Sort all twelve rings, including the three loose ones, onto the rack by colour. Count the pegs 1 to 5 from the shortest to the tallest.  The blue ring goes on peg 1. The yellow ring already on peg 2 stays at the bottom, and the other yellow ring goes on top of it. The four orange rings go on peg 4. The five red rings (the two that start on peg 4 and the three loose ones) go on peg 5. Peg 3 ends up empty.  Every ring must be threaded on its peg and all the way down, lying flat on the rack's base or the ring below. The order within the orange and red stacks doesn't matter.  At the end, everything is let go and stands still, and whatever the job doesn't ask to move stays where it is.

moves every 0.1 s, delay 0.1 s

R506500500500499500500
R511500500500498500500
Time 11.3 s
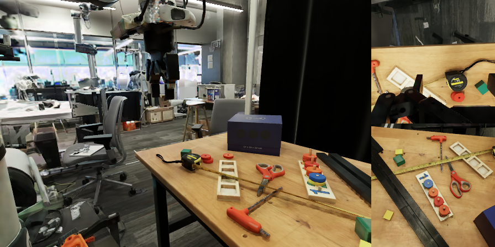C513 R485517383499600499450501586081e416422290

R526500500500495500500
R541499501500493500500
R560500503500490499500
R572501505500488500500
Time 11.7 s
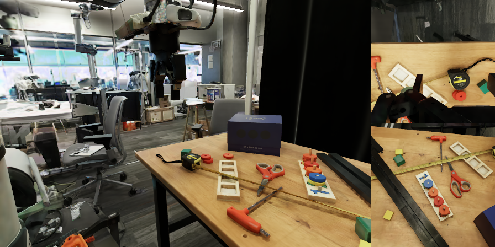C513 R492517381499600499445501584081e419421292

R584507506500485500500
R592512507500484500500
R600519508500482500500
R604523509500481500500
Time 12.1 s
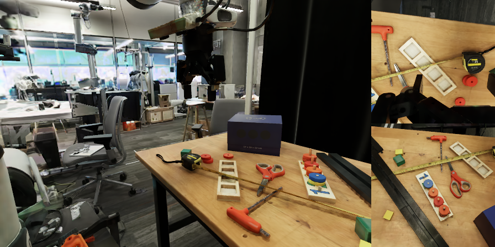C513 R512519381499600500435500576081e430419300

R607528509499481500500
R609531510499481500500
R609533510499481499500
R608535510499481499500
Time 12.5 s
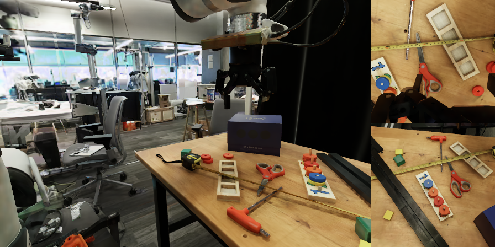C513 R544528380499600500421499562081e452422314

R602535510500482499500
R597534510500483499500
R586531510500485499500
R577529510501486499500
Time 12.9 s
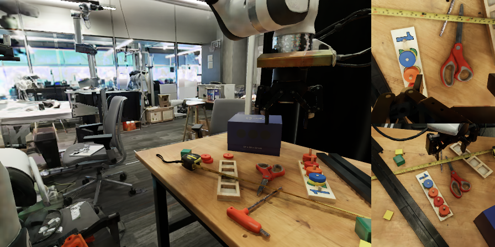C513 R570539380499600499412500548081e472431324

R561524510501489500500
R548520509501491500500
R532513508501494501500
R519507507501497501500
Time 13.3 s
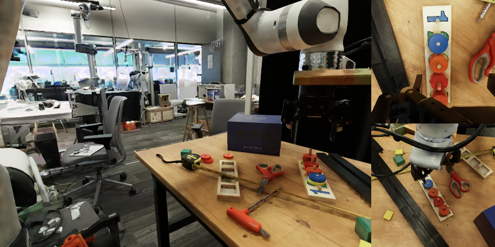C513 R585548381501600499408501539081e483439329

R510501506
R506497505
R504495504
R503494503
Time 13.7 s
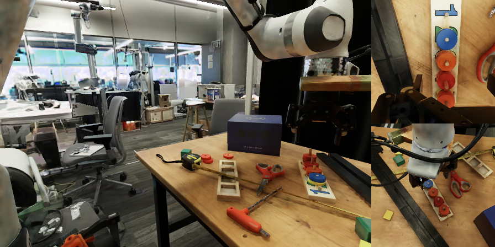C513 R587549382501600499408501539081e486442330

R502495503
R502496503
R502497502
R502498501
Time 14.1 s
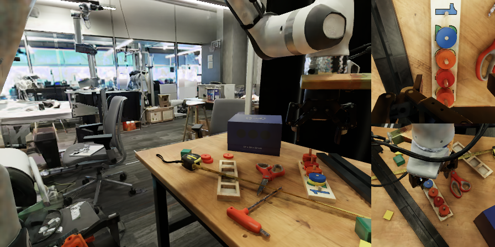C513 R587548382500600499408500538081e486442330

hold
hold
hold
hold
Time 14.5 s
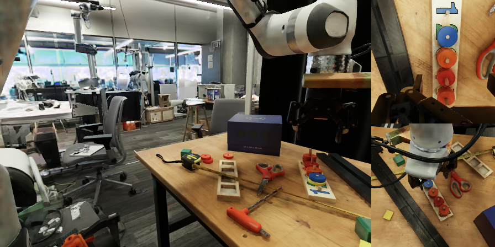C513 R587548382500600500408500538081e486443330

hold
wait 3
R498500495500500500473
R496500490500500500473
R492502481500500500476
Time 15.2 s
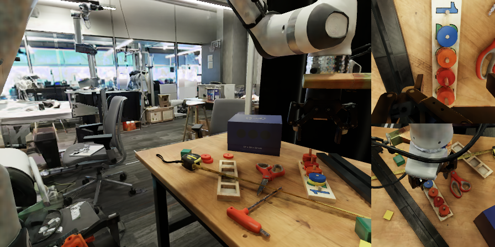C513 R587548382500600500408500538069e486443330

R488504473500500500485
R485515471500500500495
R484524473
R487533482
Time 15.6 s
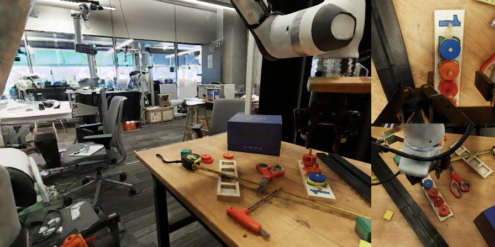C513 R586551376498600499408498538054e487442328

R489538489
R492536495501500497500
R495533498501500497500
R498525500501500497500
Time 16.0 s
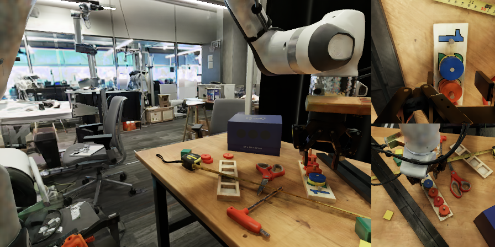C513 R583562372497600499408498538054e488443328

R499517500501500497500
R500509501501500497500
R500504500501500497500
hold
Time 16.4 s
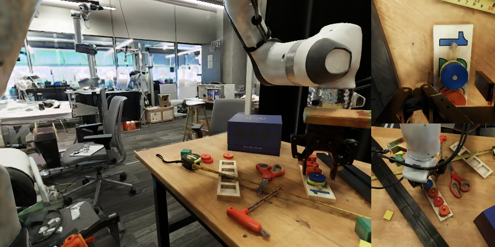C513 R583566372497600499408498538054e489444329

hold
hold
R499501500501500497460
R498501500501500498460
R497500499501500499460
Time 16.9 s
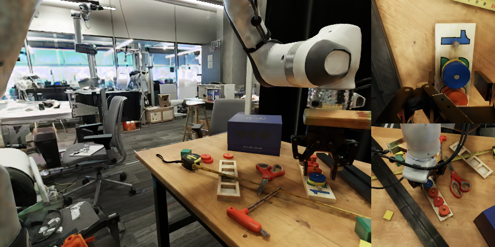C513 R584567373499600499408500539042e489444329

R497498499500500500460
R497497499500500500465
R497497499500500500465
R498497500500500500465
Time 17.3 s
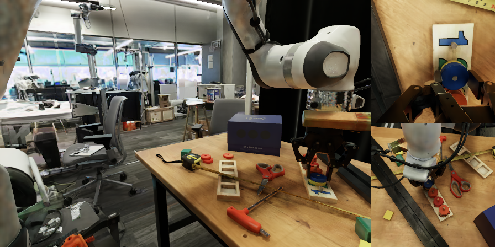C513 R584567373500600500408500539036e489444328

R499498500
hold
hold
hold
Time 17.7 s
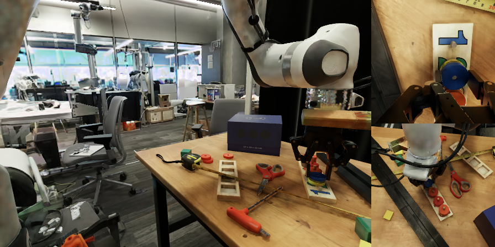C513 R583566373500600500408500539036e488443328

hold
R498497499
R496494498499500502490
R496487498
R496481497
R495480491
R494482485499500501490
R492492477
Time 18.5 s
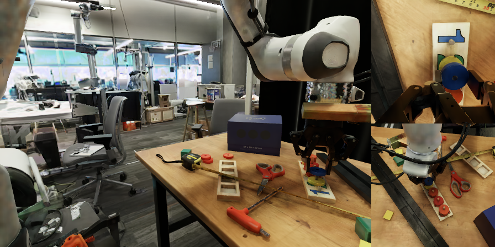C513 R583561372500600500408500538030e486441327

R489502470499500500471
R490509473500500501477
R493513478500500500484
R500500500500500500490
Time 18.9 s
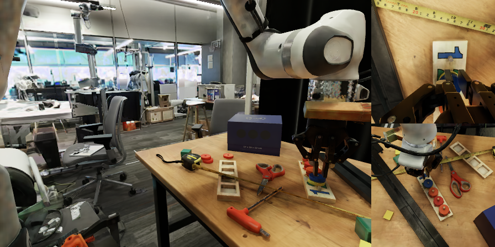C513 R580563365499600499408499538003e484439325

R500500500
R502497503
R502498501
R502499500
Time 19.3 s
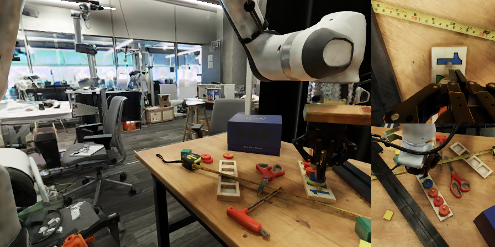C513 R579563365499600499408499538000e484439325

hold
R502499500500500500540
R502499500500500500540
R504499504500500500540
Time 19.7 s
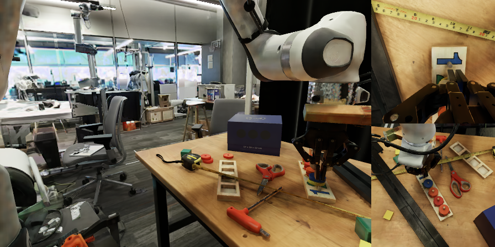C513 R579563365499600499408499538008e484439325

R506499509500500500540
R510500516500501500535
R514500523500501500526
R515506523500501500517
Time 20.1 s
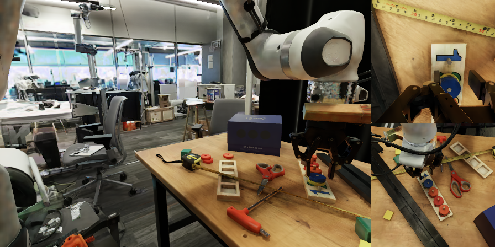C513 R580561367500600500407500537048e484439325

R514513521499502501509
R511518514
R509519509
R508515506
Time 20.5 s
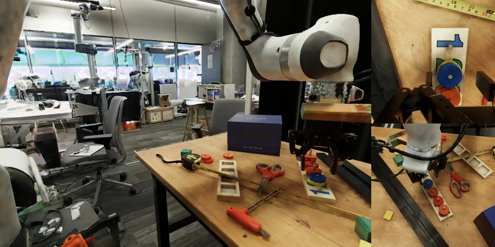C513 R582564371500600501407500537057e486441327

R508510505
R507506504
R507505504
R507505504
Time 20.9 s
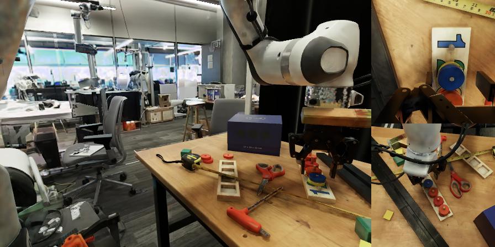C513 R582565372500600500407500538057e487442328

R506505504
R505505503
R503504502
R501502501
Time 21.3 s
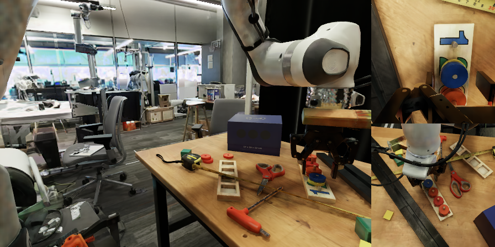C513 R584566373500600500408500539057e488443328

hold
hold
R499498499
R499499498
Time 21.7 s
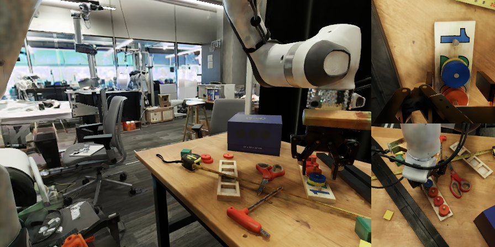C513 R584566373499600500408499539057e489444329

R499499498
R499499498
hold
hold
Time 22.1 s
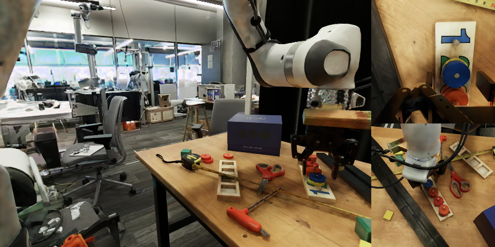C513 R584566373499600499408500539057e489444329

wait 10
R498499499500500500460
R498499498500500500460
R498499498500500500460
R499500499500500499460
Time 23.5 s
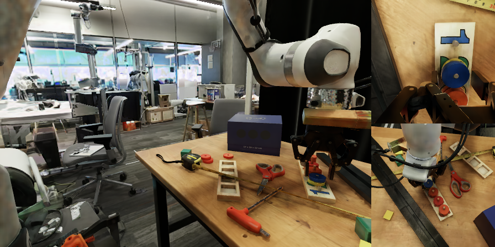C513 R584566373499600499408500539036e489444328

R500500499500500499465
R500501500500500499465
R501501501501500499465
R502501501
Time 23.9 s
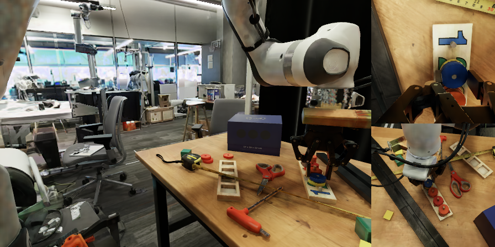C513 R583566372499600499408499539035e488443328

R502501501
R502501501
R502501501
hold
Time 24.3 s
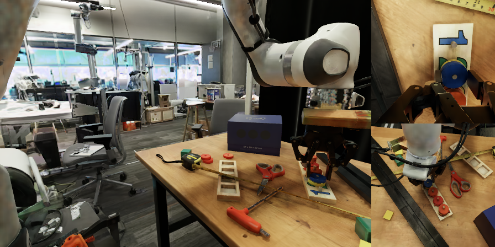C513 R583566372500600499408500539035e488443328

hold
hold
hold
R498497501500499501490
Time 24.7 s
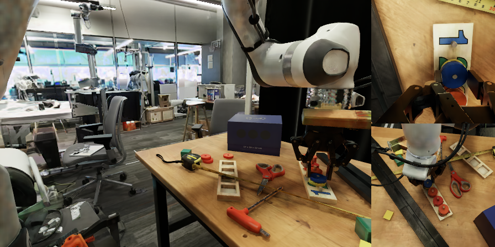C513 R584566372500600500408500539035e488443328

R496494500500499502490
R496486500
R496480499
R494479493
R492481486499499502490
R488491478
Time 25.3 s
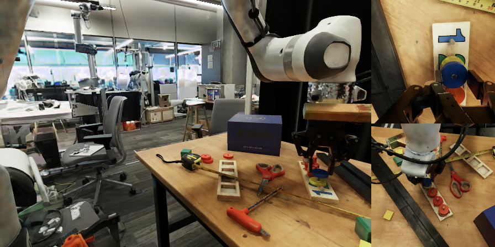C513 R584562372501600500408501539035e487442327

R485500472
R486507475
R489511481
R493509489
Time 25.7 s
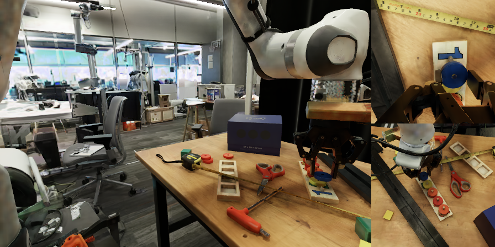C513 R581562364499600499408500540035e485439324

R496507495
R498503499
hold
hold
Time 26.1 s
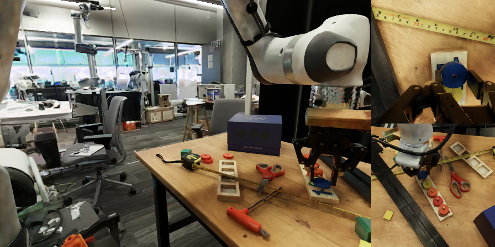C513 R580565363499600499408500540035e485439324

hold
hold
hold
hold
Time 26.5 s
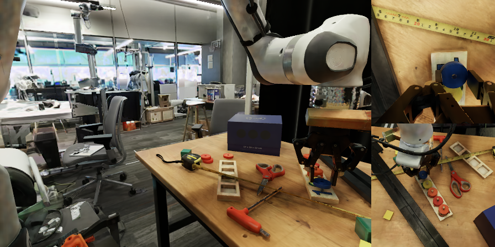C513 R580564363499600499408500539035e485439324

R502500499
R504503498
R504503498
R503503499
R503503499
R503503499
R503503499
R503503499
R503503500
R503503500
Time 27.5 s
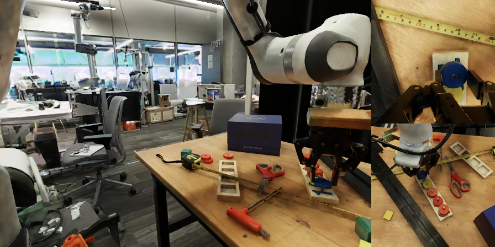C513 R580564362499600499408500538035e485439324

R502503501
R502503501
R502502502
R503501502
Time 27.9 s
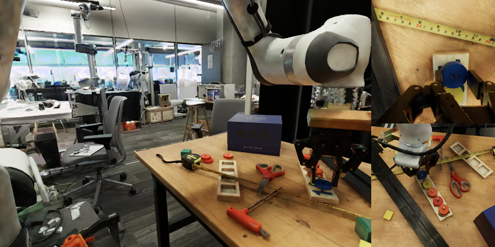C513 R580565362499600499408500538035e485439324

R503500502
R502499502
hold
hold
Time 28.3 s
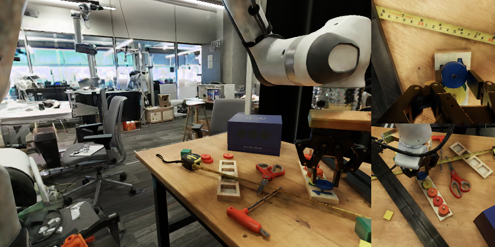C513 R581565362499600499408500538035e486440324

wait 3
R498503500
R497506499
R497508499
R498509499
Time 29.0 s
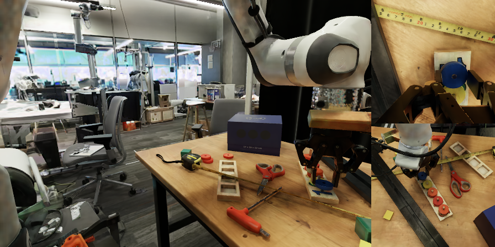C513 R581566363499600499408500538035e486440324

R499511500
R499512500
R499512500
R499512500
R499512500
R499512500
R499512500
R499512500
R499512500
R499512500
R500503499
R500493499
R500493499
R500493499
R499494499
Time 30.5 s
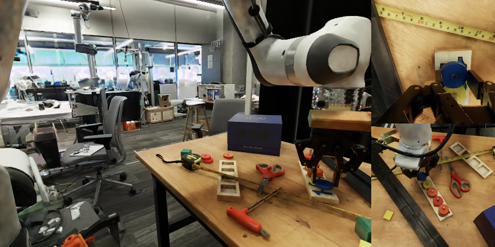C513 R581565363500600499408500538035e486440324

R497495498
R497495498
R497496498
R497496498
R496496498
R496496498
R496497498
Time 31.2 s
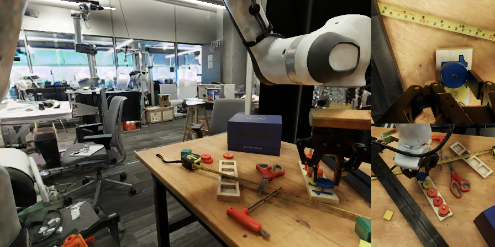C513 R582564363500600499408500538035e486440324

R497498498
R497500498
R498501498
R498501499
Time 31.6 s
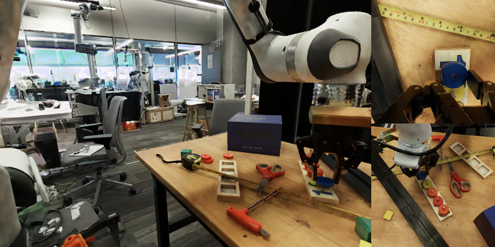C513 R581564363499600499408500538035e485439324

R498501499
hold
hold
hold
hold
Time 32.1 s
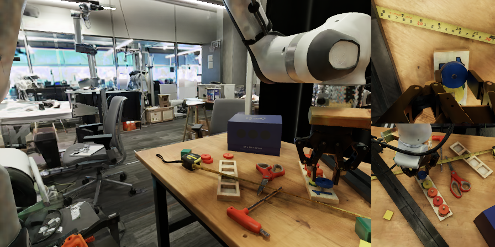C513 R580564363499600499408499538035e485439324

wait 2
R501503500
R501506500
R501506500
R502505501
R503504501
R504504501
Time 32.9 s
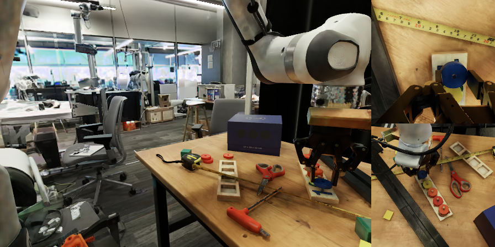C513 R580564362498600499408499538035e485439324

R504504502
R504504502
R504503502
R504504502
R504504501
R503503501
R502502501
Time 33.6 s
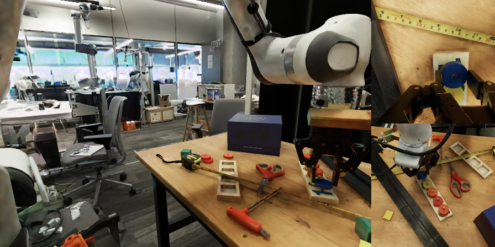C513 R580565362499600499408500538035e485439324

R502501501
hold
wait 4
R501502501
R500506500
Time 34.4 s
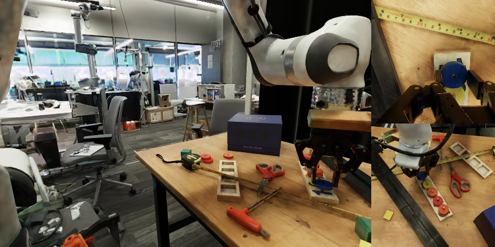C513 R581565363499600499408500538035e486440324

R500508500
R500510501
R500512501
R500513501
R500513501
R500513501
R500500500
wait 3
R499497500
R498494500
R498494500
R498494499
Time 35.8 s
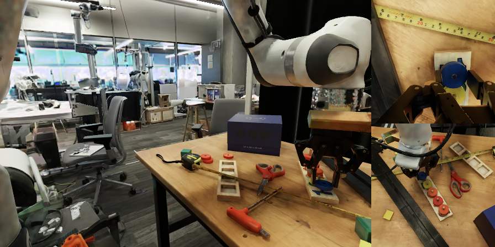C513 R581565363500600499408500538035e486440324

R497494499
R496495498
R496495498
R496496498
R496497498
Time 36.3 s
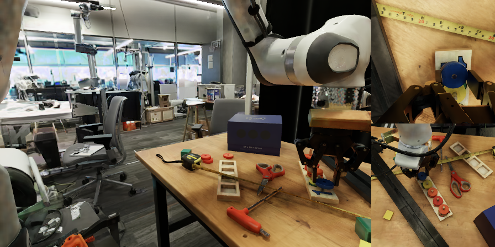C513 R581565363500600500408500538035e486440324

R495498498
R495499498
R496500498
R497501498
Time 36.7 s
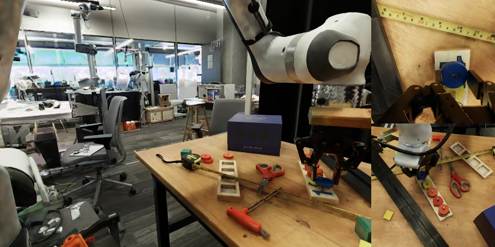C513 R581564363499600499408500538035e485439324

R498501499
hold
hold
hold
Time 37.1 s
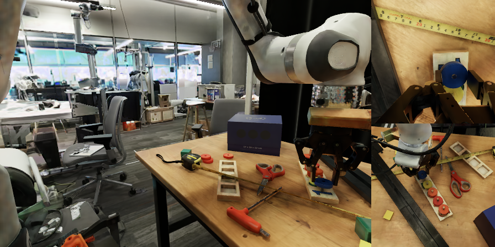C513 R580564362499600499408499538035e485439324

hold
R500502500
R500505500
R500505500
R501505501
R502503501
R503503501
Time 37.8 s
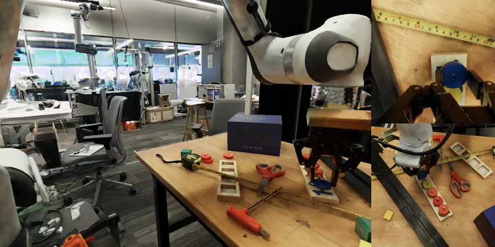C513 R580565362499600499408499538035e485439324

R503503501
R503503501
R503503501
R504502501
R504502501
R503502502
R503503502
R502503501
R501503501
hold
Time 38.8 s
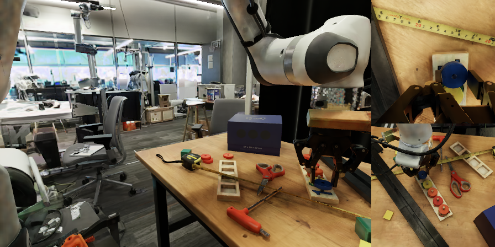C513 R580565362499600499408500538035e485439324

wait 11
R501502500
R502505500
R502507500
R501510501
R500512501
R500514501
R500514500
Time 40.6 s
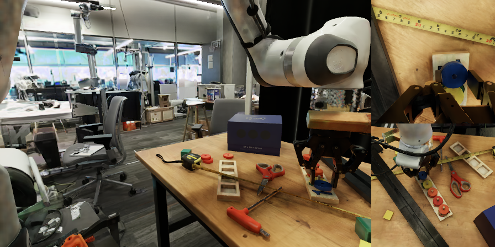C513 R580566363500600499408500538035e486440324

R499512500
R500507500
R500503500
R500502500
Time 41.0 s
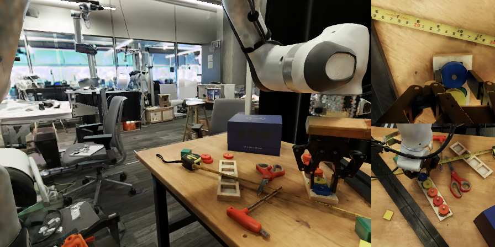C513 R580569363499600499408500538035e487441325

R500502500
R500502500
R500502500
R500502500
R500502500
R500502500
R500502500
R500502500
R500502500
R500502500
hold
R500502500501500499519
R500502500501500499519
R499502500501500500519
R498500499500500500513
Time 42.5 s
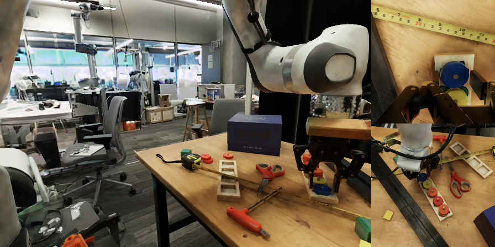C513 R581570363500600499408500538051e487441325

R498494501500500500510
R500488502501500500506
R504485515501500500506
R509482526
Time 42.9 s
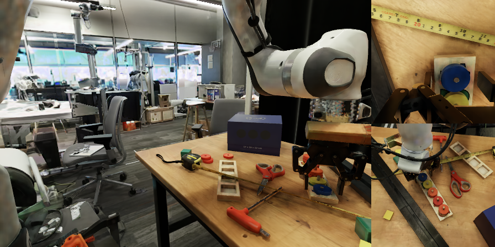C513 R581571363500600499408500538061e488442325

R516483543
R520488554
R522494559
R524498559498500502500
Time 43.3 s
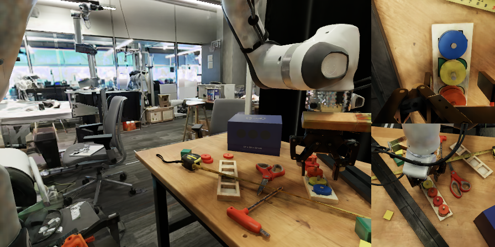C513 R585566377502600502408501538061e489445329

R522501548497500502500
R520502536497500502500
R515503520497500502500
R511504509497500502500
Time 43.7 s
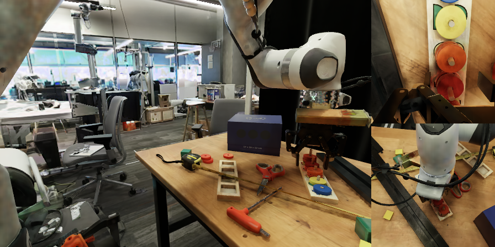C513 R590568390502600502408501538061e493452334

R507502502497500502500
R504500500497500502500
R502497499497500502500
R501495498497500502500
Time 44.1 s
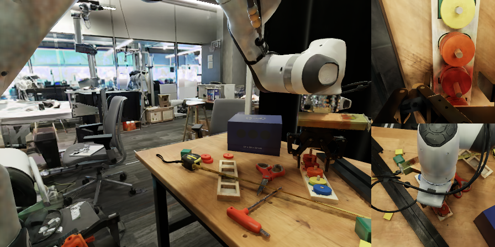C513 R591571391501600502408500539061e495456336

R500494498498500502500
R500493498
R500494498
R501496498
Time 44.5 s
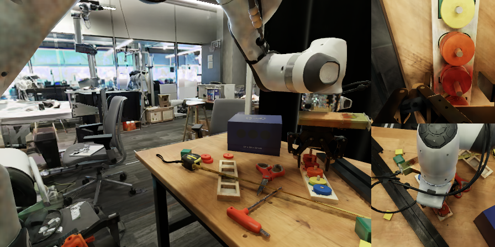C513 R591569391500600501408500539061e495456336

R500499498
hold
R500502499
hold
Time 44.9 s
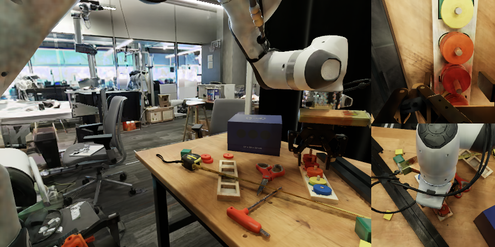C513 R591569391499600500408499539061e495456336

hold
hold
hold
hold
R500499501500500499460
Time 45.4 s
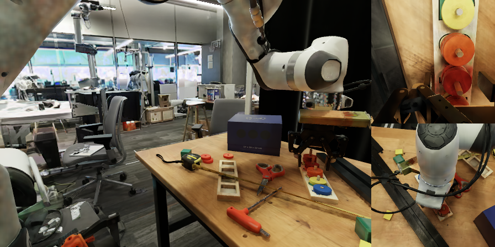C513 R591569390499600500408499539061e495456336

R499499501500500500460
R499499501500500500460
R499499501500500500460
R499499501500500500461
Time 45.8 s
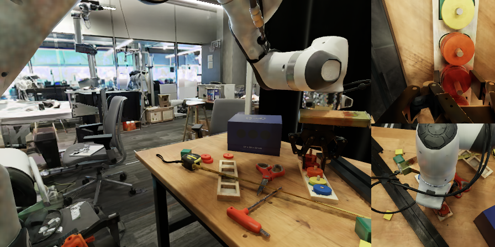C513 R591569391499600500408499539036e495456336

R499499500500500500464
R500499500500500500464
R500499500500500500464
R498497500
R497495499
R497489499
R497483499
R497476499
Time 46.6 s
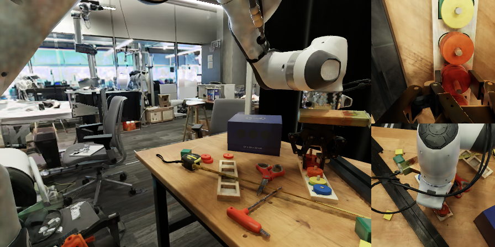C513 R591568391500600500408500539036e495456336

R497471499
R496469498
R496468498
R495471497
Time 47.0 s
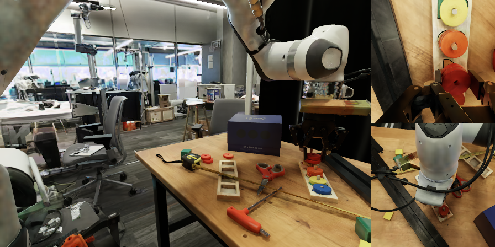C513 R592560391500600500408500539036e494453335

R495473497
R492479502
R488484508
R479490521
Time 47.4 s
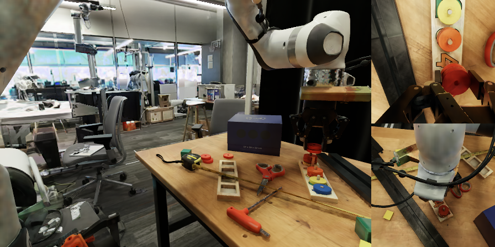C513 R591554392500600501408500539036e492451335

R472494532
R465499539
R461504542
R465517535
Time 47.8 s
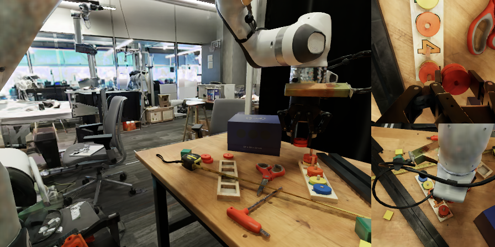C513 R584553404500600500408500539036e489451338

R470530527
R482541514
R493548506
R500545501
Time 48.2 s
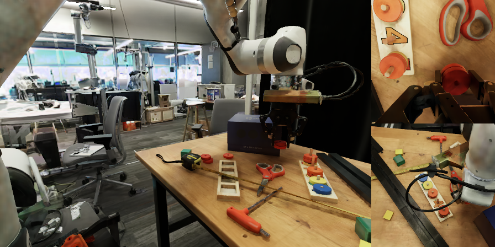C513 R576562411499600498408499538036e488453342

R502540500
R502527500
R502518500
R502509501
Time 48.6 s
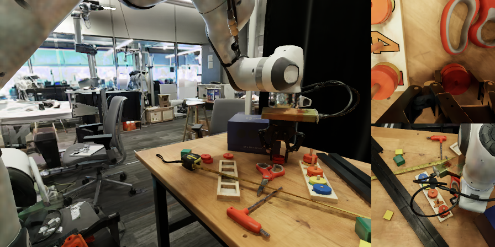C513 R576572411498600498408499539036e490456344

R502504501
R502503501
R502503501
R501503500
R500503500
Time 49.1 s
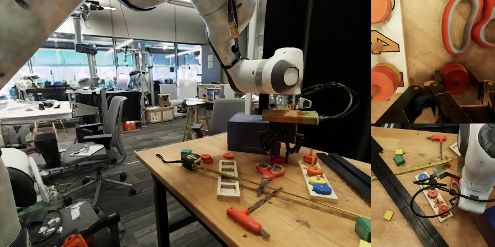C513 R576572411499600499408500539036e491457344

R499503500
R498502499
R497502499
R497502499
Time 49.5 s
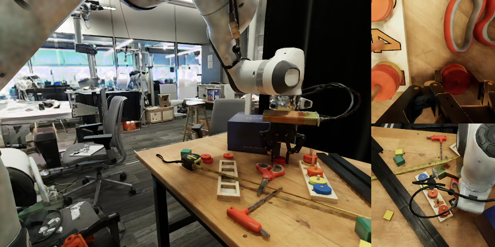C513 R577572411500600500408500539036e491457343

R497502499
R497502499
R497502499499500500519
R497502499499500500518
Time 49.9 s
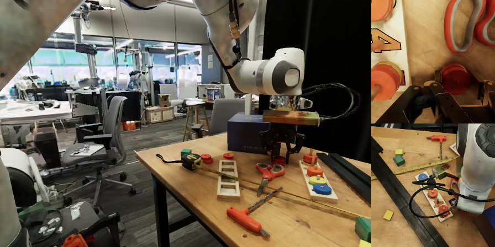C513 R577572411500600500408500539036e491457343

R497502499500500500518
R498501499500500500512
R499492500500500500509
R500483500500500500506
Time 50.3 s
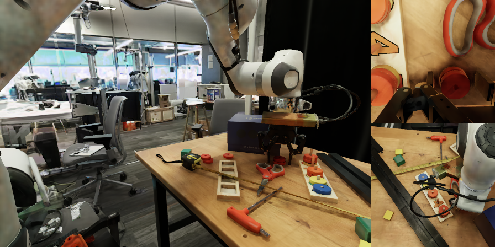C513 R576573411500600500408500539055e491457343

R500468500500500500506
R499455500
R501448497
R502446494
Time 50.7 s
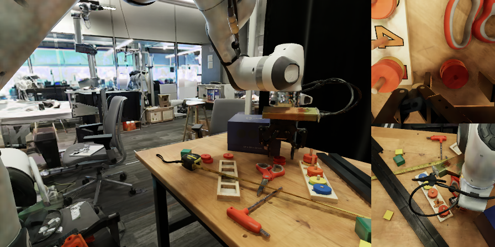C513 R578566412502600501408501539061e490454342

R514457487
R526469481
R538483476
R545492474498498502500
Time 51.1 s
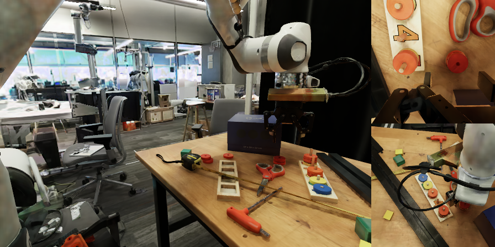C513 R583555407502600501409501540061e490452339

R543503479498498502500
R539511485499497502500
R526520494499497502500
R515525500499497502500
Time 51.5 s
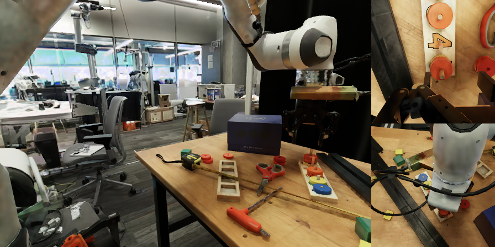C513 R594557400502600501409501541061e494456338

R507523504499497502500
R505519505499497502500
R505510506499497501500
R506504506
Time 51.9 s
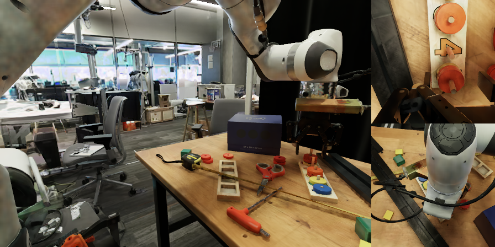C513 R594564399499600500409500541061e497461338

R506499506
R505497505
R505497505
R504497505
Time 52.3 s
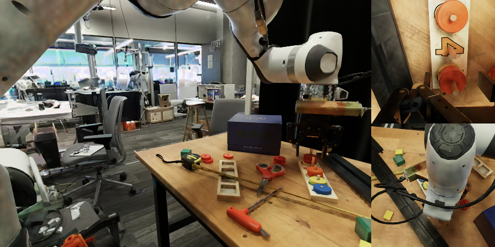C513 R595564400500600500408500540061e498462339

R503498503
hold
hold
hold
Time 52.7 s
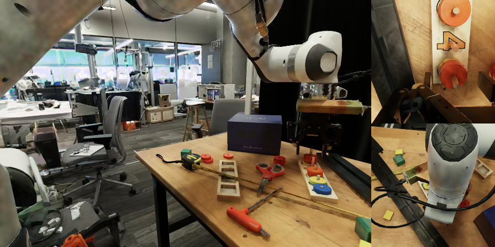C513 R596564401500600500408500538061e498463339

hold
hold
hold
hold
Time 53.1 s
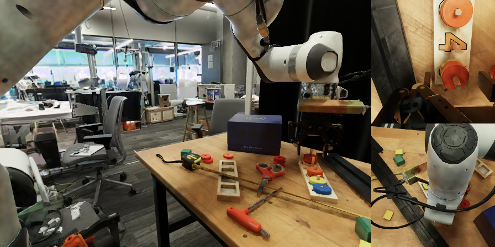C513 R596564401500600499408500538061e498464340

hold
R499500501501500500460
R499500501501500500460
R499500500501500500460
R499500500501500500460
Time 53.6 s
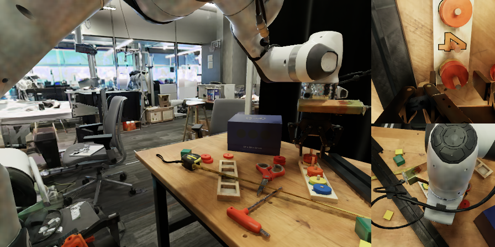C513 R596564401499600499408500538044e498464340

R499500500501500500461
R499500500500500500465
R499500500500500500465
R499500500500500499465
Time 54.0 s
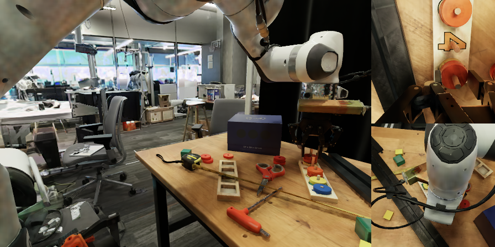C513 R596564401499600500408500538036e498463340

R498497499500500500490
R496494498499500501490
R496487498
R496480498
R496473498
R496469498
R496471498
R497475498
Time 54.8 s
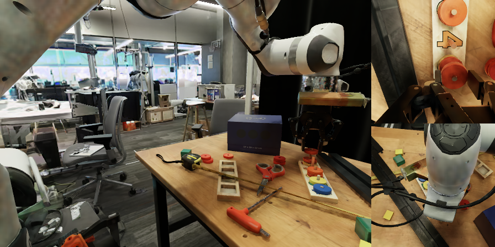C513 R595558401499600499408500538036e497462339

R496483492
R495490486500500500490
R492498478
R489504471
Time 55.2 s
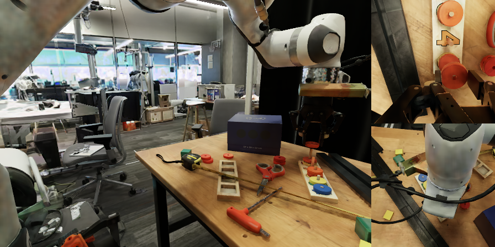C513 R595554399499600499407500538036e496458338

R489508473
R490510478
R491508486
R493505492
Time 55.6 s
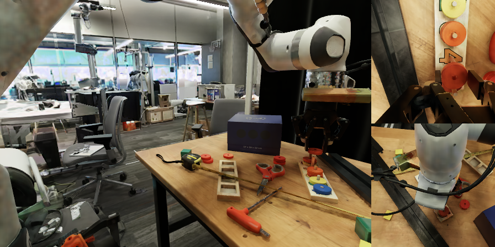C513 R593558392499600499408499538036e495455336

R495500496
R497497498
R498496499
R498496499
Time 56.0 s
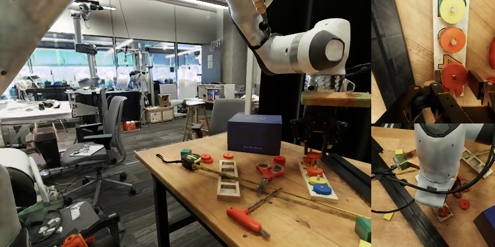C513 R592559392498600498408499538036e494454335

R498496499
R498497499
R498497499
hold
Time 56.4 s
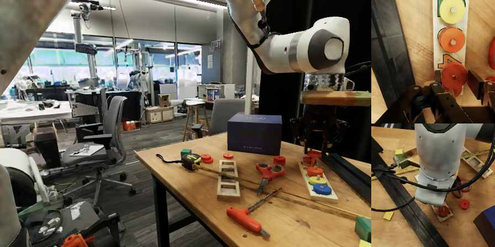C513 R592558392499600499408500538036e494453335

hold
hold
R500501501
R501501502
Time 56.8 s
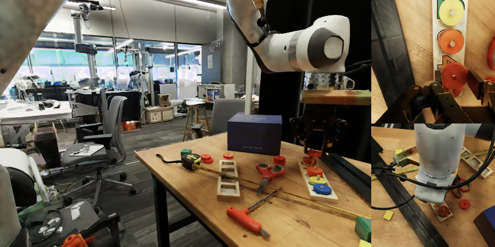C513 R592557391499600499408500538036e493453334

R501501502
hold
hold
hold
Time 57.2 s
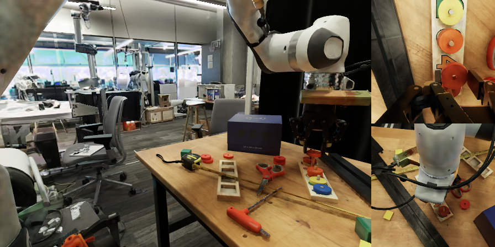C513 R592557391499600500408499538036e493453334

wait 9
R501503500
R500504500
R500504500
R500503500
hold
hold
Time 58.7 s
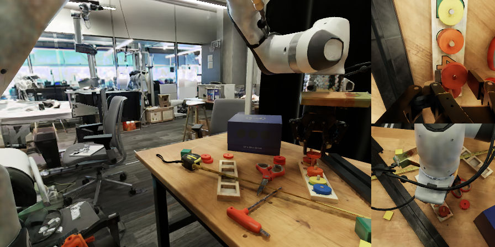C513 R592558391499600500408499538036e494453334

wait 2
R500503500
R500506500
R500508500
R500510500
R500510499
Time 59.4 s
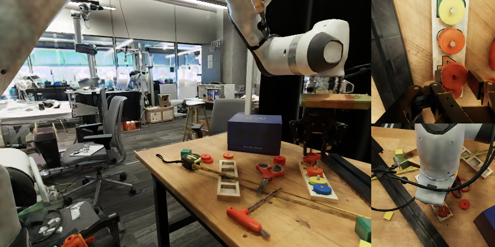C513 R592560392499600500408499538036e494454335

R499508499
R499508499
R499508499
R499507499
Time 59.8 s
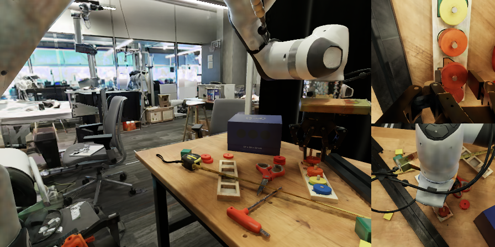C513 R592563392499600500408499538036e495455335

R498508499
R498509499
R498508499
R498508498
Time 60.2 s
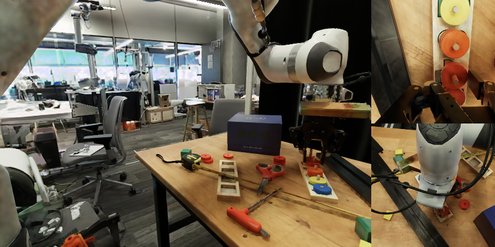C513 R592565392499600500408499538036e495456335

R498509498
R497508498
R497508498
R497509498
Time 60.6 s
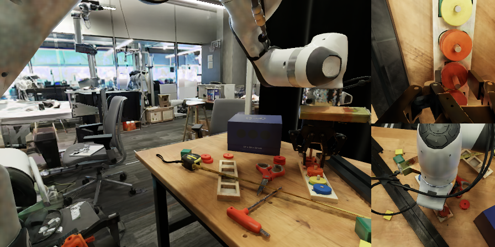C513 R592567392499600500408499538036e496457336

R497508498
R497505498
R497503498
R500500500
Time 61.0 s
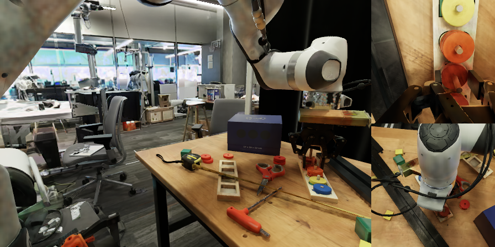C513 R592569392499600500408499538036e496458336

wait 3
R500500500500500500519
R500500500500500500519
R500500500500500500519
R500499500500500500512
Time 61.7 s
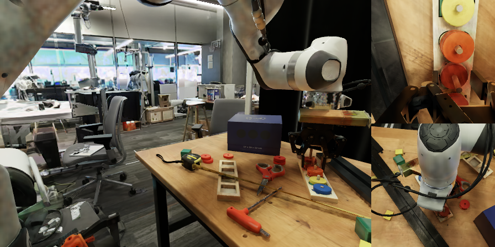C513 R592569392499600500408499538052e496458336

R501495500
R501491501
R504486508
R505482514
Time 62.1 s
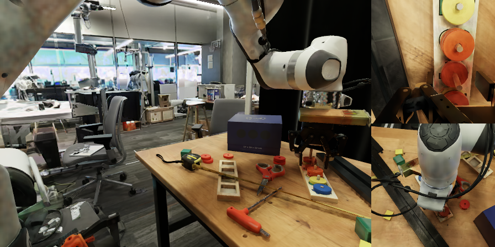C513 R593568393500600501407500538055e496458336

R506486520
R507493523
R506502520
R505509515497502501500
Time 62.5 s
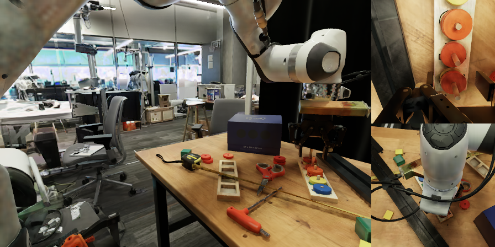C513 R595564399501600502407500537055e497460337

R503510508497502501500
R501507503497502501500
R500502500497502501500
R499498499497501501500
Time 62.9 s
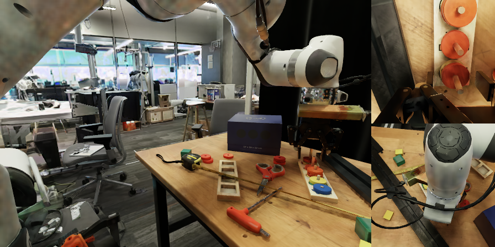C513 R596567401501600502407500537055e498464339

R498497498497501501500
R498497498497501501500
R498498498497501501500
hold
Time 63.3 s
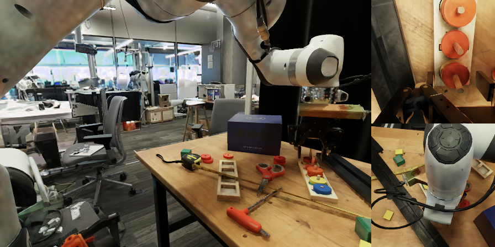C513 R596566401500600501407499538055e499464339

hold
R501502499
R501501499
hold
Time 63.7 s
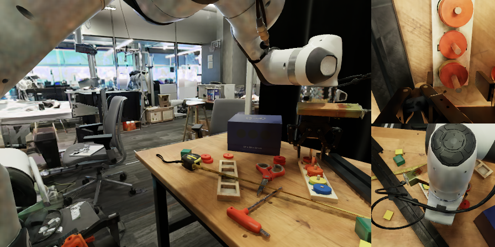C513 R596566401499600499408500538055e498465340

hold
hold
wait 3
R499500500500500500460
R499500500500500500460
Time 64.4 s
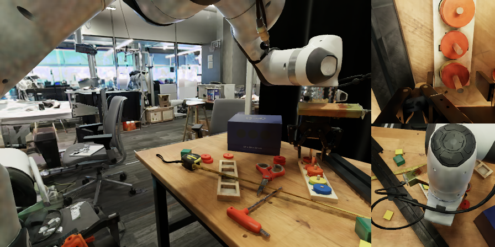C513 R596566401500600499408500538053e499465340

R499500500500500500460
R499500499500500500460
R499500499500500500465
R499500499500500500465
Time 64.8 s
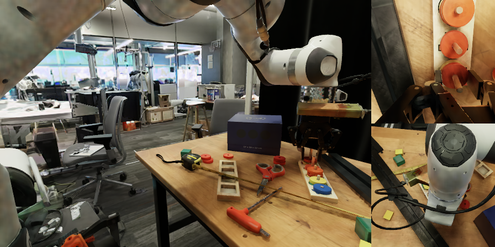C513 R596566401500600499408500538035e498465340

R498498498500500500465
R496495498500500501490
R496489498
R496482498
R497474498
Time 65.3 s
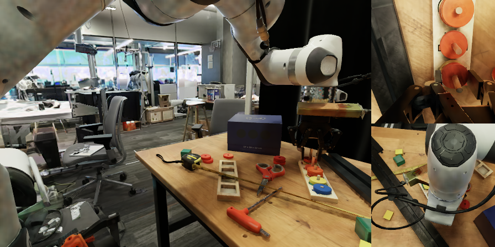C513 R596565401499600499408500538035e498464340

R497469498
R497468498
R497469498
R497476497
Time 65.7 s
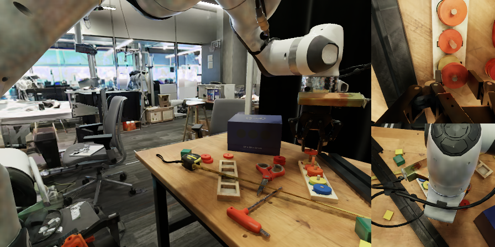C513 R595557401499600499408500538035e497462339

R497482496
R496489489
R494493482501500500490
R490501475
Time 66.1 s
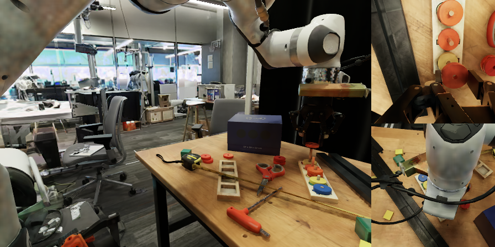C513 R596554400499600499408500539035e496459338

R487506471
R488509476
R489511483
R491507490502498498490
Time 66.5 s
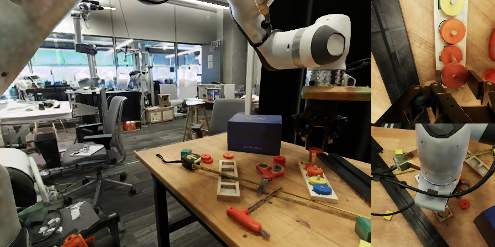C513 R594556393498600498408499540035e495456336

R493504495502498498490
R495499497502498498490
R496497498502498498490
R497496499502498498490
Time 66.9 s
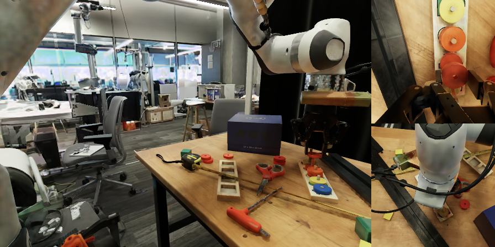C513 R593558392498600498408499540035e495455335

R497496499502498498490
R496498498
R496499498
R497501499
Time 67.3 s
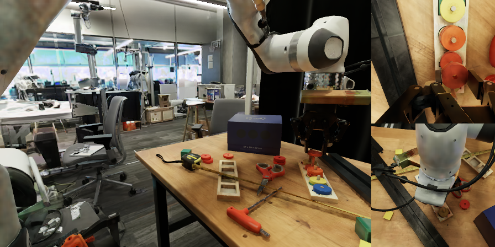C513 R592557392500600499408501539035e494453335

R499501499
R500502500
R501501501
R501501502
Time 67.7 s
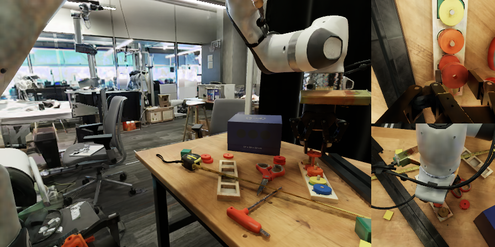C513 R592557391500600499408501538035e493452334

R501500503
R501500503
R501500503
R501500502
R502500502
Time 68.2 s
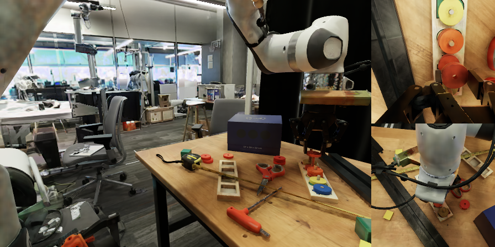C513 R592557391500600499408500538035e493452334

R502500501
R502500501
R502500501
R502500502
R501501502
R501501501
R501502501
R501502501
R500502501
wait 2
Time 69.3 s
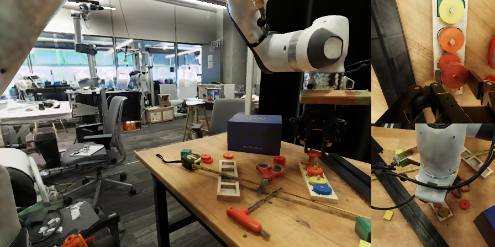C513 R592557392500600500408500538035e493452334

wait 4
R499501499
R498503499
R498503499
R499503499
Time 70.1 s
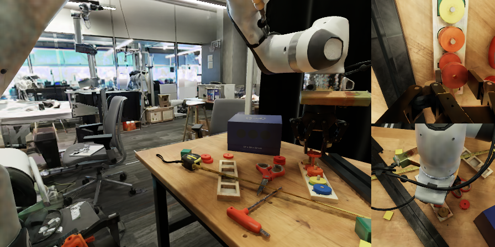C513 R592558392500600500408500538035e494453334

R499502499
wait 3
R499503499
R499506499
R499508498
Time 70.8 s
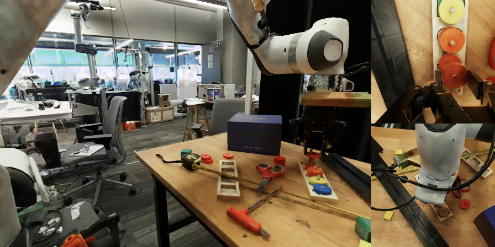C513 R592559392500600499408500538035e494453334

R499510499
R500511499
R501508500
R501508500
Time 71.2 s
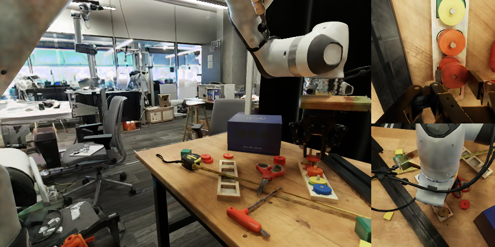C513 R591561391499600499408499538035e494454335

R501509500
R501507500
R501508500
R500509500
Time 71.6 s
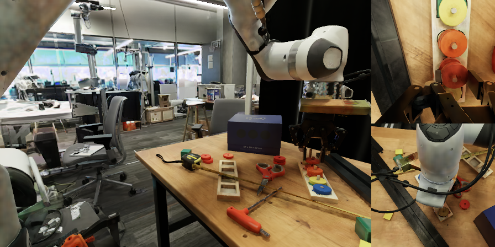C513 R591563391499600499408499538035e495455335

R500508500
R500509500
R499509500
R499507500
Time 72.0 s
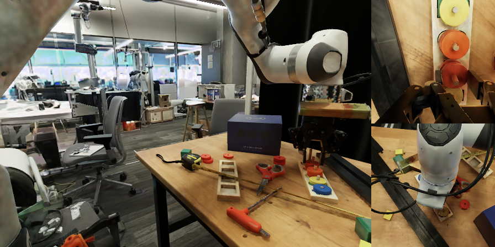C513 R592565391499600499408499538035e495456335

R499505500
R499503500
R499502500
R499502499
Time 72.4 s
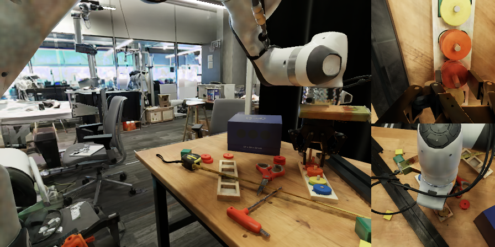C513 R592566392499600499408500538035e496456335

R498502499
R497502498
R497502498
R497501498
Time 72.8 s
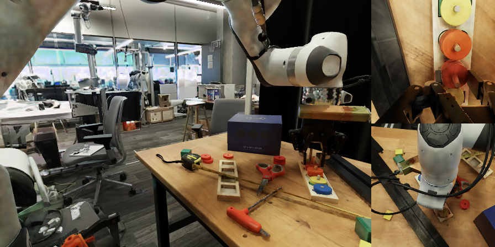C513 R592566392500600500408500538035e496456335

R497501498
R497501498
R497501498
R497501498
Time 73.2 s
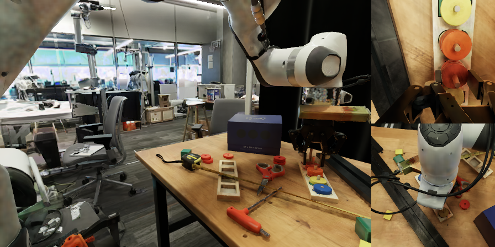C513 R592566392500600500408500538035e495456335

R497501498
R497501498
R497502498
R498502498
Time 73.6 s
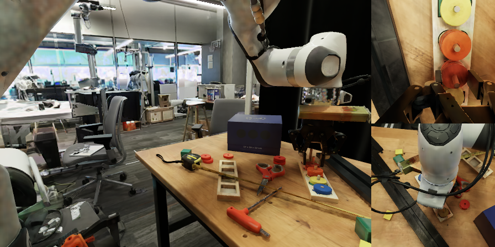C513 R592566392501600500408501538035e495456335

R498501498
R498501498
R498501498500500501519
R498501498500500501519
R498501498500500501519
R500499499500500500513
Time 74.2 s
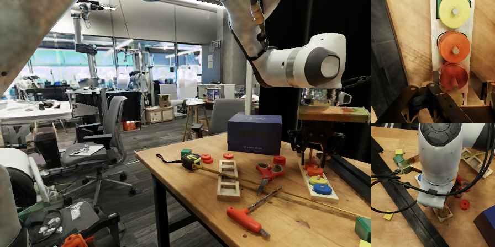C513 R590568391499600499408500538051e495456335

R504492503
R506489504
R509487512
R511486519
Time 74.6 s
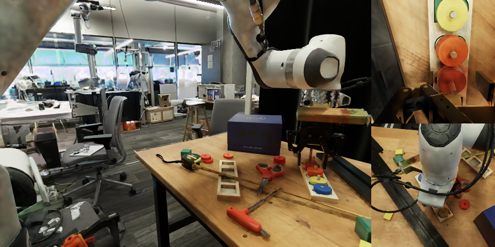C513 R591567391500600500408500538055e495456335

R514491526
R516499531
R515508526
R514516520
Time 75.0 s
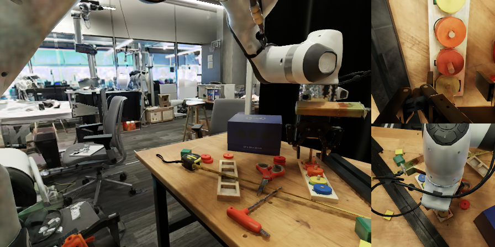C513 R593565398501600501408501538055e496458337

R511516512
R510512507
R509505505
R508500505
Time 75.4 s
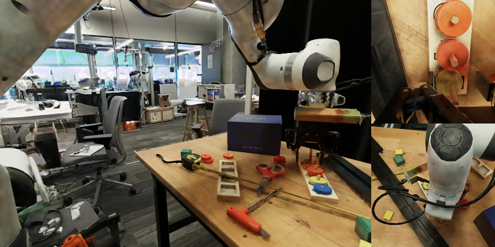C513 R594569400501600501408500538055e498462339

R507498504
R506498503
R506498504
R507497504
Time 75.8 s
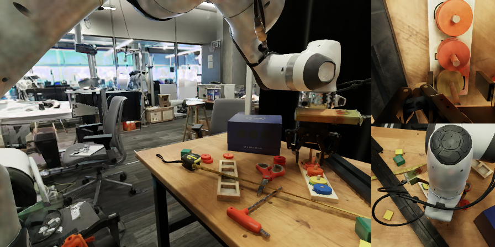C513 R594570400499600500408499539055e498464339

R507496503
R505496501
R503497500
R501498499
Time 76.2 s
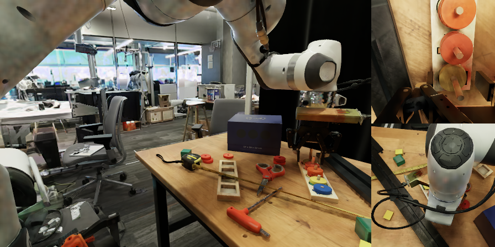C513 R595569401500600500408500539055e499465340

R500500498
hold
R499500498
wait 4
R499500499500500501460
R499500500500500501460
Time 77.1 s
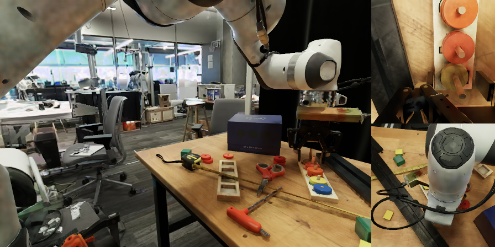C513 R596569401500600500408500538053e499465340

R499500500500500500460
R500499500500500500460
R500500500500500500465
R500500500500500500465
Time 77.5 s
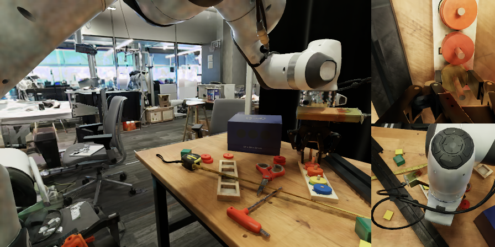C513 R596569401500600499408500539036e499465340

R499498500500500501465
R497496499
R497490499
R498484499
R498476499
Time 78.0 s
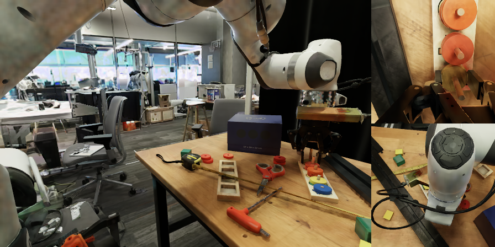C513 R595569401500600499408500538036e499465340

R498470500
R498467500
R498467500
R498470500
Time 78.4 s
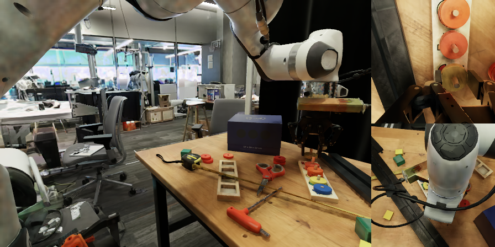C513 R595562401500600499408500538036e498463339

R498472500
R497478497
R497482494
R492487481
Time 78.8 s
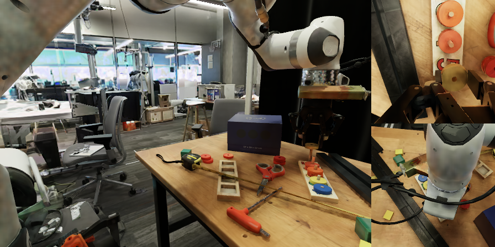C513 R595554400500600499408500538036e496459338

R488491468
R480494451
R476495440
R472501438502498499490
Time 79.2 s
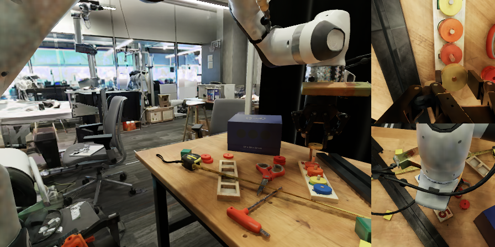C513 R593553390498600497408500540035e494453334

R469506439503498498490
R471514453503498498490
R474521466503498499490
R480521482503498499490
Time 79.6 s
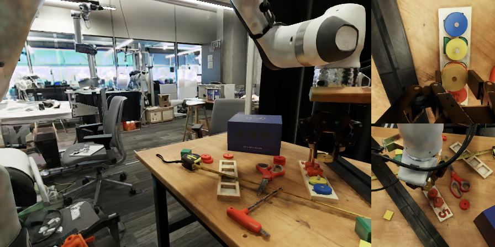C513 R588557374499600497408500540035e490445328

R487519494503498499490
R492512500503498498490
R496505502503498498490
R498501503503498498490
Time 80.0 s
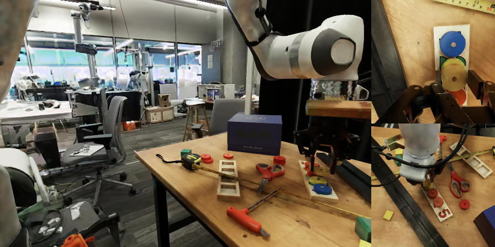C513 R585562372498600497408500540035e489444327

R499499504503498498490
R499498504503498498490
R499498504503498498490
R498498503503498499490
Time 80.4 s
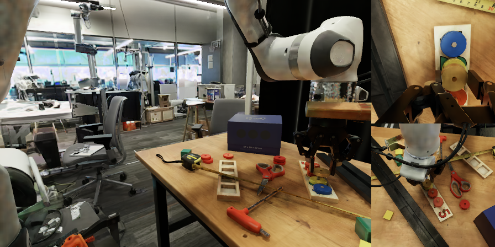C513 R585563372499600498408500539035e489444327

R497498502
R497497501
R498498501
hold
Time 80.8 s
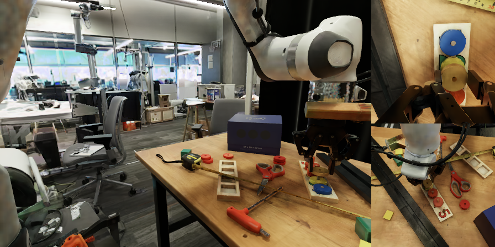C513 R584562372500600499408500538035e488443326

hold
hold
hold
hold
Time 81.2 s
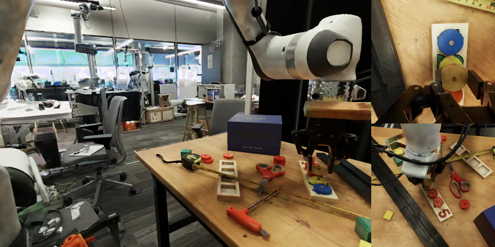C513 R584562372500600500408500538035e488442326

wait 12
R501503499
R500504498
R500504498
R500503498
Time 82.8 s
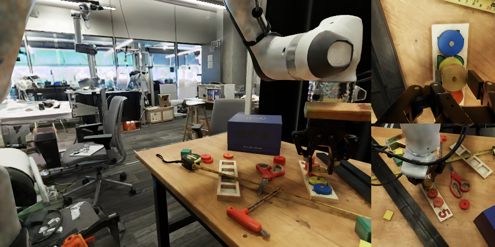C513 R584563372499600500408500538035e488443326

R500501498
R500500499
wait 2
R500503498
R500506498
R499508498
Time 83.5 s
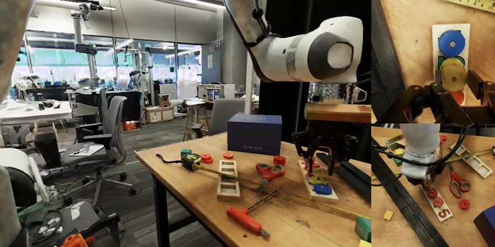C513 R584563372500600500408500538035e489443326

R499510499
R499510500
R499508500
R499505500
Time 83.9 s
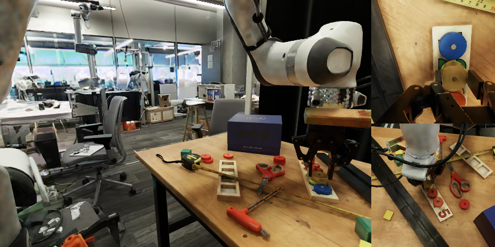C513 R584566372500600500408500538035e489444326

R499502500
hold
hold
hold
R499501500500500500519
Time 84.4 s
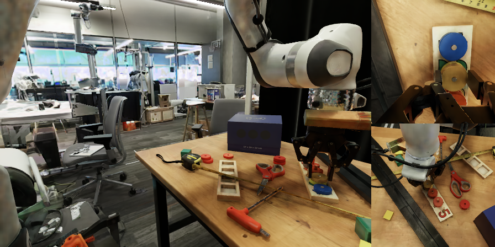C513 R584566372500600500408500538035e490444326

R499501500500500500519
R499501500500500500519
R499500501500500500513
R501497502
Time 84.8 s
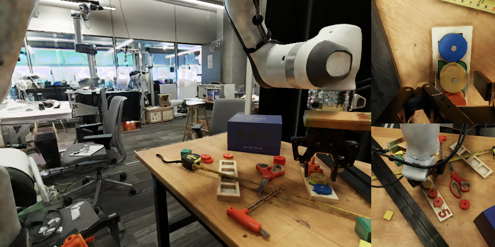C513 R584567372500600500408500538054e489444326

R501494503
R505491511
R508489519
R511493527
R513499531
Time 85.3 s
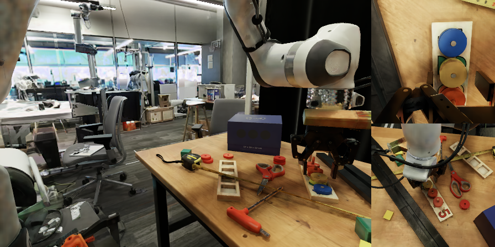C513 R585565375501600501407501537055e490445327

R511508525
R509514518498502502500
R507513510498502502500
R506509505498502502500
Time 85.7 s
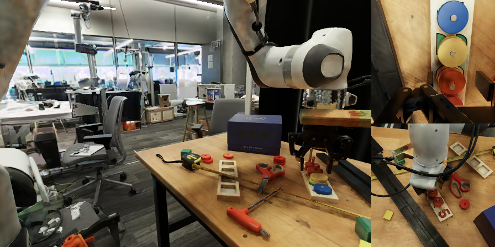C513 R587568381501600501407501536055e491448330

R506503503498503502500
R505499502498503501500
R504497502498502501500
R503497501498502501500
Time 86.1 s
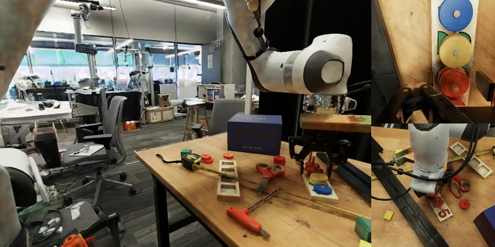C513 R587569381501600501407501537055e493449330

R503497501498502502500
R502498501498502502500
hold
hold
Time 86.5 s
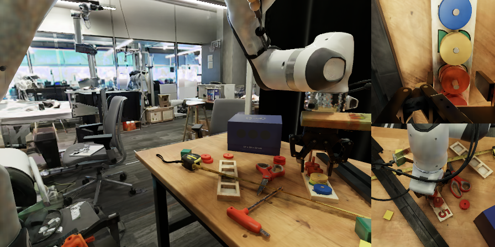C513 R588568382500600501408499539055e493450331

hold
R500501498
hold
hold
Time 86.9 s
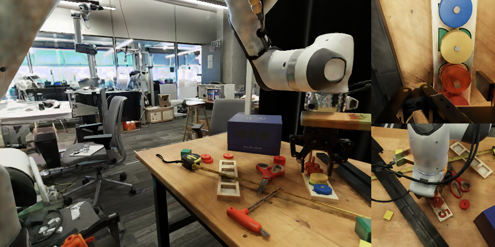C513 R588569382499600500408499539055e494451331

hold
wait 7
R499499500500500500460
R499499500500500500460
R499499500500500500460
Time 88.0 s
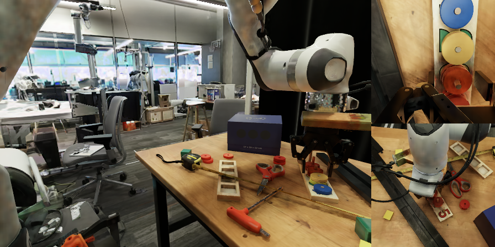C513 R588569382499600500408500539043e494451331

R499499500500500500460
R499499500500500500464
R499499500500500500464
R497497499500500500464
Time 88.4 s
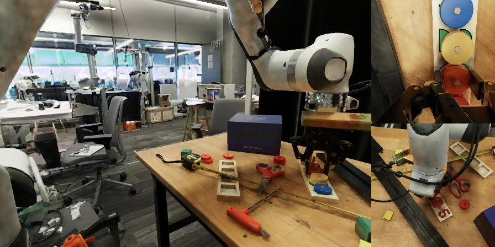C513 R588569382499600500408500539036e494451331

R495495498499500501490
R495488498
R496482499
R497476499
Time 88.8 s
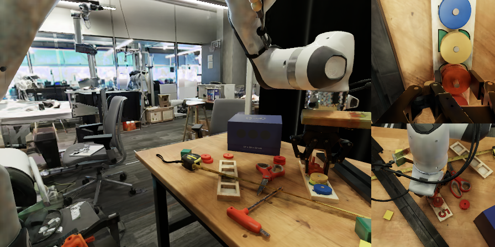C513 R588567382499600499408499539036e493450331

R498473500
R498473500
R498475500
R501481505
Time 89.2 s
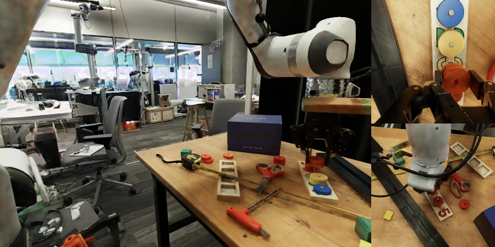C513 R587560381499600499408499539036e491447330

R504486509
R509494519501500499490
R514500527
R515506529
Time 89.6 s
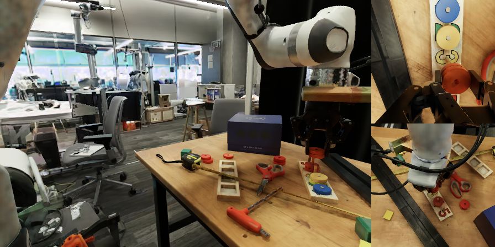C513 R588554384500600499408500538036e490446330

R516512529
R514515521
R512514514
R510511508
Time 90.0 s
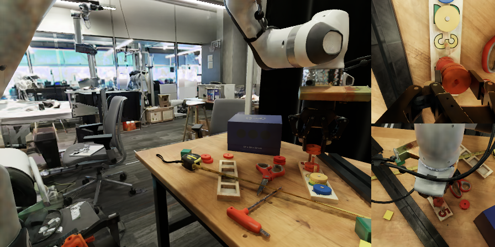C513 R590556390500600500408500538036e492450333

R508507505
R507505505
R505504504
R503504503
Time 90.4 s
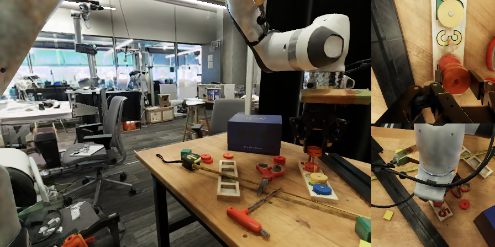C513 R592557391500600499408500538036e493452334

R501503502
hold
hold
hold
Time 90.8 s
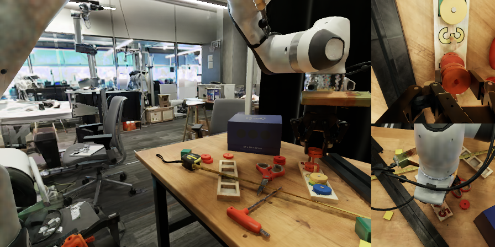C513 R592558391500600499408500539036e494453334

hold
hold
hold
hold
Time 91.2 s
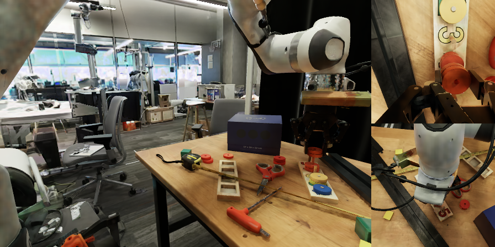C513 R592558391500600500408500539036e494453334

hold
hold
hold
hold
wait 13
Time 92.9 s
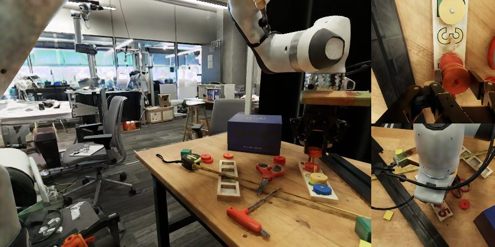C513 R592558391499600500408500539036e494453334

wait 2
R500502500
R498504499
R499503499
R500502500
hold
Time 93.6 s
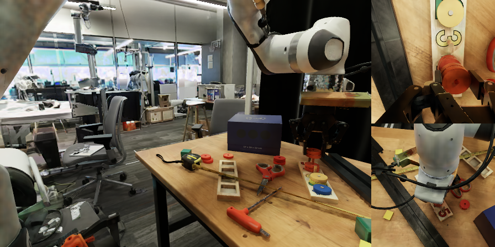C513 R591558391499600499408499539036e494453334

hold
hold
R502501501
R502501501
R502501501
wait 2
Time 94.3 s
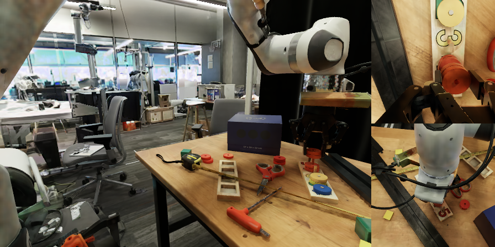C513 R591558391499600500408500539036e494452334

R501503500
R501506500
R501508500
R501509500
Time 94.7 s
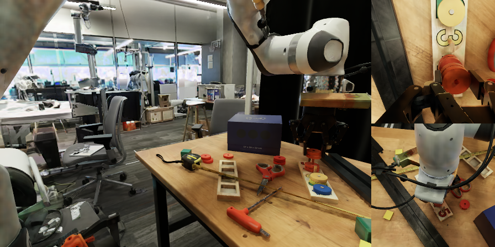C513 R591559391500600500408500539036e494452334

R501511500
R501512500
R501513501
R501514501
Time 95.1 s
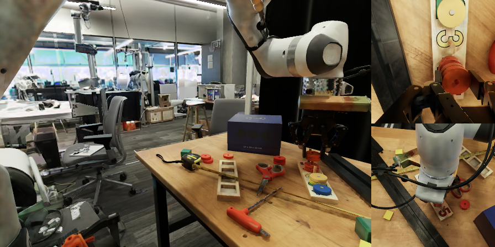C513 R591561391500600500408500539036e494452334

R502514501
R503512502
R503510502
R504508502
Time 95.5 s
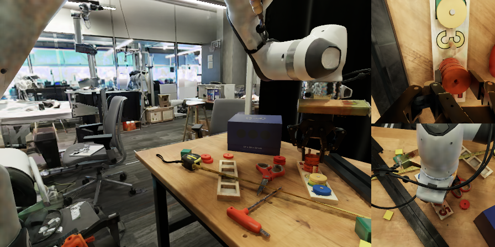C513 R590563390500600500408500539036e494453334

R504507502
R504506502
R504506502
R504506503
R504504503
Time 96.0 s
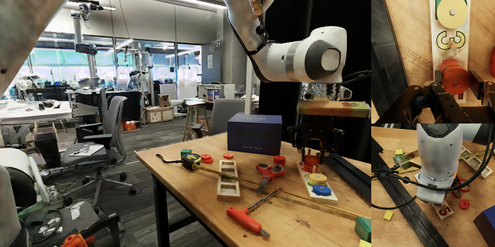C513 R590564390499600500408500539036e494453334

R504502503
R504501502
R503501502
R502501501
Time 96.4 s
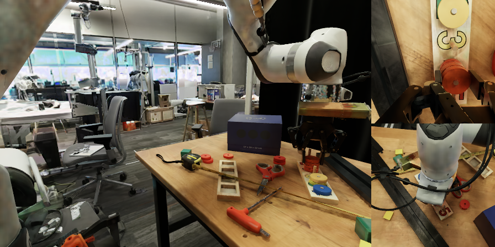C513 R591564391500600500408500539036e495454334

hold
hold
R498501499
R498501499
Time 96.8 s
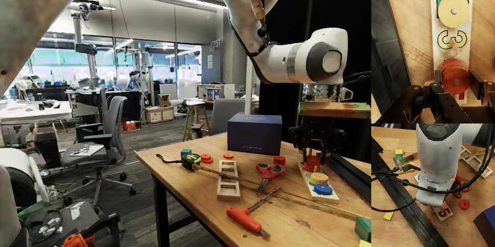C513 R592564391500600500408500539036e495454334

R498501499
R498501499
R498501499
R498501499
R498501499
R498501499
R498501499
R498501499
R498501499
R498501499500500500518
R498501499500500500518
R498501499500500500518
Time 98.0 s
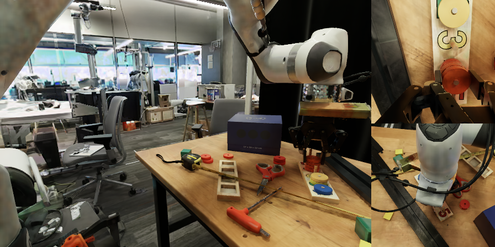C513 R591565391499600500408500539043e495455334

R499499500500500500512
R501488501
R502479501
R501468502501500499506
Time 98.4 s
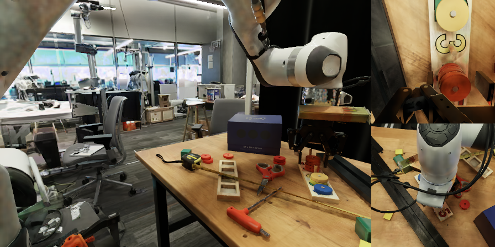C513 R591566391499600499408499539055e495455334

R500459501500500499506
R493460510
R486464519
R476475531
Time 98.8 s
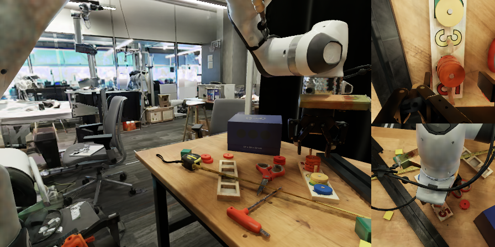C513 R590558393499600499407500538061e493453335

R469484541
R467491543
R467494542
R475504530
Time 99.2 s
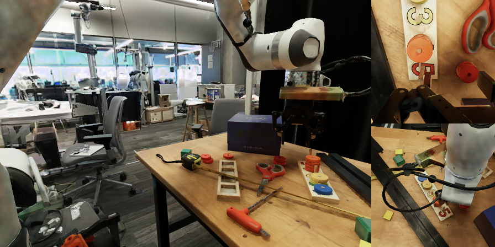C513 R581556406499600499407500537061e490452338

R483514519
R492527507
R500537502
R504539501502502498500
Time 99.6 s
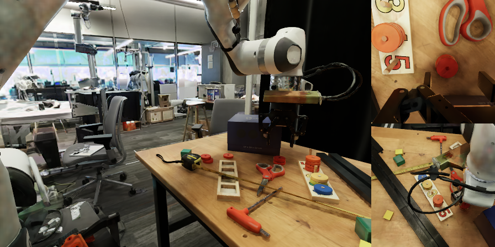C513 R576562411498600498407499537061e489453341

R505536502502502498500
R506526502503502497500
R506515502503502497500
R506505502503502497500
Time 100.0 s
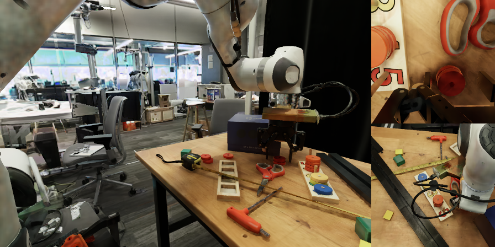C513 R575573411498600498407499537061e492457343

R506499502502502497500
R506496502502502498500
R506496502502502498500
R506496502502502498500
R506496502502502498500
R505496502502502498500
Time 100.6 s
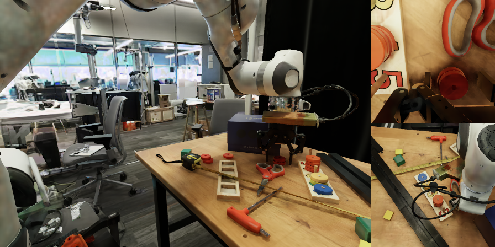C513 R576573411498600498407499537061e492458343

R503496501
R501497500
R499498500
R498498500
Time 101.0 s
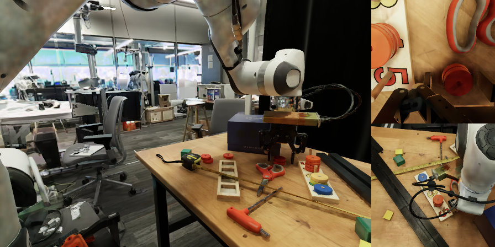C513 R578573411500600499408500539061e492458343

R497498500
R497498499
R498499499
R498499498
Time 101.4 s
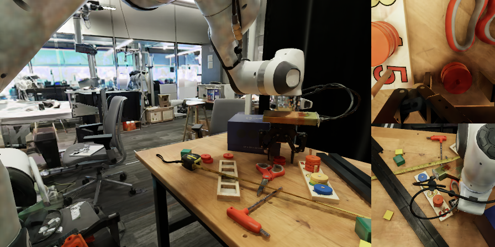C513 R577572412500600500408500538061e492458343

R498500498
R498500498
hold
hold
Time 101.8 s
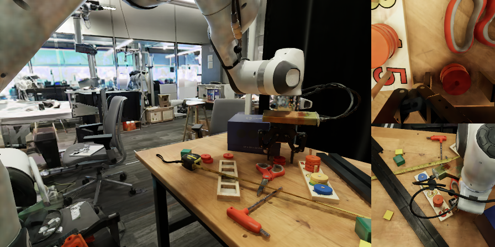C513 R577572411500600499408500539061e492457342

hold
hold
hold
R501500501500500500460
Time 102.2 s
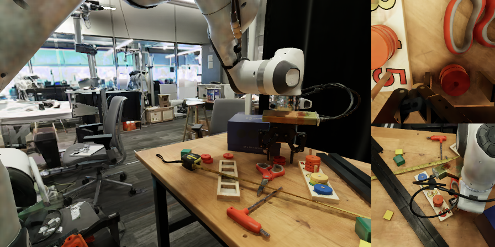C513 R577572411500600500408500538061e492457342

R501500502500500500460
R501500502500500500460
R501500502500500500460
R501500501500500500461
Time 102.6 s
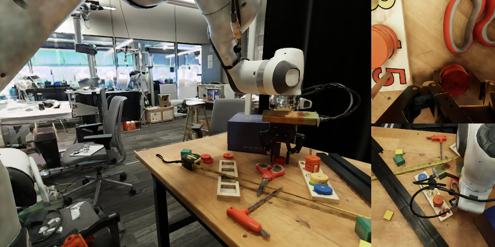C513 R577572411500600500408500538036e492457342

R501500501500500500464
R501500501500500500464
R501500501500500500464
R501493501
R501487501
R501472501
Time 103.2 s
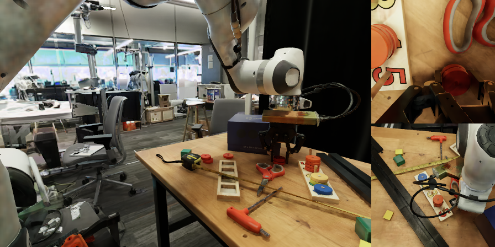C513 R577571411500600500408500538036e491456342

R500459500
R501451497
R501448495
R512459488
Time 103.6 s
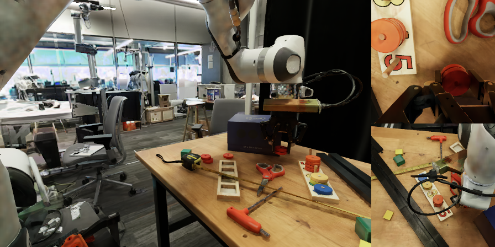C513 R578559412502600501408501538036e490453340

R523471482
R534486477
R542496474499499503490
R541505478499498502490
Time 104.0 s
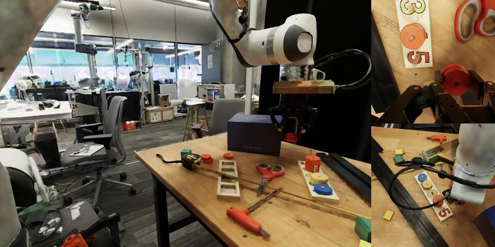C513 R584551406502600500408502540036e490451338

R538512483499498502490
R525516493499497502490
R514516500499497502490
R507512504499497502490
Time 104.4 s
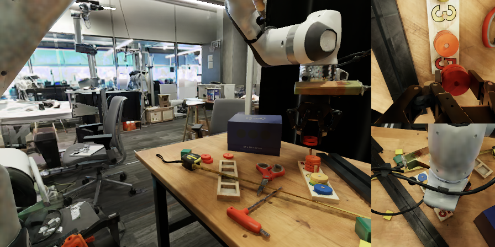C513 R594553400502600500409501541036e495456336

R503507504499497502490
R503504504499497502490
R502502504499497502490
R501502503499497502490
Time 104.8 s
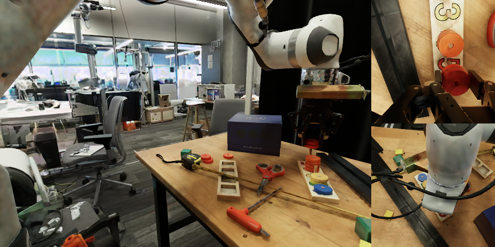C513 R595554400502600500409501541036e496457337

R501503503499497502490
R502503503
R502502503
R502501502
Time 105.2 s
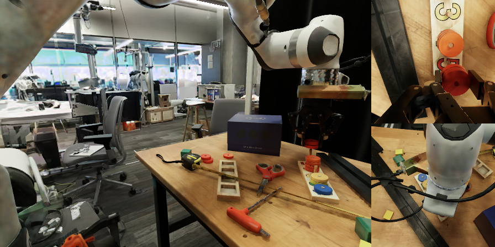C513 R595555400500600500408500538036e496459337

hold
hold
hold
hold
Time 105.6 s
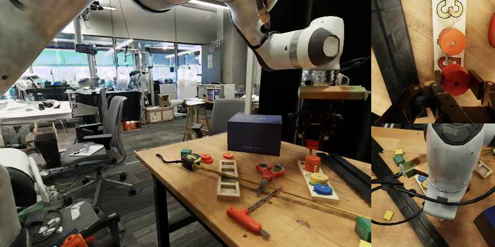C513 R596555401500600499407500538036e497460338

hold
hold
hold
hold
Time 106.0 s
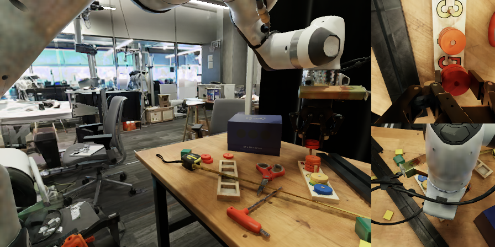C513 R595555401500600500408500538036e497460338

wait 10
R498501498
R497503498
R498502498
R499501499
hold
hold
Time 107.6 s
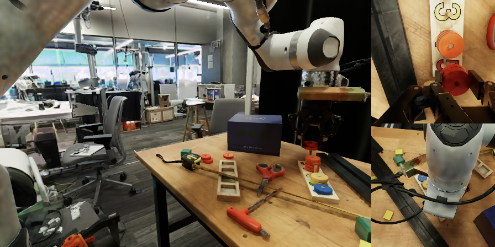C513 R594556400499600499408499538036e497460338

hold
hold
R502500500
R502501501
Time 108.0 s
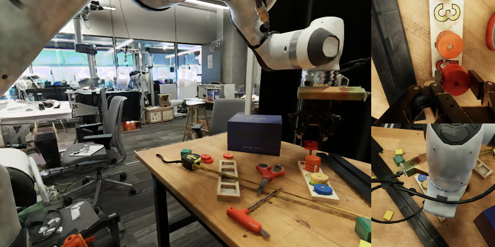C513 R594556400499600499408499538036e497459338

R502501501
R501501501
hold
hold
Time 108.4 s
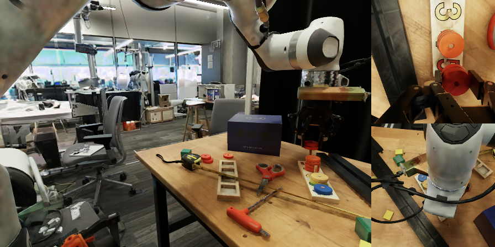C513 R595556400500600500408500538036e496459338

R501503500
R501506500
R501508500
R501510500
R501511500
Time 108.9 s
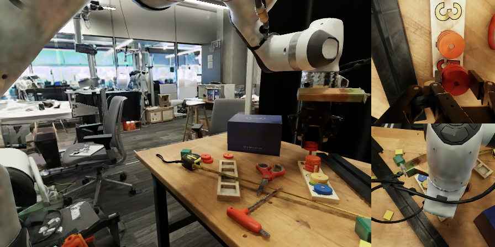C513 R595557400500600500408500538036e496459338

R501512501
R502512501
R502513501
R503513501
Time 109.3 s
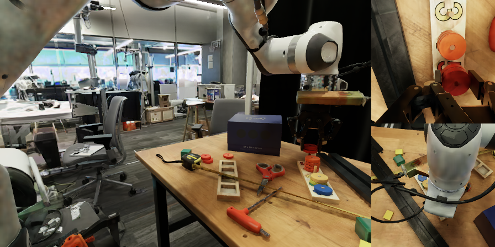C513 R594559400500600500408500538036e496459338

R503515501
R504516502
R504515502
R504515502
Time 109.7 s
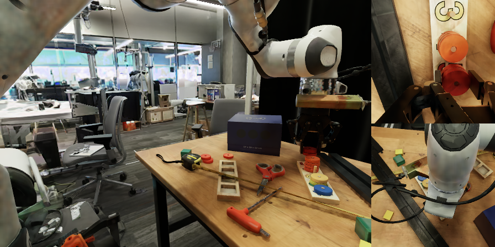C513 R594561400500600500408500538036e497460338

R504515502
R504514502
R504514502
R504515502
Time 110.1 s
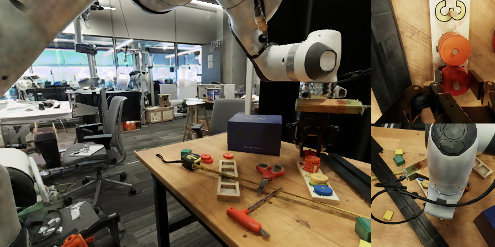C513 R594564399500600500408500538036e497461338

R504514502
R504515502
R504515503
R504514503
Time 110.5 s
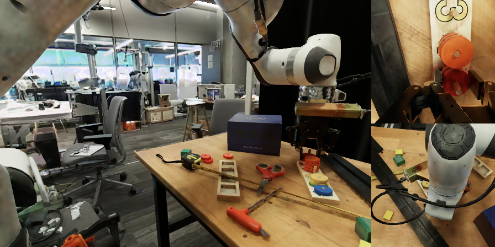C513 R594566399500600500408500538036e498462338

R504512503
R505509503
R505507503
R505506503
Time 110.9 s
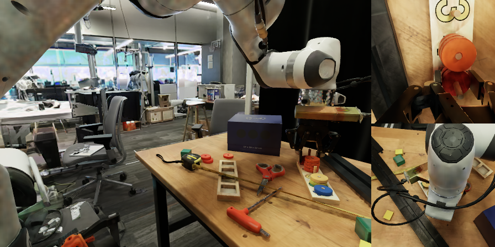C513 R593568399500600500408500538036e498462338

R505506503
R505506503
R505505503
R505504503
R504502502
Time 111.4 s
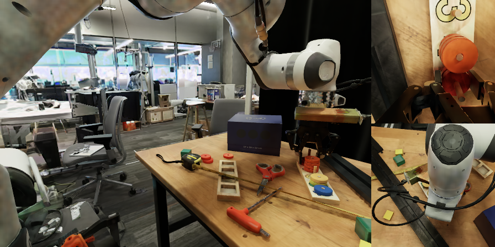C513 R594569400500600500408500538036e498463339

R503501502
R501501501
hold
hold
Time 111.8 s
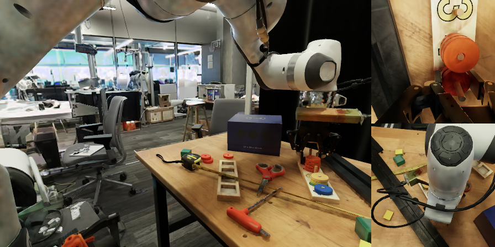C513 R595569400500600500408500538036e499464339

R498501499
R498501499
R498501499
R498501499
R498501499
R498501499
R498501499
R498501499
R498501499
R498501499
R498501499
R498501499500500501519
R498501499500500501519
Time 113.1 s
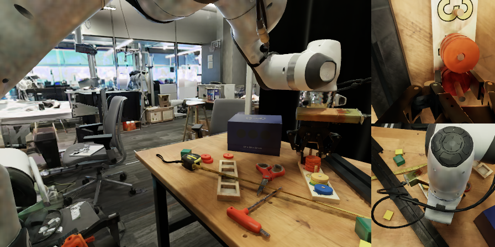C513 R595569400500600500408500538036e499464339

R499500499500500500519
R501498500500501500512
R503489500
R503481500
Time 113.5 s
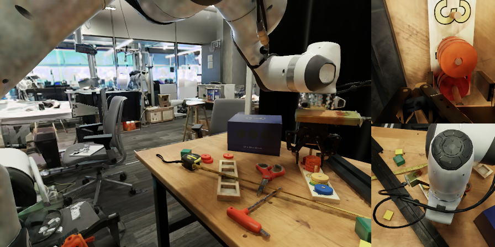C513 R594571400499600499407499538055e499465339

R503467501501501499507
R503455501501501499507
R496448501501502499506
R489445502501503499500
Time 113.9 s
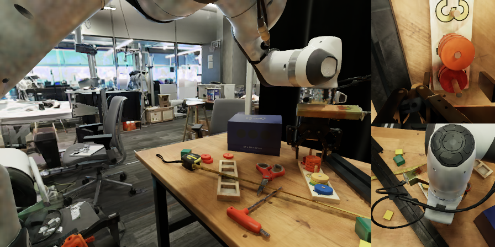C513 R595564400499600499407499538062e498463339

R471456505501507499500
R455469508501511499500
R433481510500515500500
R419488512500517499500
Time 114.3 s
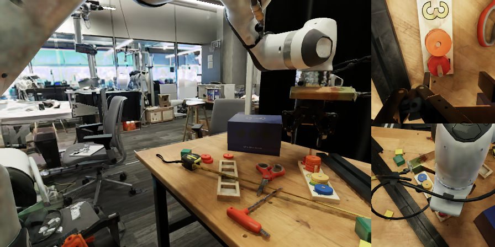C513 R587555404498600499410499544062e492455338

R408490513501520498500
R400489512502522498500
R396488509502524497500
R394487507502525497500
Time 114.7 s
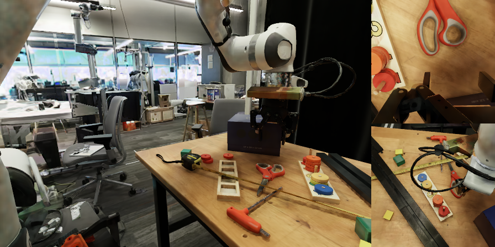C513 R562556412498600497420500559062e481444339

R397487506503525497500
R402488505503524497500
R414488503503522497500
R424489501503520498500
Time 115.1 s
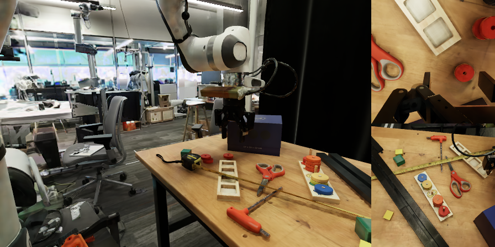C513 R532555418498600497434501575062e468434337

R443496498503516498500
R458502497504513497500
R476515495504510497500
R488525494504507498500
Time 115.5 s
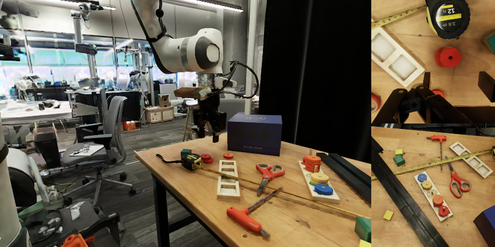C513 R517557420498600497443501582062e462431336

R496530494503505498500
R500533496503504498500
R502527498503504498500
R503521499503503498500
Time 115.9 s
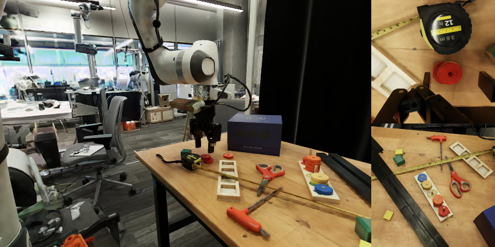C513 R515567419497600497444501583062e463432338

R504510499503503497500
R505502499503503497500
R505497499503503497500
R505495499502503497500
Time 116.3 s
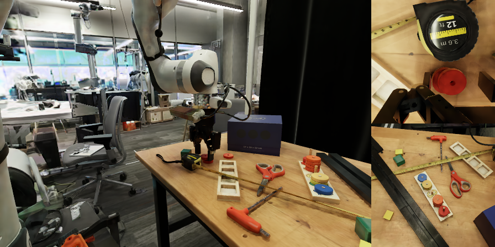C513 R515570419497600498444500583062e464434340

R504495498502503497500
R504495498502503497500
R503495498502503498500
R501496497
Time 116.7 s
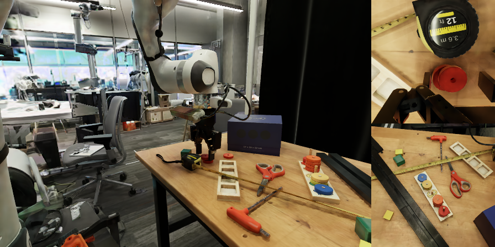C513 R516570420499600499446500584062e464434340

R499496496
R498496497
R497497498
R498498500
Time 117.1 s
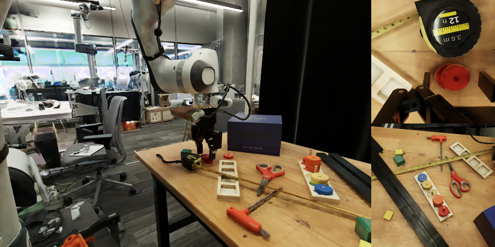C513 R516569419500600500447500585062e464433340

hold
hold
hold
hold
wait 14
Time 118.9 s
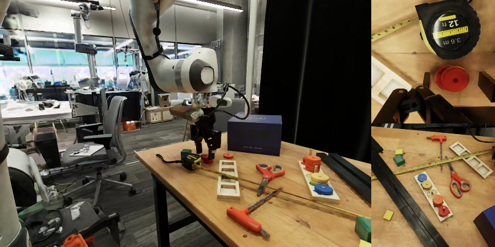C513 R516569418500600499447500585062e463433339

hold
R501500502500499500460
R501500502500499500460
R501500502500499500460
R501500501500499500460
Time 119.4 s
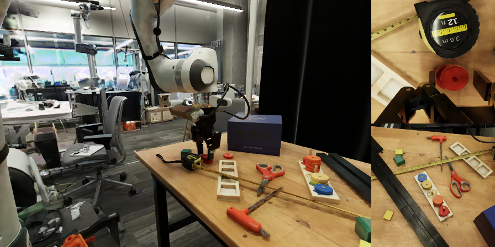C513 R516569419500600500447500585045e463433339

R500500500500499500460
R500500500500500500465
R500500500500500500465
R500500500500500500465
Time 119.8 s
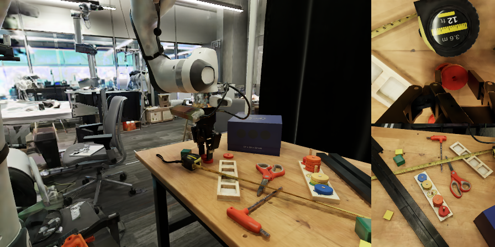C513 R516569419500600500446500584036e464433340

R500493500
R500486500
R500471499
R499458497
R507448493499498501490
R516444489499495501490
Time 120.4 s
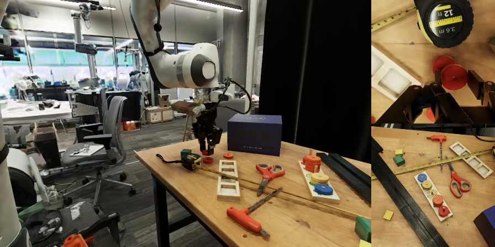C513 R518562421500600500446500584036e463432338

R535454484499492501490
R550466479499489501490
R567481476499486501490
R577492475499484501490
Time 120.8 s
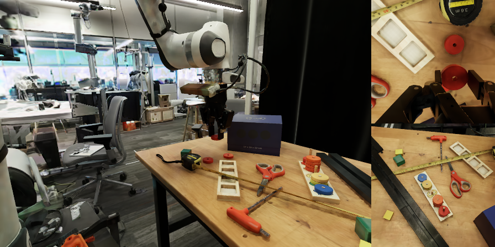C513 R530550417501600501437500578036e463430334

R587499477499482501490
R592503480499480501490
R595505482498479502490
R596504484498479502490
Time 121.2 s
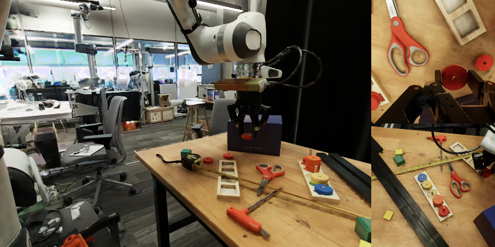C513 R556549408501600501423501564036e473436334

R592503486499480502490
R589503487499481501490
R578503490499484501490
R569504492499486501490
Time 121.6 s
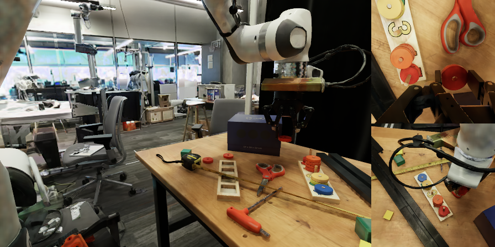C513 R582550402501600500412500547036e487447336

R551508496499490501490
R537512499499493501490
R522513500499496500490
R512511501
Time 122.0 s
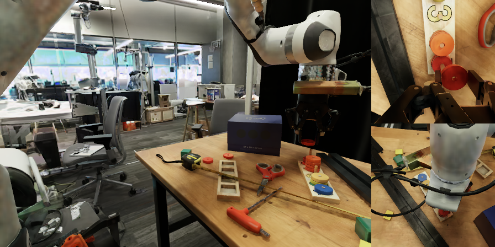C513 R594553401500600500408500539036e495456337

R507505500
R505500499
R505497498
R504496497
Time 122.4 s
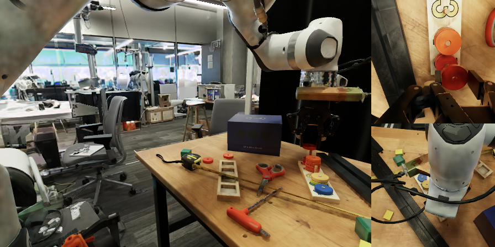C513 R594556401500600500408500538036e496459338

R504496497
R504497497
R503497497
R502499497
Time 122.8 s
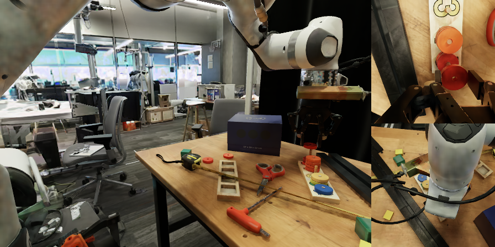C513 R595555401500600500407500538036e496459338

R501500497
hold
hold
hold
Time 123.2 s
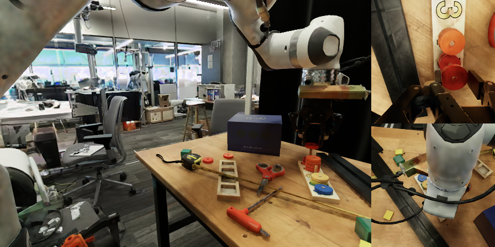C513 R596555400500600500407500538036e497460338

hold
hold
hold
hold
hold
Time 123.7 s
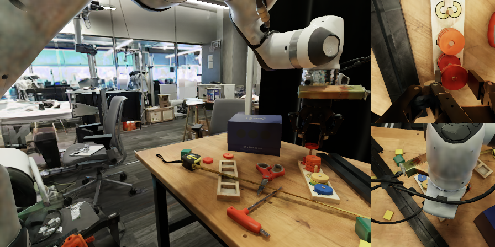C513 R595555401500600500408500538036e497460338

R499501499
R499503498
R499503498
R499503498
R499502498
R499502499
R499501499
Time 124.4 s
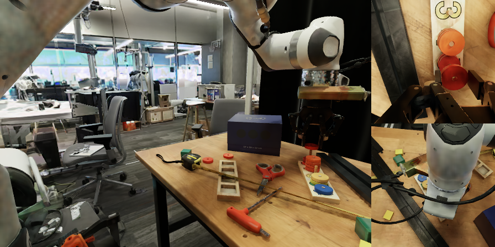C513 R595556400500600499408500539036e497460338

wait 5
R500502499
R501505499
R501506499
R501508499
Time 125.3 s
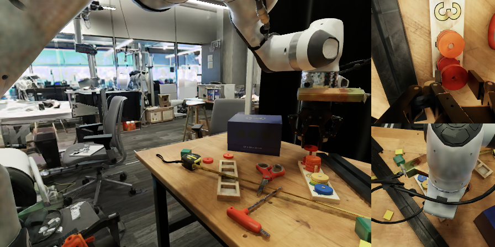C513 R595557400500600499408500539036e497460338

R501509500
R501508501
R502509501
R502510501
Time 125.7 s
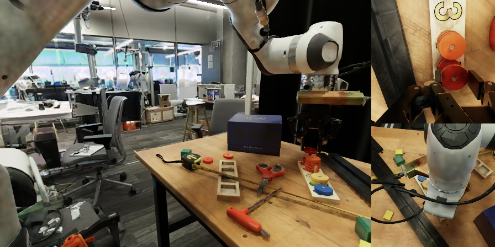C513 R594559400500600499408500539036e497460338

R502508501
R502509501
R503510501
R503508501
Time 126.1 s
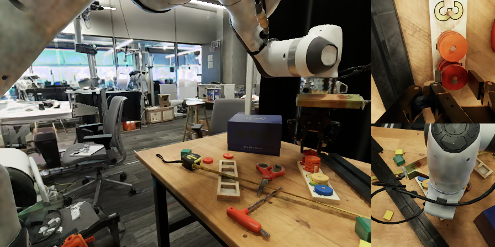C513 R594561400499600499408500539036e497460338

R503510501
R503510501
R503509501
R503506501
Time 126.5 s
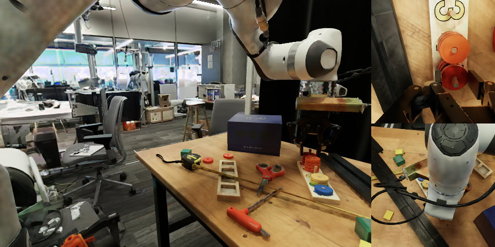C513 R594563400499600499408500539036e497461338

R503504501
R503502501
R503502501
R503502501
R503502501
R503502501
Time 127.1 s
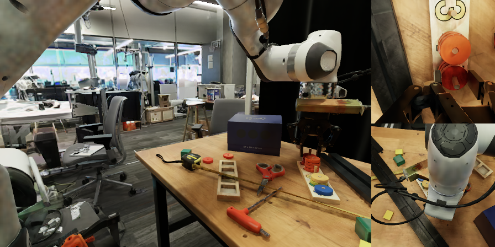C513 R594563400500600499408500538036e498461338

R502502501
R502502501
R502502501
R501502501
R501502501
R501502501
R501502501
R501502501
R501502501500500500519
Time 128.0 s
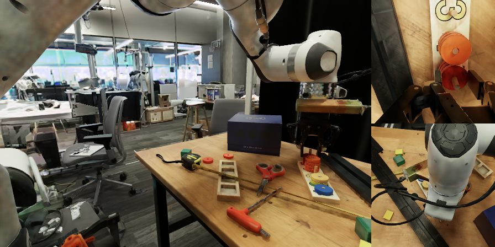C513 R594564400500600500408500538036e498462338

R501501501500500500519
R501501501500500500519
R501500500500500500512
R501490501
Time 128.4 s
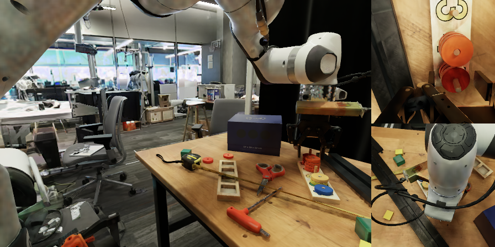C513 R595566400500600500408500539055e498462338

R501481501
R499470501500500501505
R496463499500500501505
R482463499499503502505
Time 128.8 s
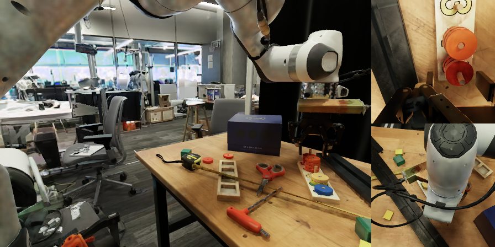C513 R597562401502600501408502539060e498462338

R470465500499506503500
R449474503499511504500
R431482505498515504500
R412488507499519504500
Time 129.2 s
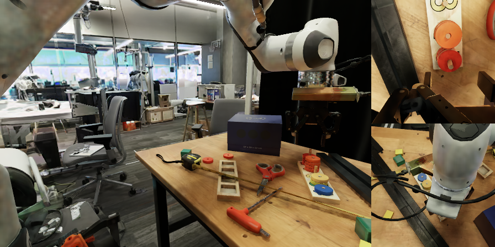C513 R593555404502600501411502545061e495457338

R401490508500522502500
R392491507500525502500
R386491503500528502500
R385490501500529502500
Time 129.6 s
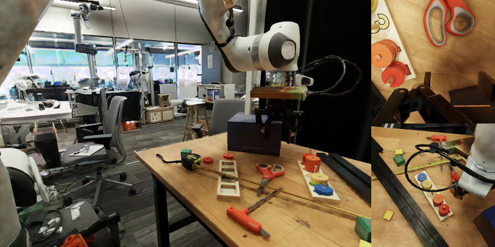C513 R566555413501600500425501566061e482445339

R386490499500529501500
R394490497501527501500
R401491495501526501500
R416493492501522501500
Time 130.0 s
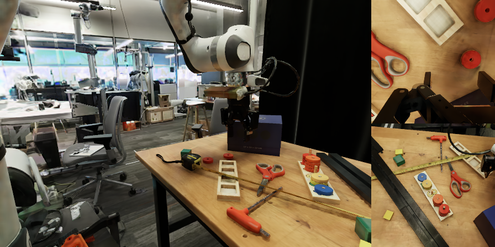C513 R537554420501600499446501584061e469435338

R428495491500519501500
R449507489500514501500
R465518488500509501500
R479530486500505501500
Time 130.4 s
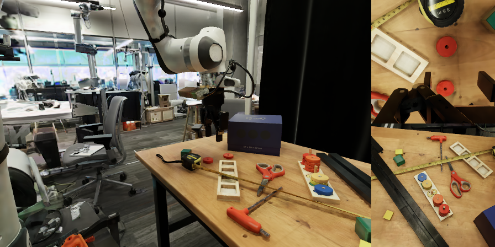C513 R521556421501600500459501591061e462431337

R487539486500503501500
R491540489
R492538491
R493529492
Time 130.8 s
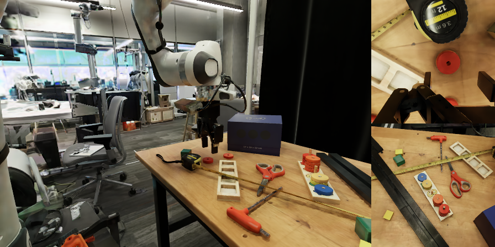C513 R520566420500600500461500592061e463433339

R494519493
R494509493
R495502493
R495498493
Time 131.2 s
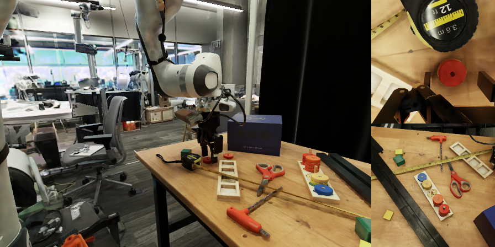C513 R519573420500600500462500592061e466436342

R495497493
R494497493
R494497493
R494497493
R494497493
R495496494
R496496496
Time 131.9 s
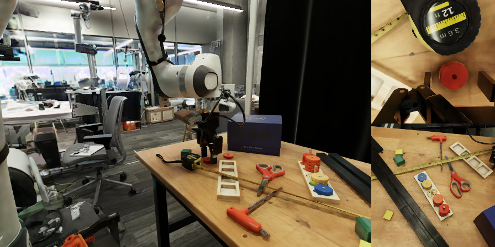C513 R518573418500600500462500592061e465435342

R498496498
R499498499
hold
hold
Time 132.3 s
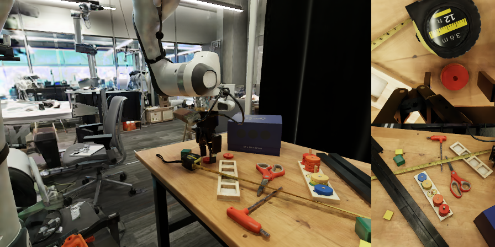C513 R518572418500600500462500592061e464434341

hold
hold
R501501501
R501501501
R501501501
R501501501
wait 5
R501501502500500500460
R501501502500500500460
R501501502500500500460
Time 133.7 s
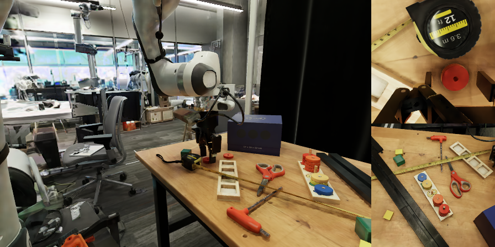C513 R518572418500600500462500592049e464434341

R501501502500500500460
R501501502500500500461
R501501502500500500465
R500501501500500500465
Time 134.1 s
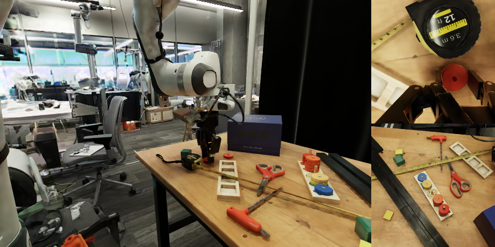C513 R518572418500600500462500592035e464434341

R500501501500500500465
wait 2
R500494500
R499487500
R499472500
R499457498
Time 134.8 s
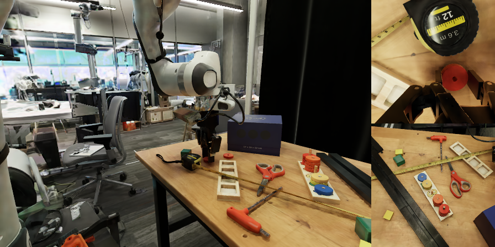C513 R519571419500600500462500592035e464434340

R506445494499498501490
R513437491499495501490
R530444485500490501490
R545455481500485501490
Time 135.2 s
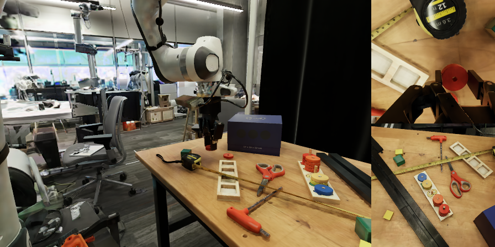C513 R523557420501600500459501591035e463431337

R562472476500480501490
R573486476500477502490
R583494477500473503490
R589500480500471503490
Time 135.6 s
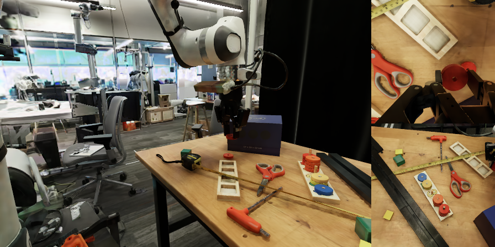C513 R543549411503600499441502581035e467432334

R592502484500471503490
R592502487500471503490
R588502489501472503490
R584500491501472503490
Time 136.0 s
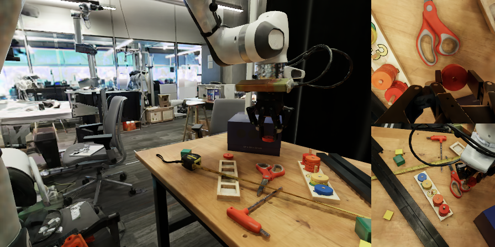C513 R571550404502600498421503562035e480441335

R574501494501476503490
R565501497501479503490
R547505501502484503490
R533509504502488502490
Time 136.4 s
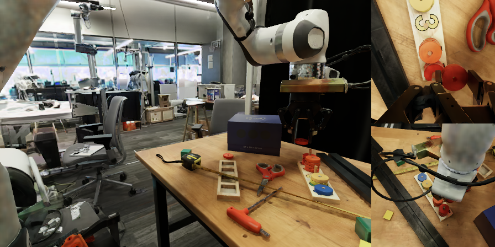C513 R590552399501600498411502545035e491452337

R518510505502492502490
R509508505502495502490
R504502503502496502490
R503497502502497501490
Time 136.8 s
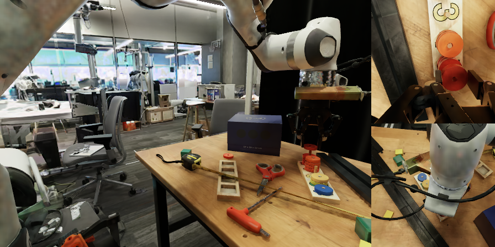C513 R594557400501600498409501541035e496458338

R502493500502497501490
R502492500502497501490
R502492500502497501490
R501493500502497501490
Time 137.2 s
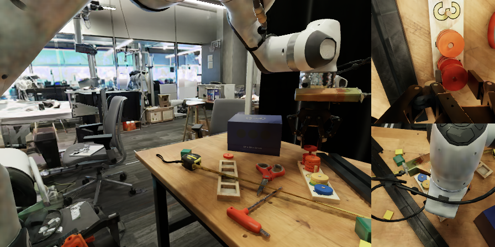C513 R595556401501600499408501540035e496459338

R501494499
R500496499
R499497499
R498499500
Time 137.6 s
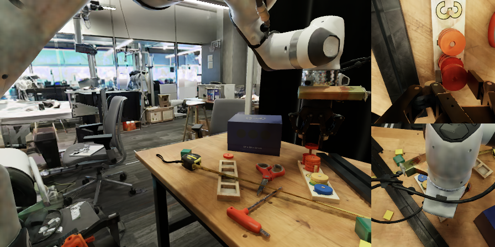C513 R595555400500600500408500538035e497459337

R498499500
hold
hold
hold
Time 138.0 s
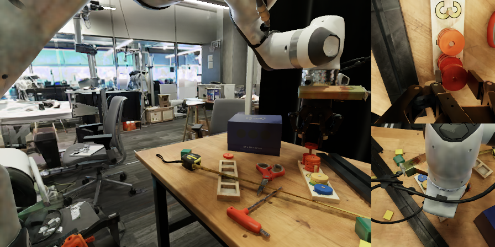C513 R595555401500600500407500538035e497459337

hold
R499502499
R499503499
R499503499
R499503499
R499503499
R499503499
R499503499
R499503499
R500502499
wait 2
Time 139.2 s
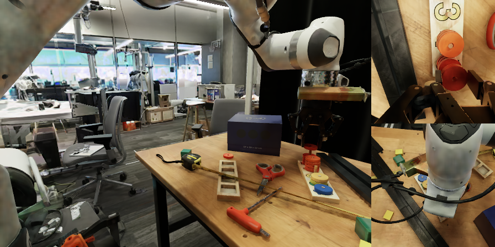C513 R594556400499600500407499538035e497459337

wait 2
R502503500
R502506501
R502507501
R502509501
R501512501
R501514501
R501516501
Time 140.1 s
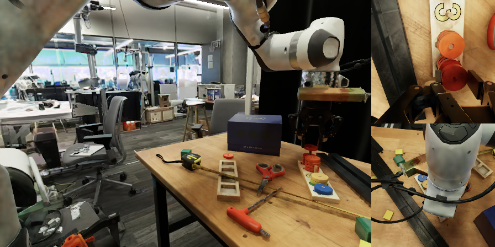C513 R595556400500600500407500538035e497459337

R500519500
R501515500
R502510501
R502505501
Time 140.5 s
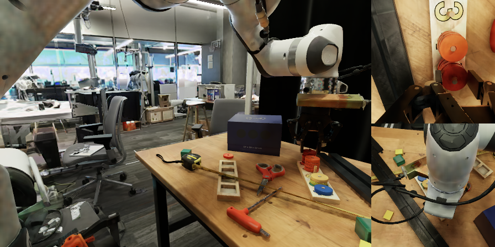C513 R594561400499600500407499538035e497460337

R503503502
R503502502
R503502502
R503502501
R502502501
R502502501
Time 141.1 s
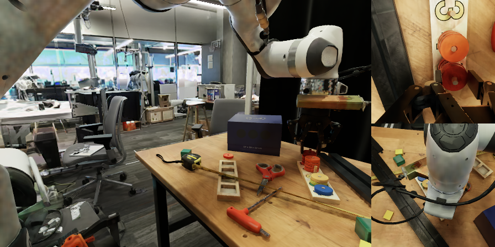C513 R594561400500600500407500538035e497460337

R501502501
R501502501
R501502501
R501502501
R501502501
R501502501
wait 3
R501501501500501500519
R501501501500501500519
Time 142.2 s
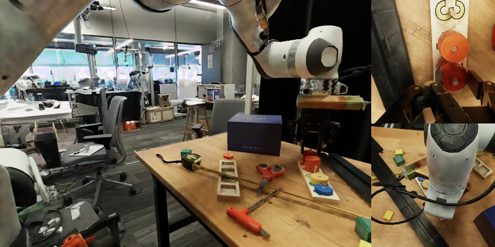C513 R594561400500600500407500538035e497461338

R501501501500501500519
R500500501500500500513
R500490500
R500482500
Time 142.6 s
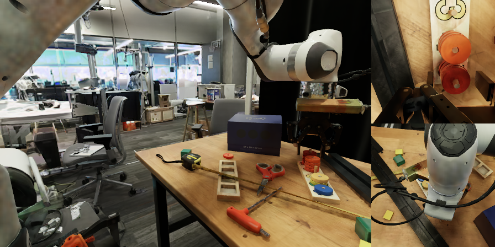C513 R595563400500600500408500538055e498461338

R498473500500500500510
R495468499499500501510
R480470503499500502508
R466473506498500503500
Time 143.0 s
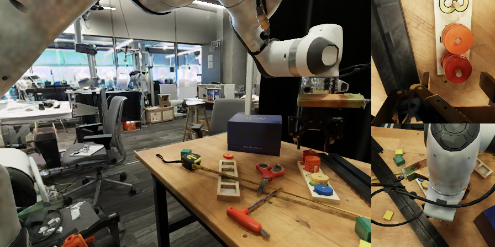C513 R596559402502600501408501539065e497461338

R446480513498500503500
R429487517498500503500
R414490521498500503500
R406491523
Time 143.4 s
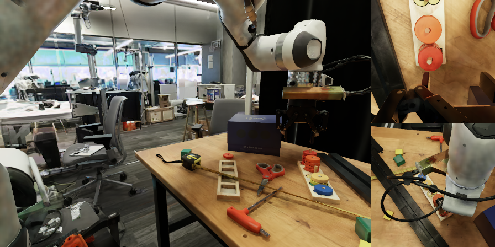C513 R584555411501600501408501539065e491454340

R402490522
R401490520
R407490516
R413491512
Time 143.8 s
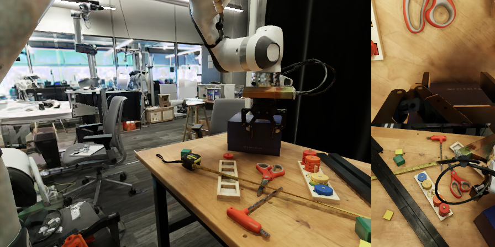C513 R558555424500600500408500539065e481446342

R429495506
R441500501
R461513494
R475524490
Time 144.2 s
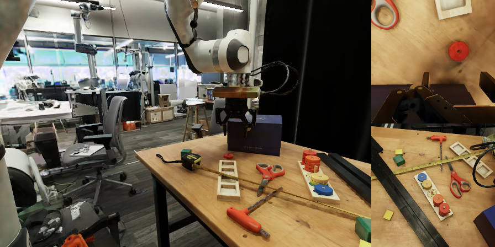C513 R541556430500600500408500539065e475442343

R485533487
R490538489
R493535491
R495530492
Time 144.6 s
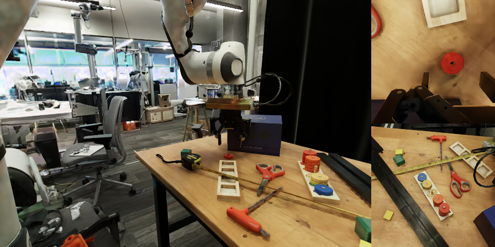C513 R539567428500600500408500539065e476443345

R496519493
R496510493
R496502494
R495497494
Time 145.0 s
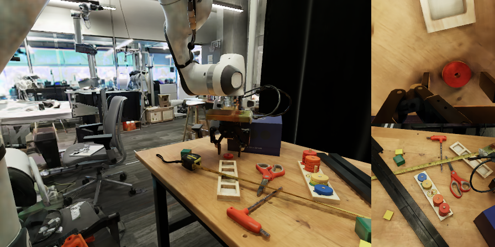C513 R539573428500600500408500539065e478446346

R495496494
R495496494
R495496494
R495496494
R495496494
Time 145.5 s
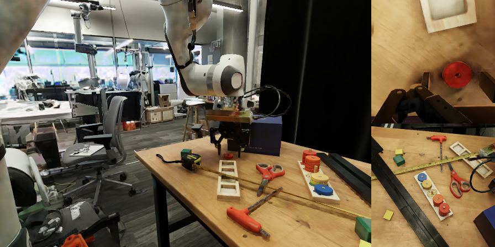C513 R539573428500600500408500539065e477446346

R496496495
R497496496
R498496498
R499498499
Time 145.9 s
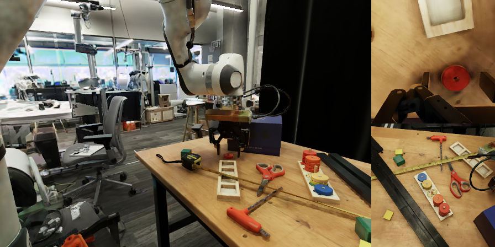C513 R538572427500600499408500539065e477445346

hold
hold
R500502501
R500501501
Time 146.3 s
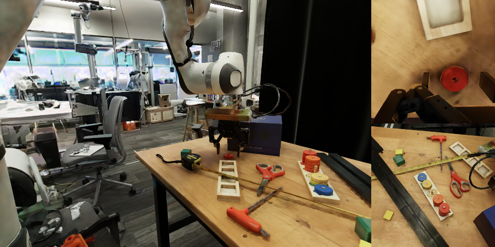C513 R537572426500600500408500539065e477444345

R500501502
R501501501
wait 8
R501501502500500500460
R500501503500500500460
R500501503500500500460
R501501503500500500460
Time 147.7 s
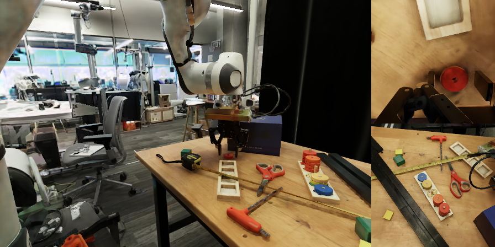C513 R537572426500600500408500539043e477444345

R500501503500500500460
R500501503500500500465
R500501503500500500465
R501501503500500500465
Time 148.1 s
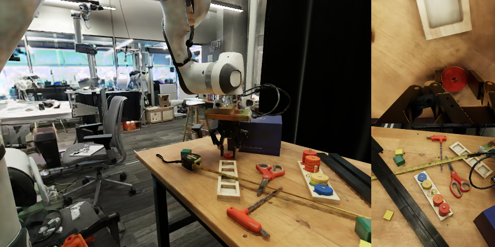C513 R537572426500600500408500539036e477444345

R501501502
hold
hold
hold
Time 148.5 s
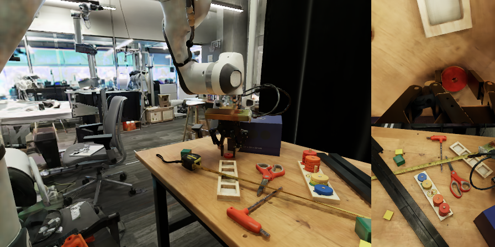C513 R538572427500600500408500539036e477444345

hold
R499494500
R499487500
R499472500
R499458498
R506446491
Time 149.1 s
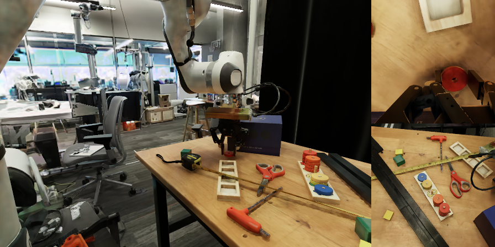C513 R539569429501600501408500539036e476444344

R513438485
R529445476
R543455468
R558472461
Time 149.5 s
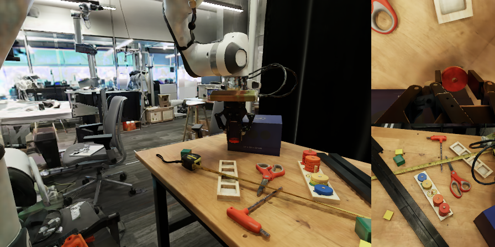C513 R547554426502600500408502540036e476441341

R567485458499498503490
R573493459500498503490
R576498462500498503490
R574500467501498504490
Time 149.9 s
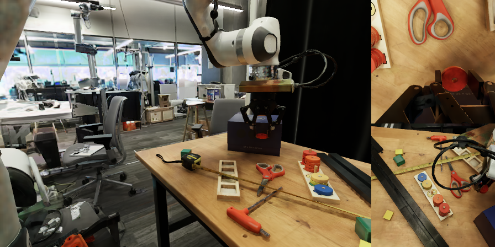C513 R569551412503600499409503540036e482444337

R572499471501498504490
R562500478501497504490
R554500483501497503490
R536504491502497503490
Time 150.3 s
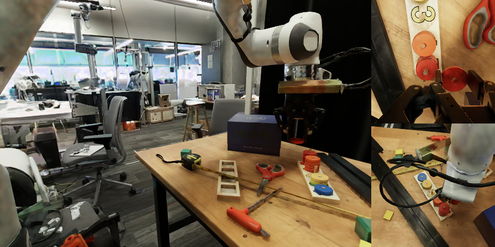C513 R589552401503600498409503541036e492452336

R522508497502497503490
R510507501501498503490
R502504503501498503490
R499499502501498503490
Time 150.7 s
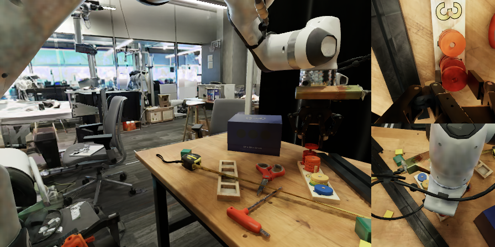C513 R595556400502600499409503540036e496458337

R498495502501498503490
R497495501501498503490
R496495501501498503490
R496495501501498503490
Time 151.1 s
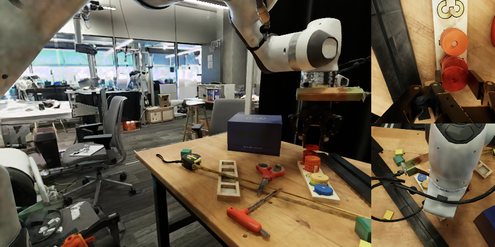C513 R596556400502600499409503540036e497459337

R496495501501497503490
R497495501501498502490
R499496500
R500497499
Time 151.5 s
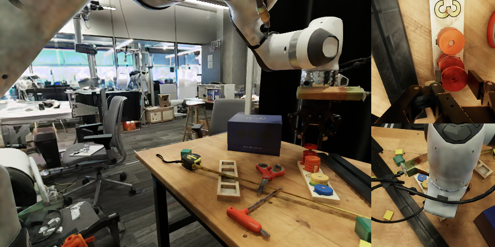C513 R595555401500600500408500539036e497459337

R500498499
R500499499
hold
hold
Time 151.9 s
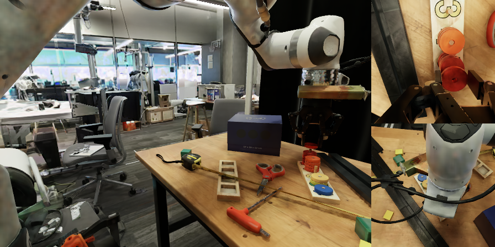C513 R595555400500600500408500539036e497459337

R498502497
R497504495
R497503495
R497503496
R497503497
R497502497
R497502497
R497502497
R497502498
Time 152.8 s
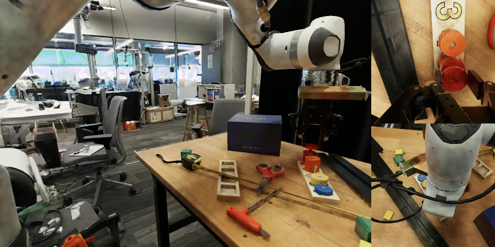C513 R595556400499600499408500539036e497459337

R498500499
hold
R500498499
R500498499
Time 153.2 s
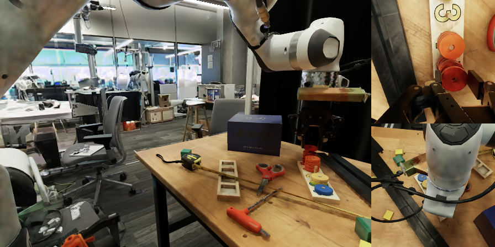C513 R594556399499600499408500539036e497459337

R500498499
hold
hold
hold
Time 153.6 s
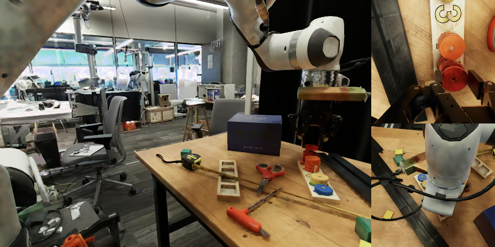C513 R594556399500600499408500539036e496458337

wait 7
R500503502
R501506502
R501508502
R501510501
R501511500
R502510500
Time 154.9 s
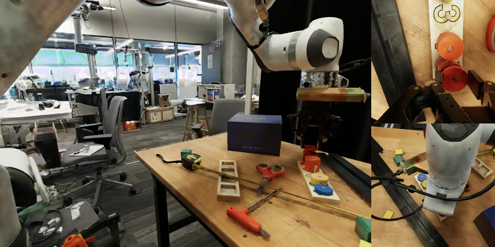C513 R594556399500600500408500539036e496458337

R501510500
R501509500
R502507501
R502505501
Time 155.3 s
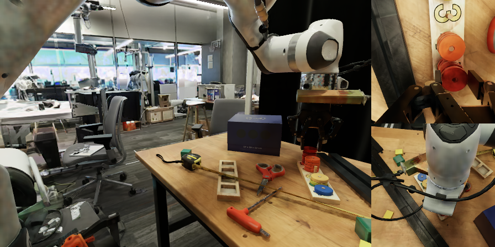C513 R594558399500600500408500539036e496458337

R502505501
R502504501
R502503501
R503501501
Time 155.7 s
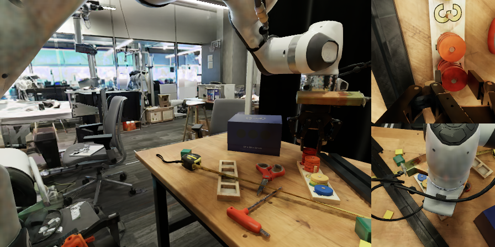C513 R594558399500600500408500539036e496458337

R502501501
R502501501
R502501501
R502501501
R502501501
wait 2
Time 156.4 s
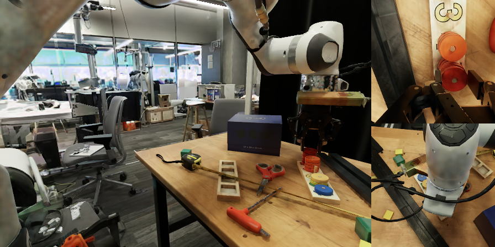C513 R594559399500600500408500539036e497459337

hold
hold
hold
hold
R499500499499500500519
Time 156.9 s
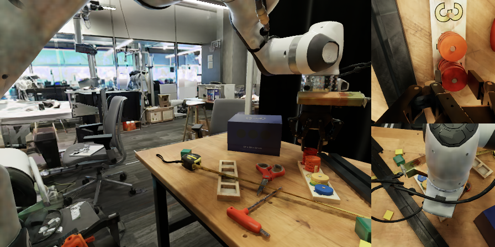C513 R595559400500600500408500539036e497459337

R499500499499500500519
R499500499499500500519
R499499499500500500512
R500492500500500500530
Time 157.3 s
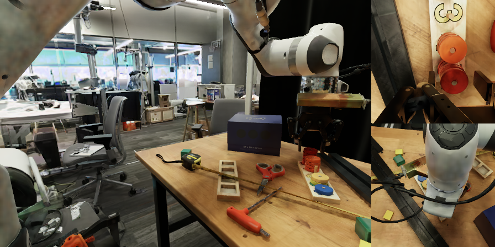C513 R594560399499600500408500539055e497460337

R500487500500500500527
R499479497500500500524
R496473494500500500515
R491466482499500500506
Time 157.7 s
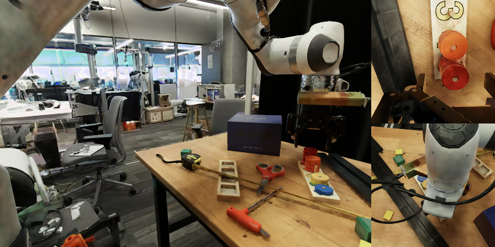C513 R595558400500600500408500539081e497459336

R485460471
R478458459
R472459450
R470467452
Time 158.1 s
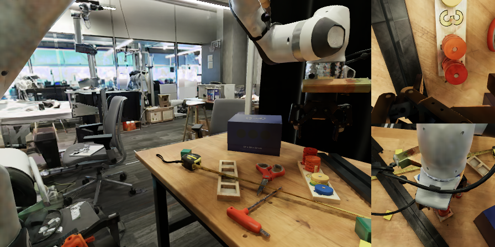C513 R595548394501600500408501539081e494453333

R470474458
R473483471
R477491482
R481495490
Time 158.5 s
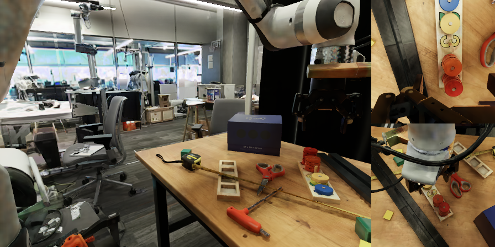C513 R591542385501600499408501539081e490445329

R485497493
R488497494
R490496495
R491496495
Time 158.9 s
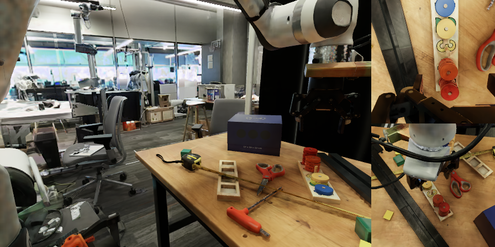C513 R589542384500600499408501539081e488443328

R492499496
R494502496
R497504498
R500504499
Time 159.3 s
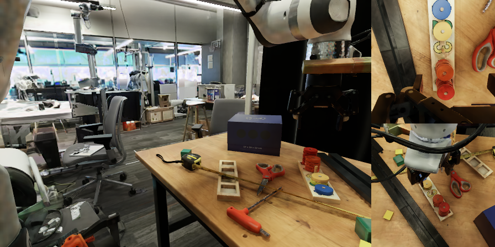C513 R587540383500600499408501539081e486441327

R501503500
R502501501
R503500501
R503500501
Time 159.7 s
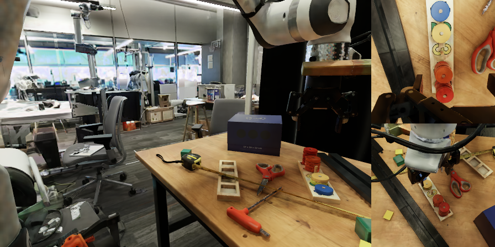C513 R587541383500600500408500539081e486441327

R503500501
R503500501
R503500502
R502500502
R502500502
R502500502
R502501502
R501501501
R501502501
R501502501
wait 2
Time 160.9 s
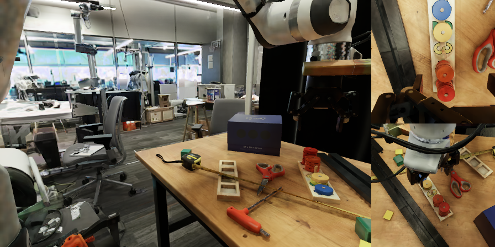C513 R588541383500600500408500539081e486441327

hold
hold
hold
hold
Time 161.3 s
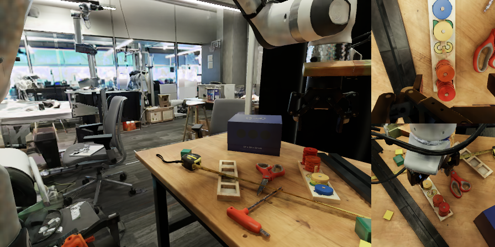C513 R588541383501600500408501539081e486441327

R498499499
R498499499
R498500499
R498500499
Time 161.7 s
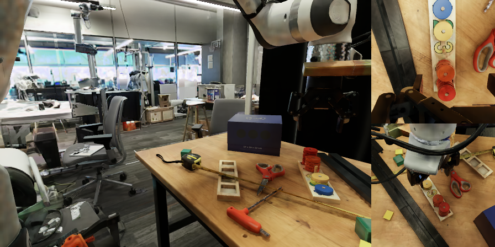C513 R588541383501600500408501539081e486441327

R498499499
R498500499
hold
hold
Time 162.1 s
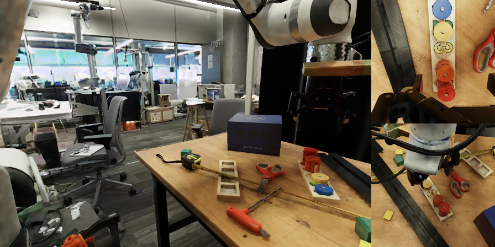C513 R588541383500600500408500539081e486441327

hold
hold
hold
hold
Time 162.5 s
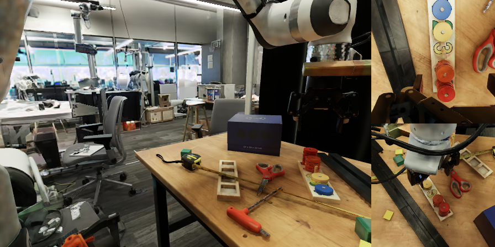C513 R588541383500600499408500539081e486441327

done
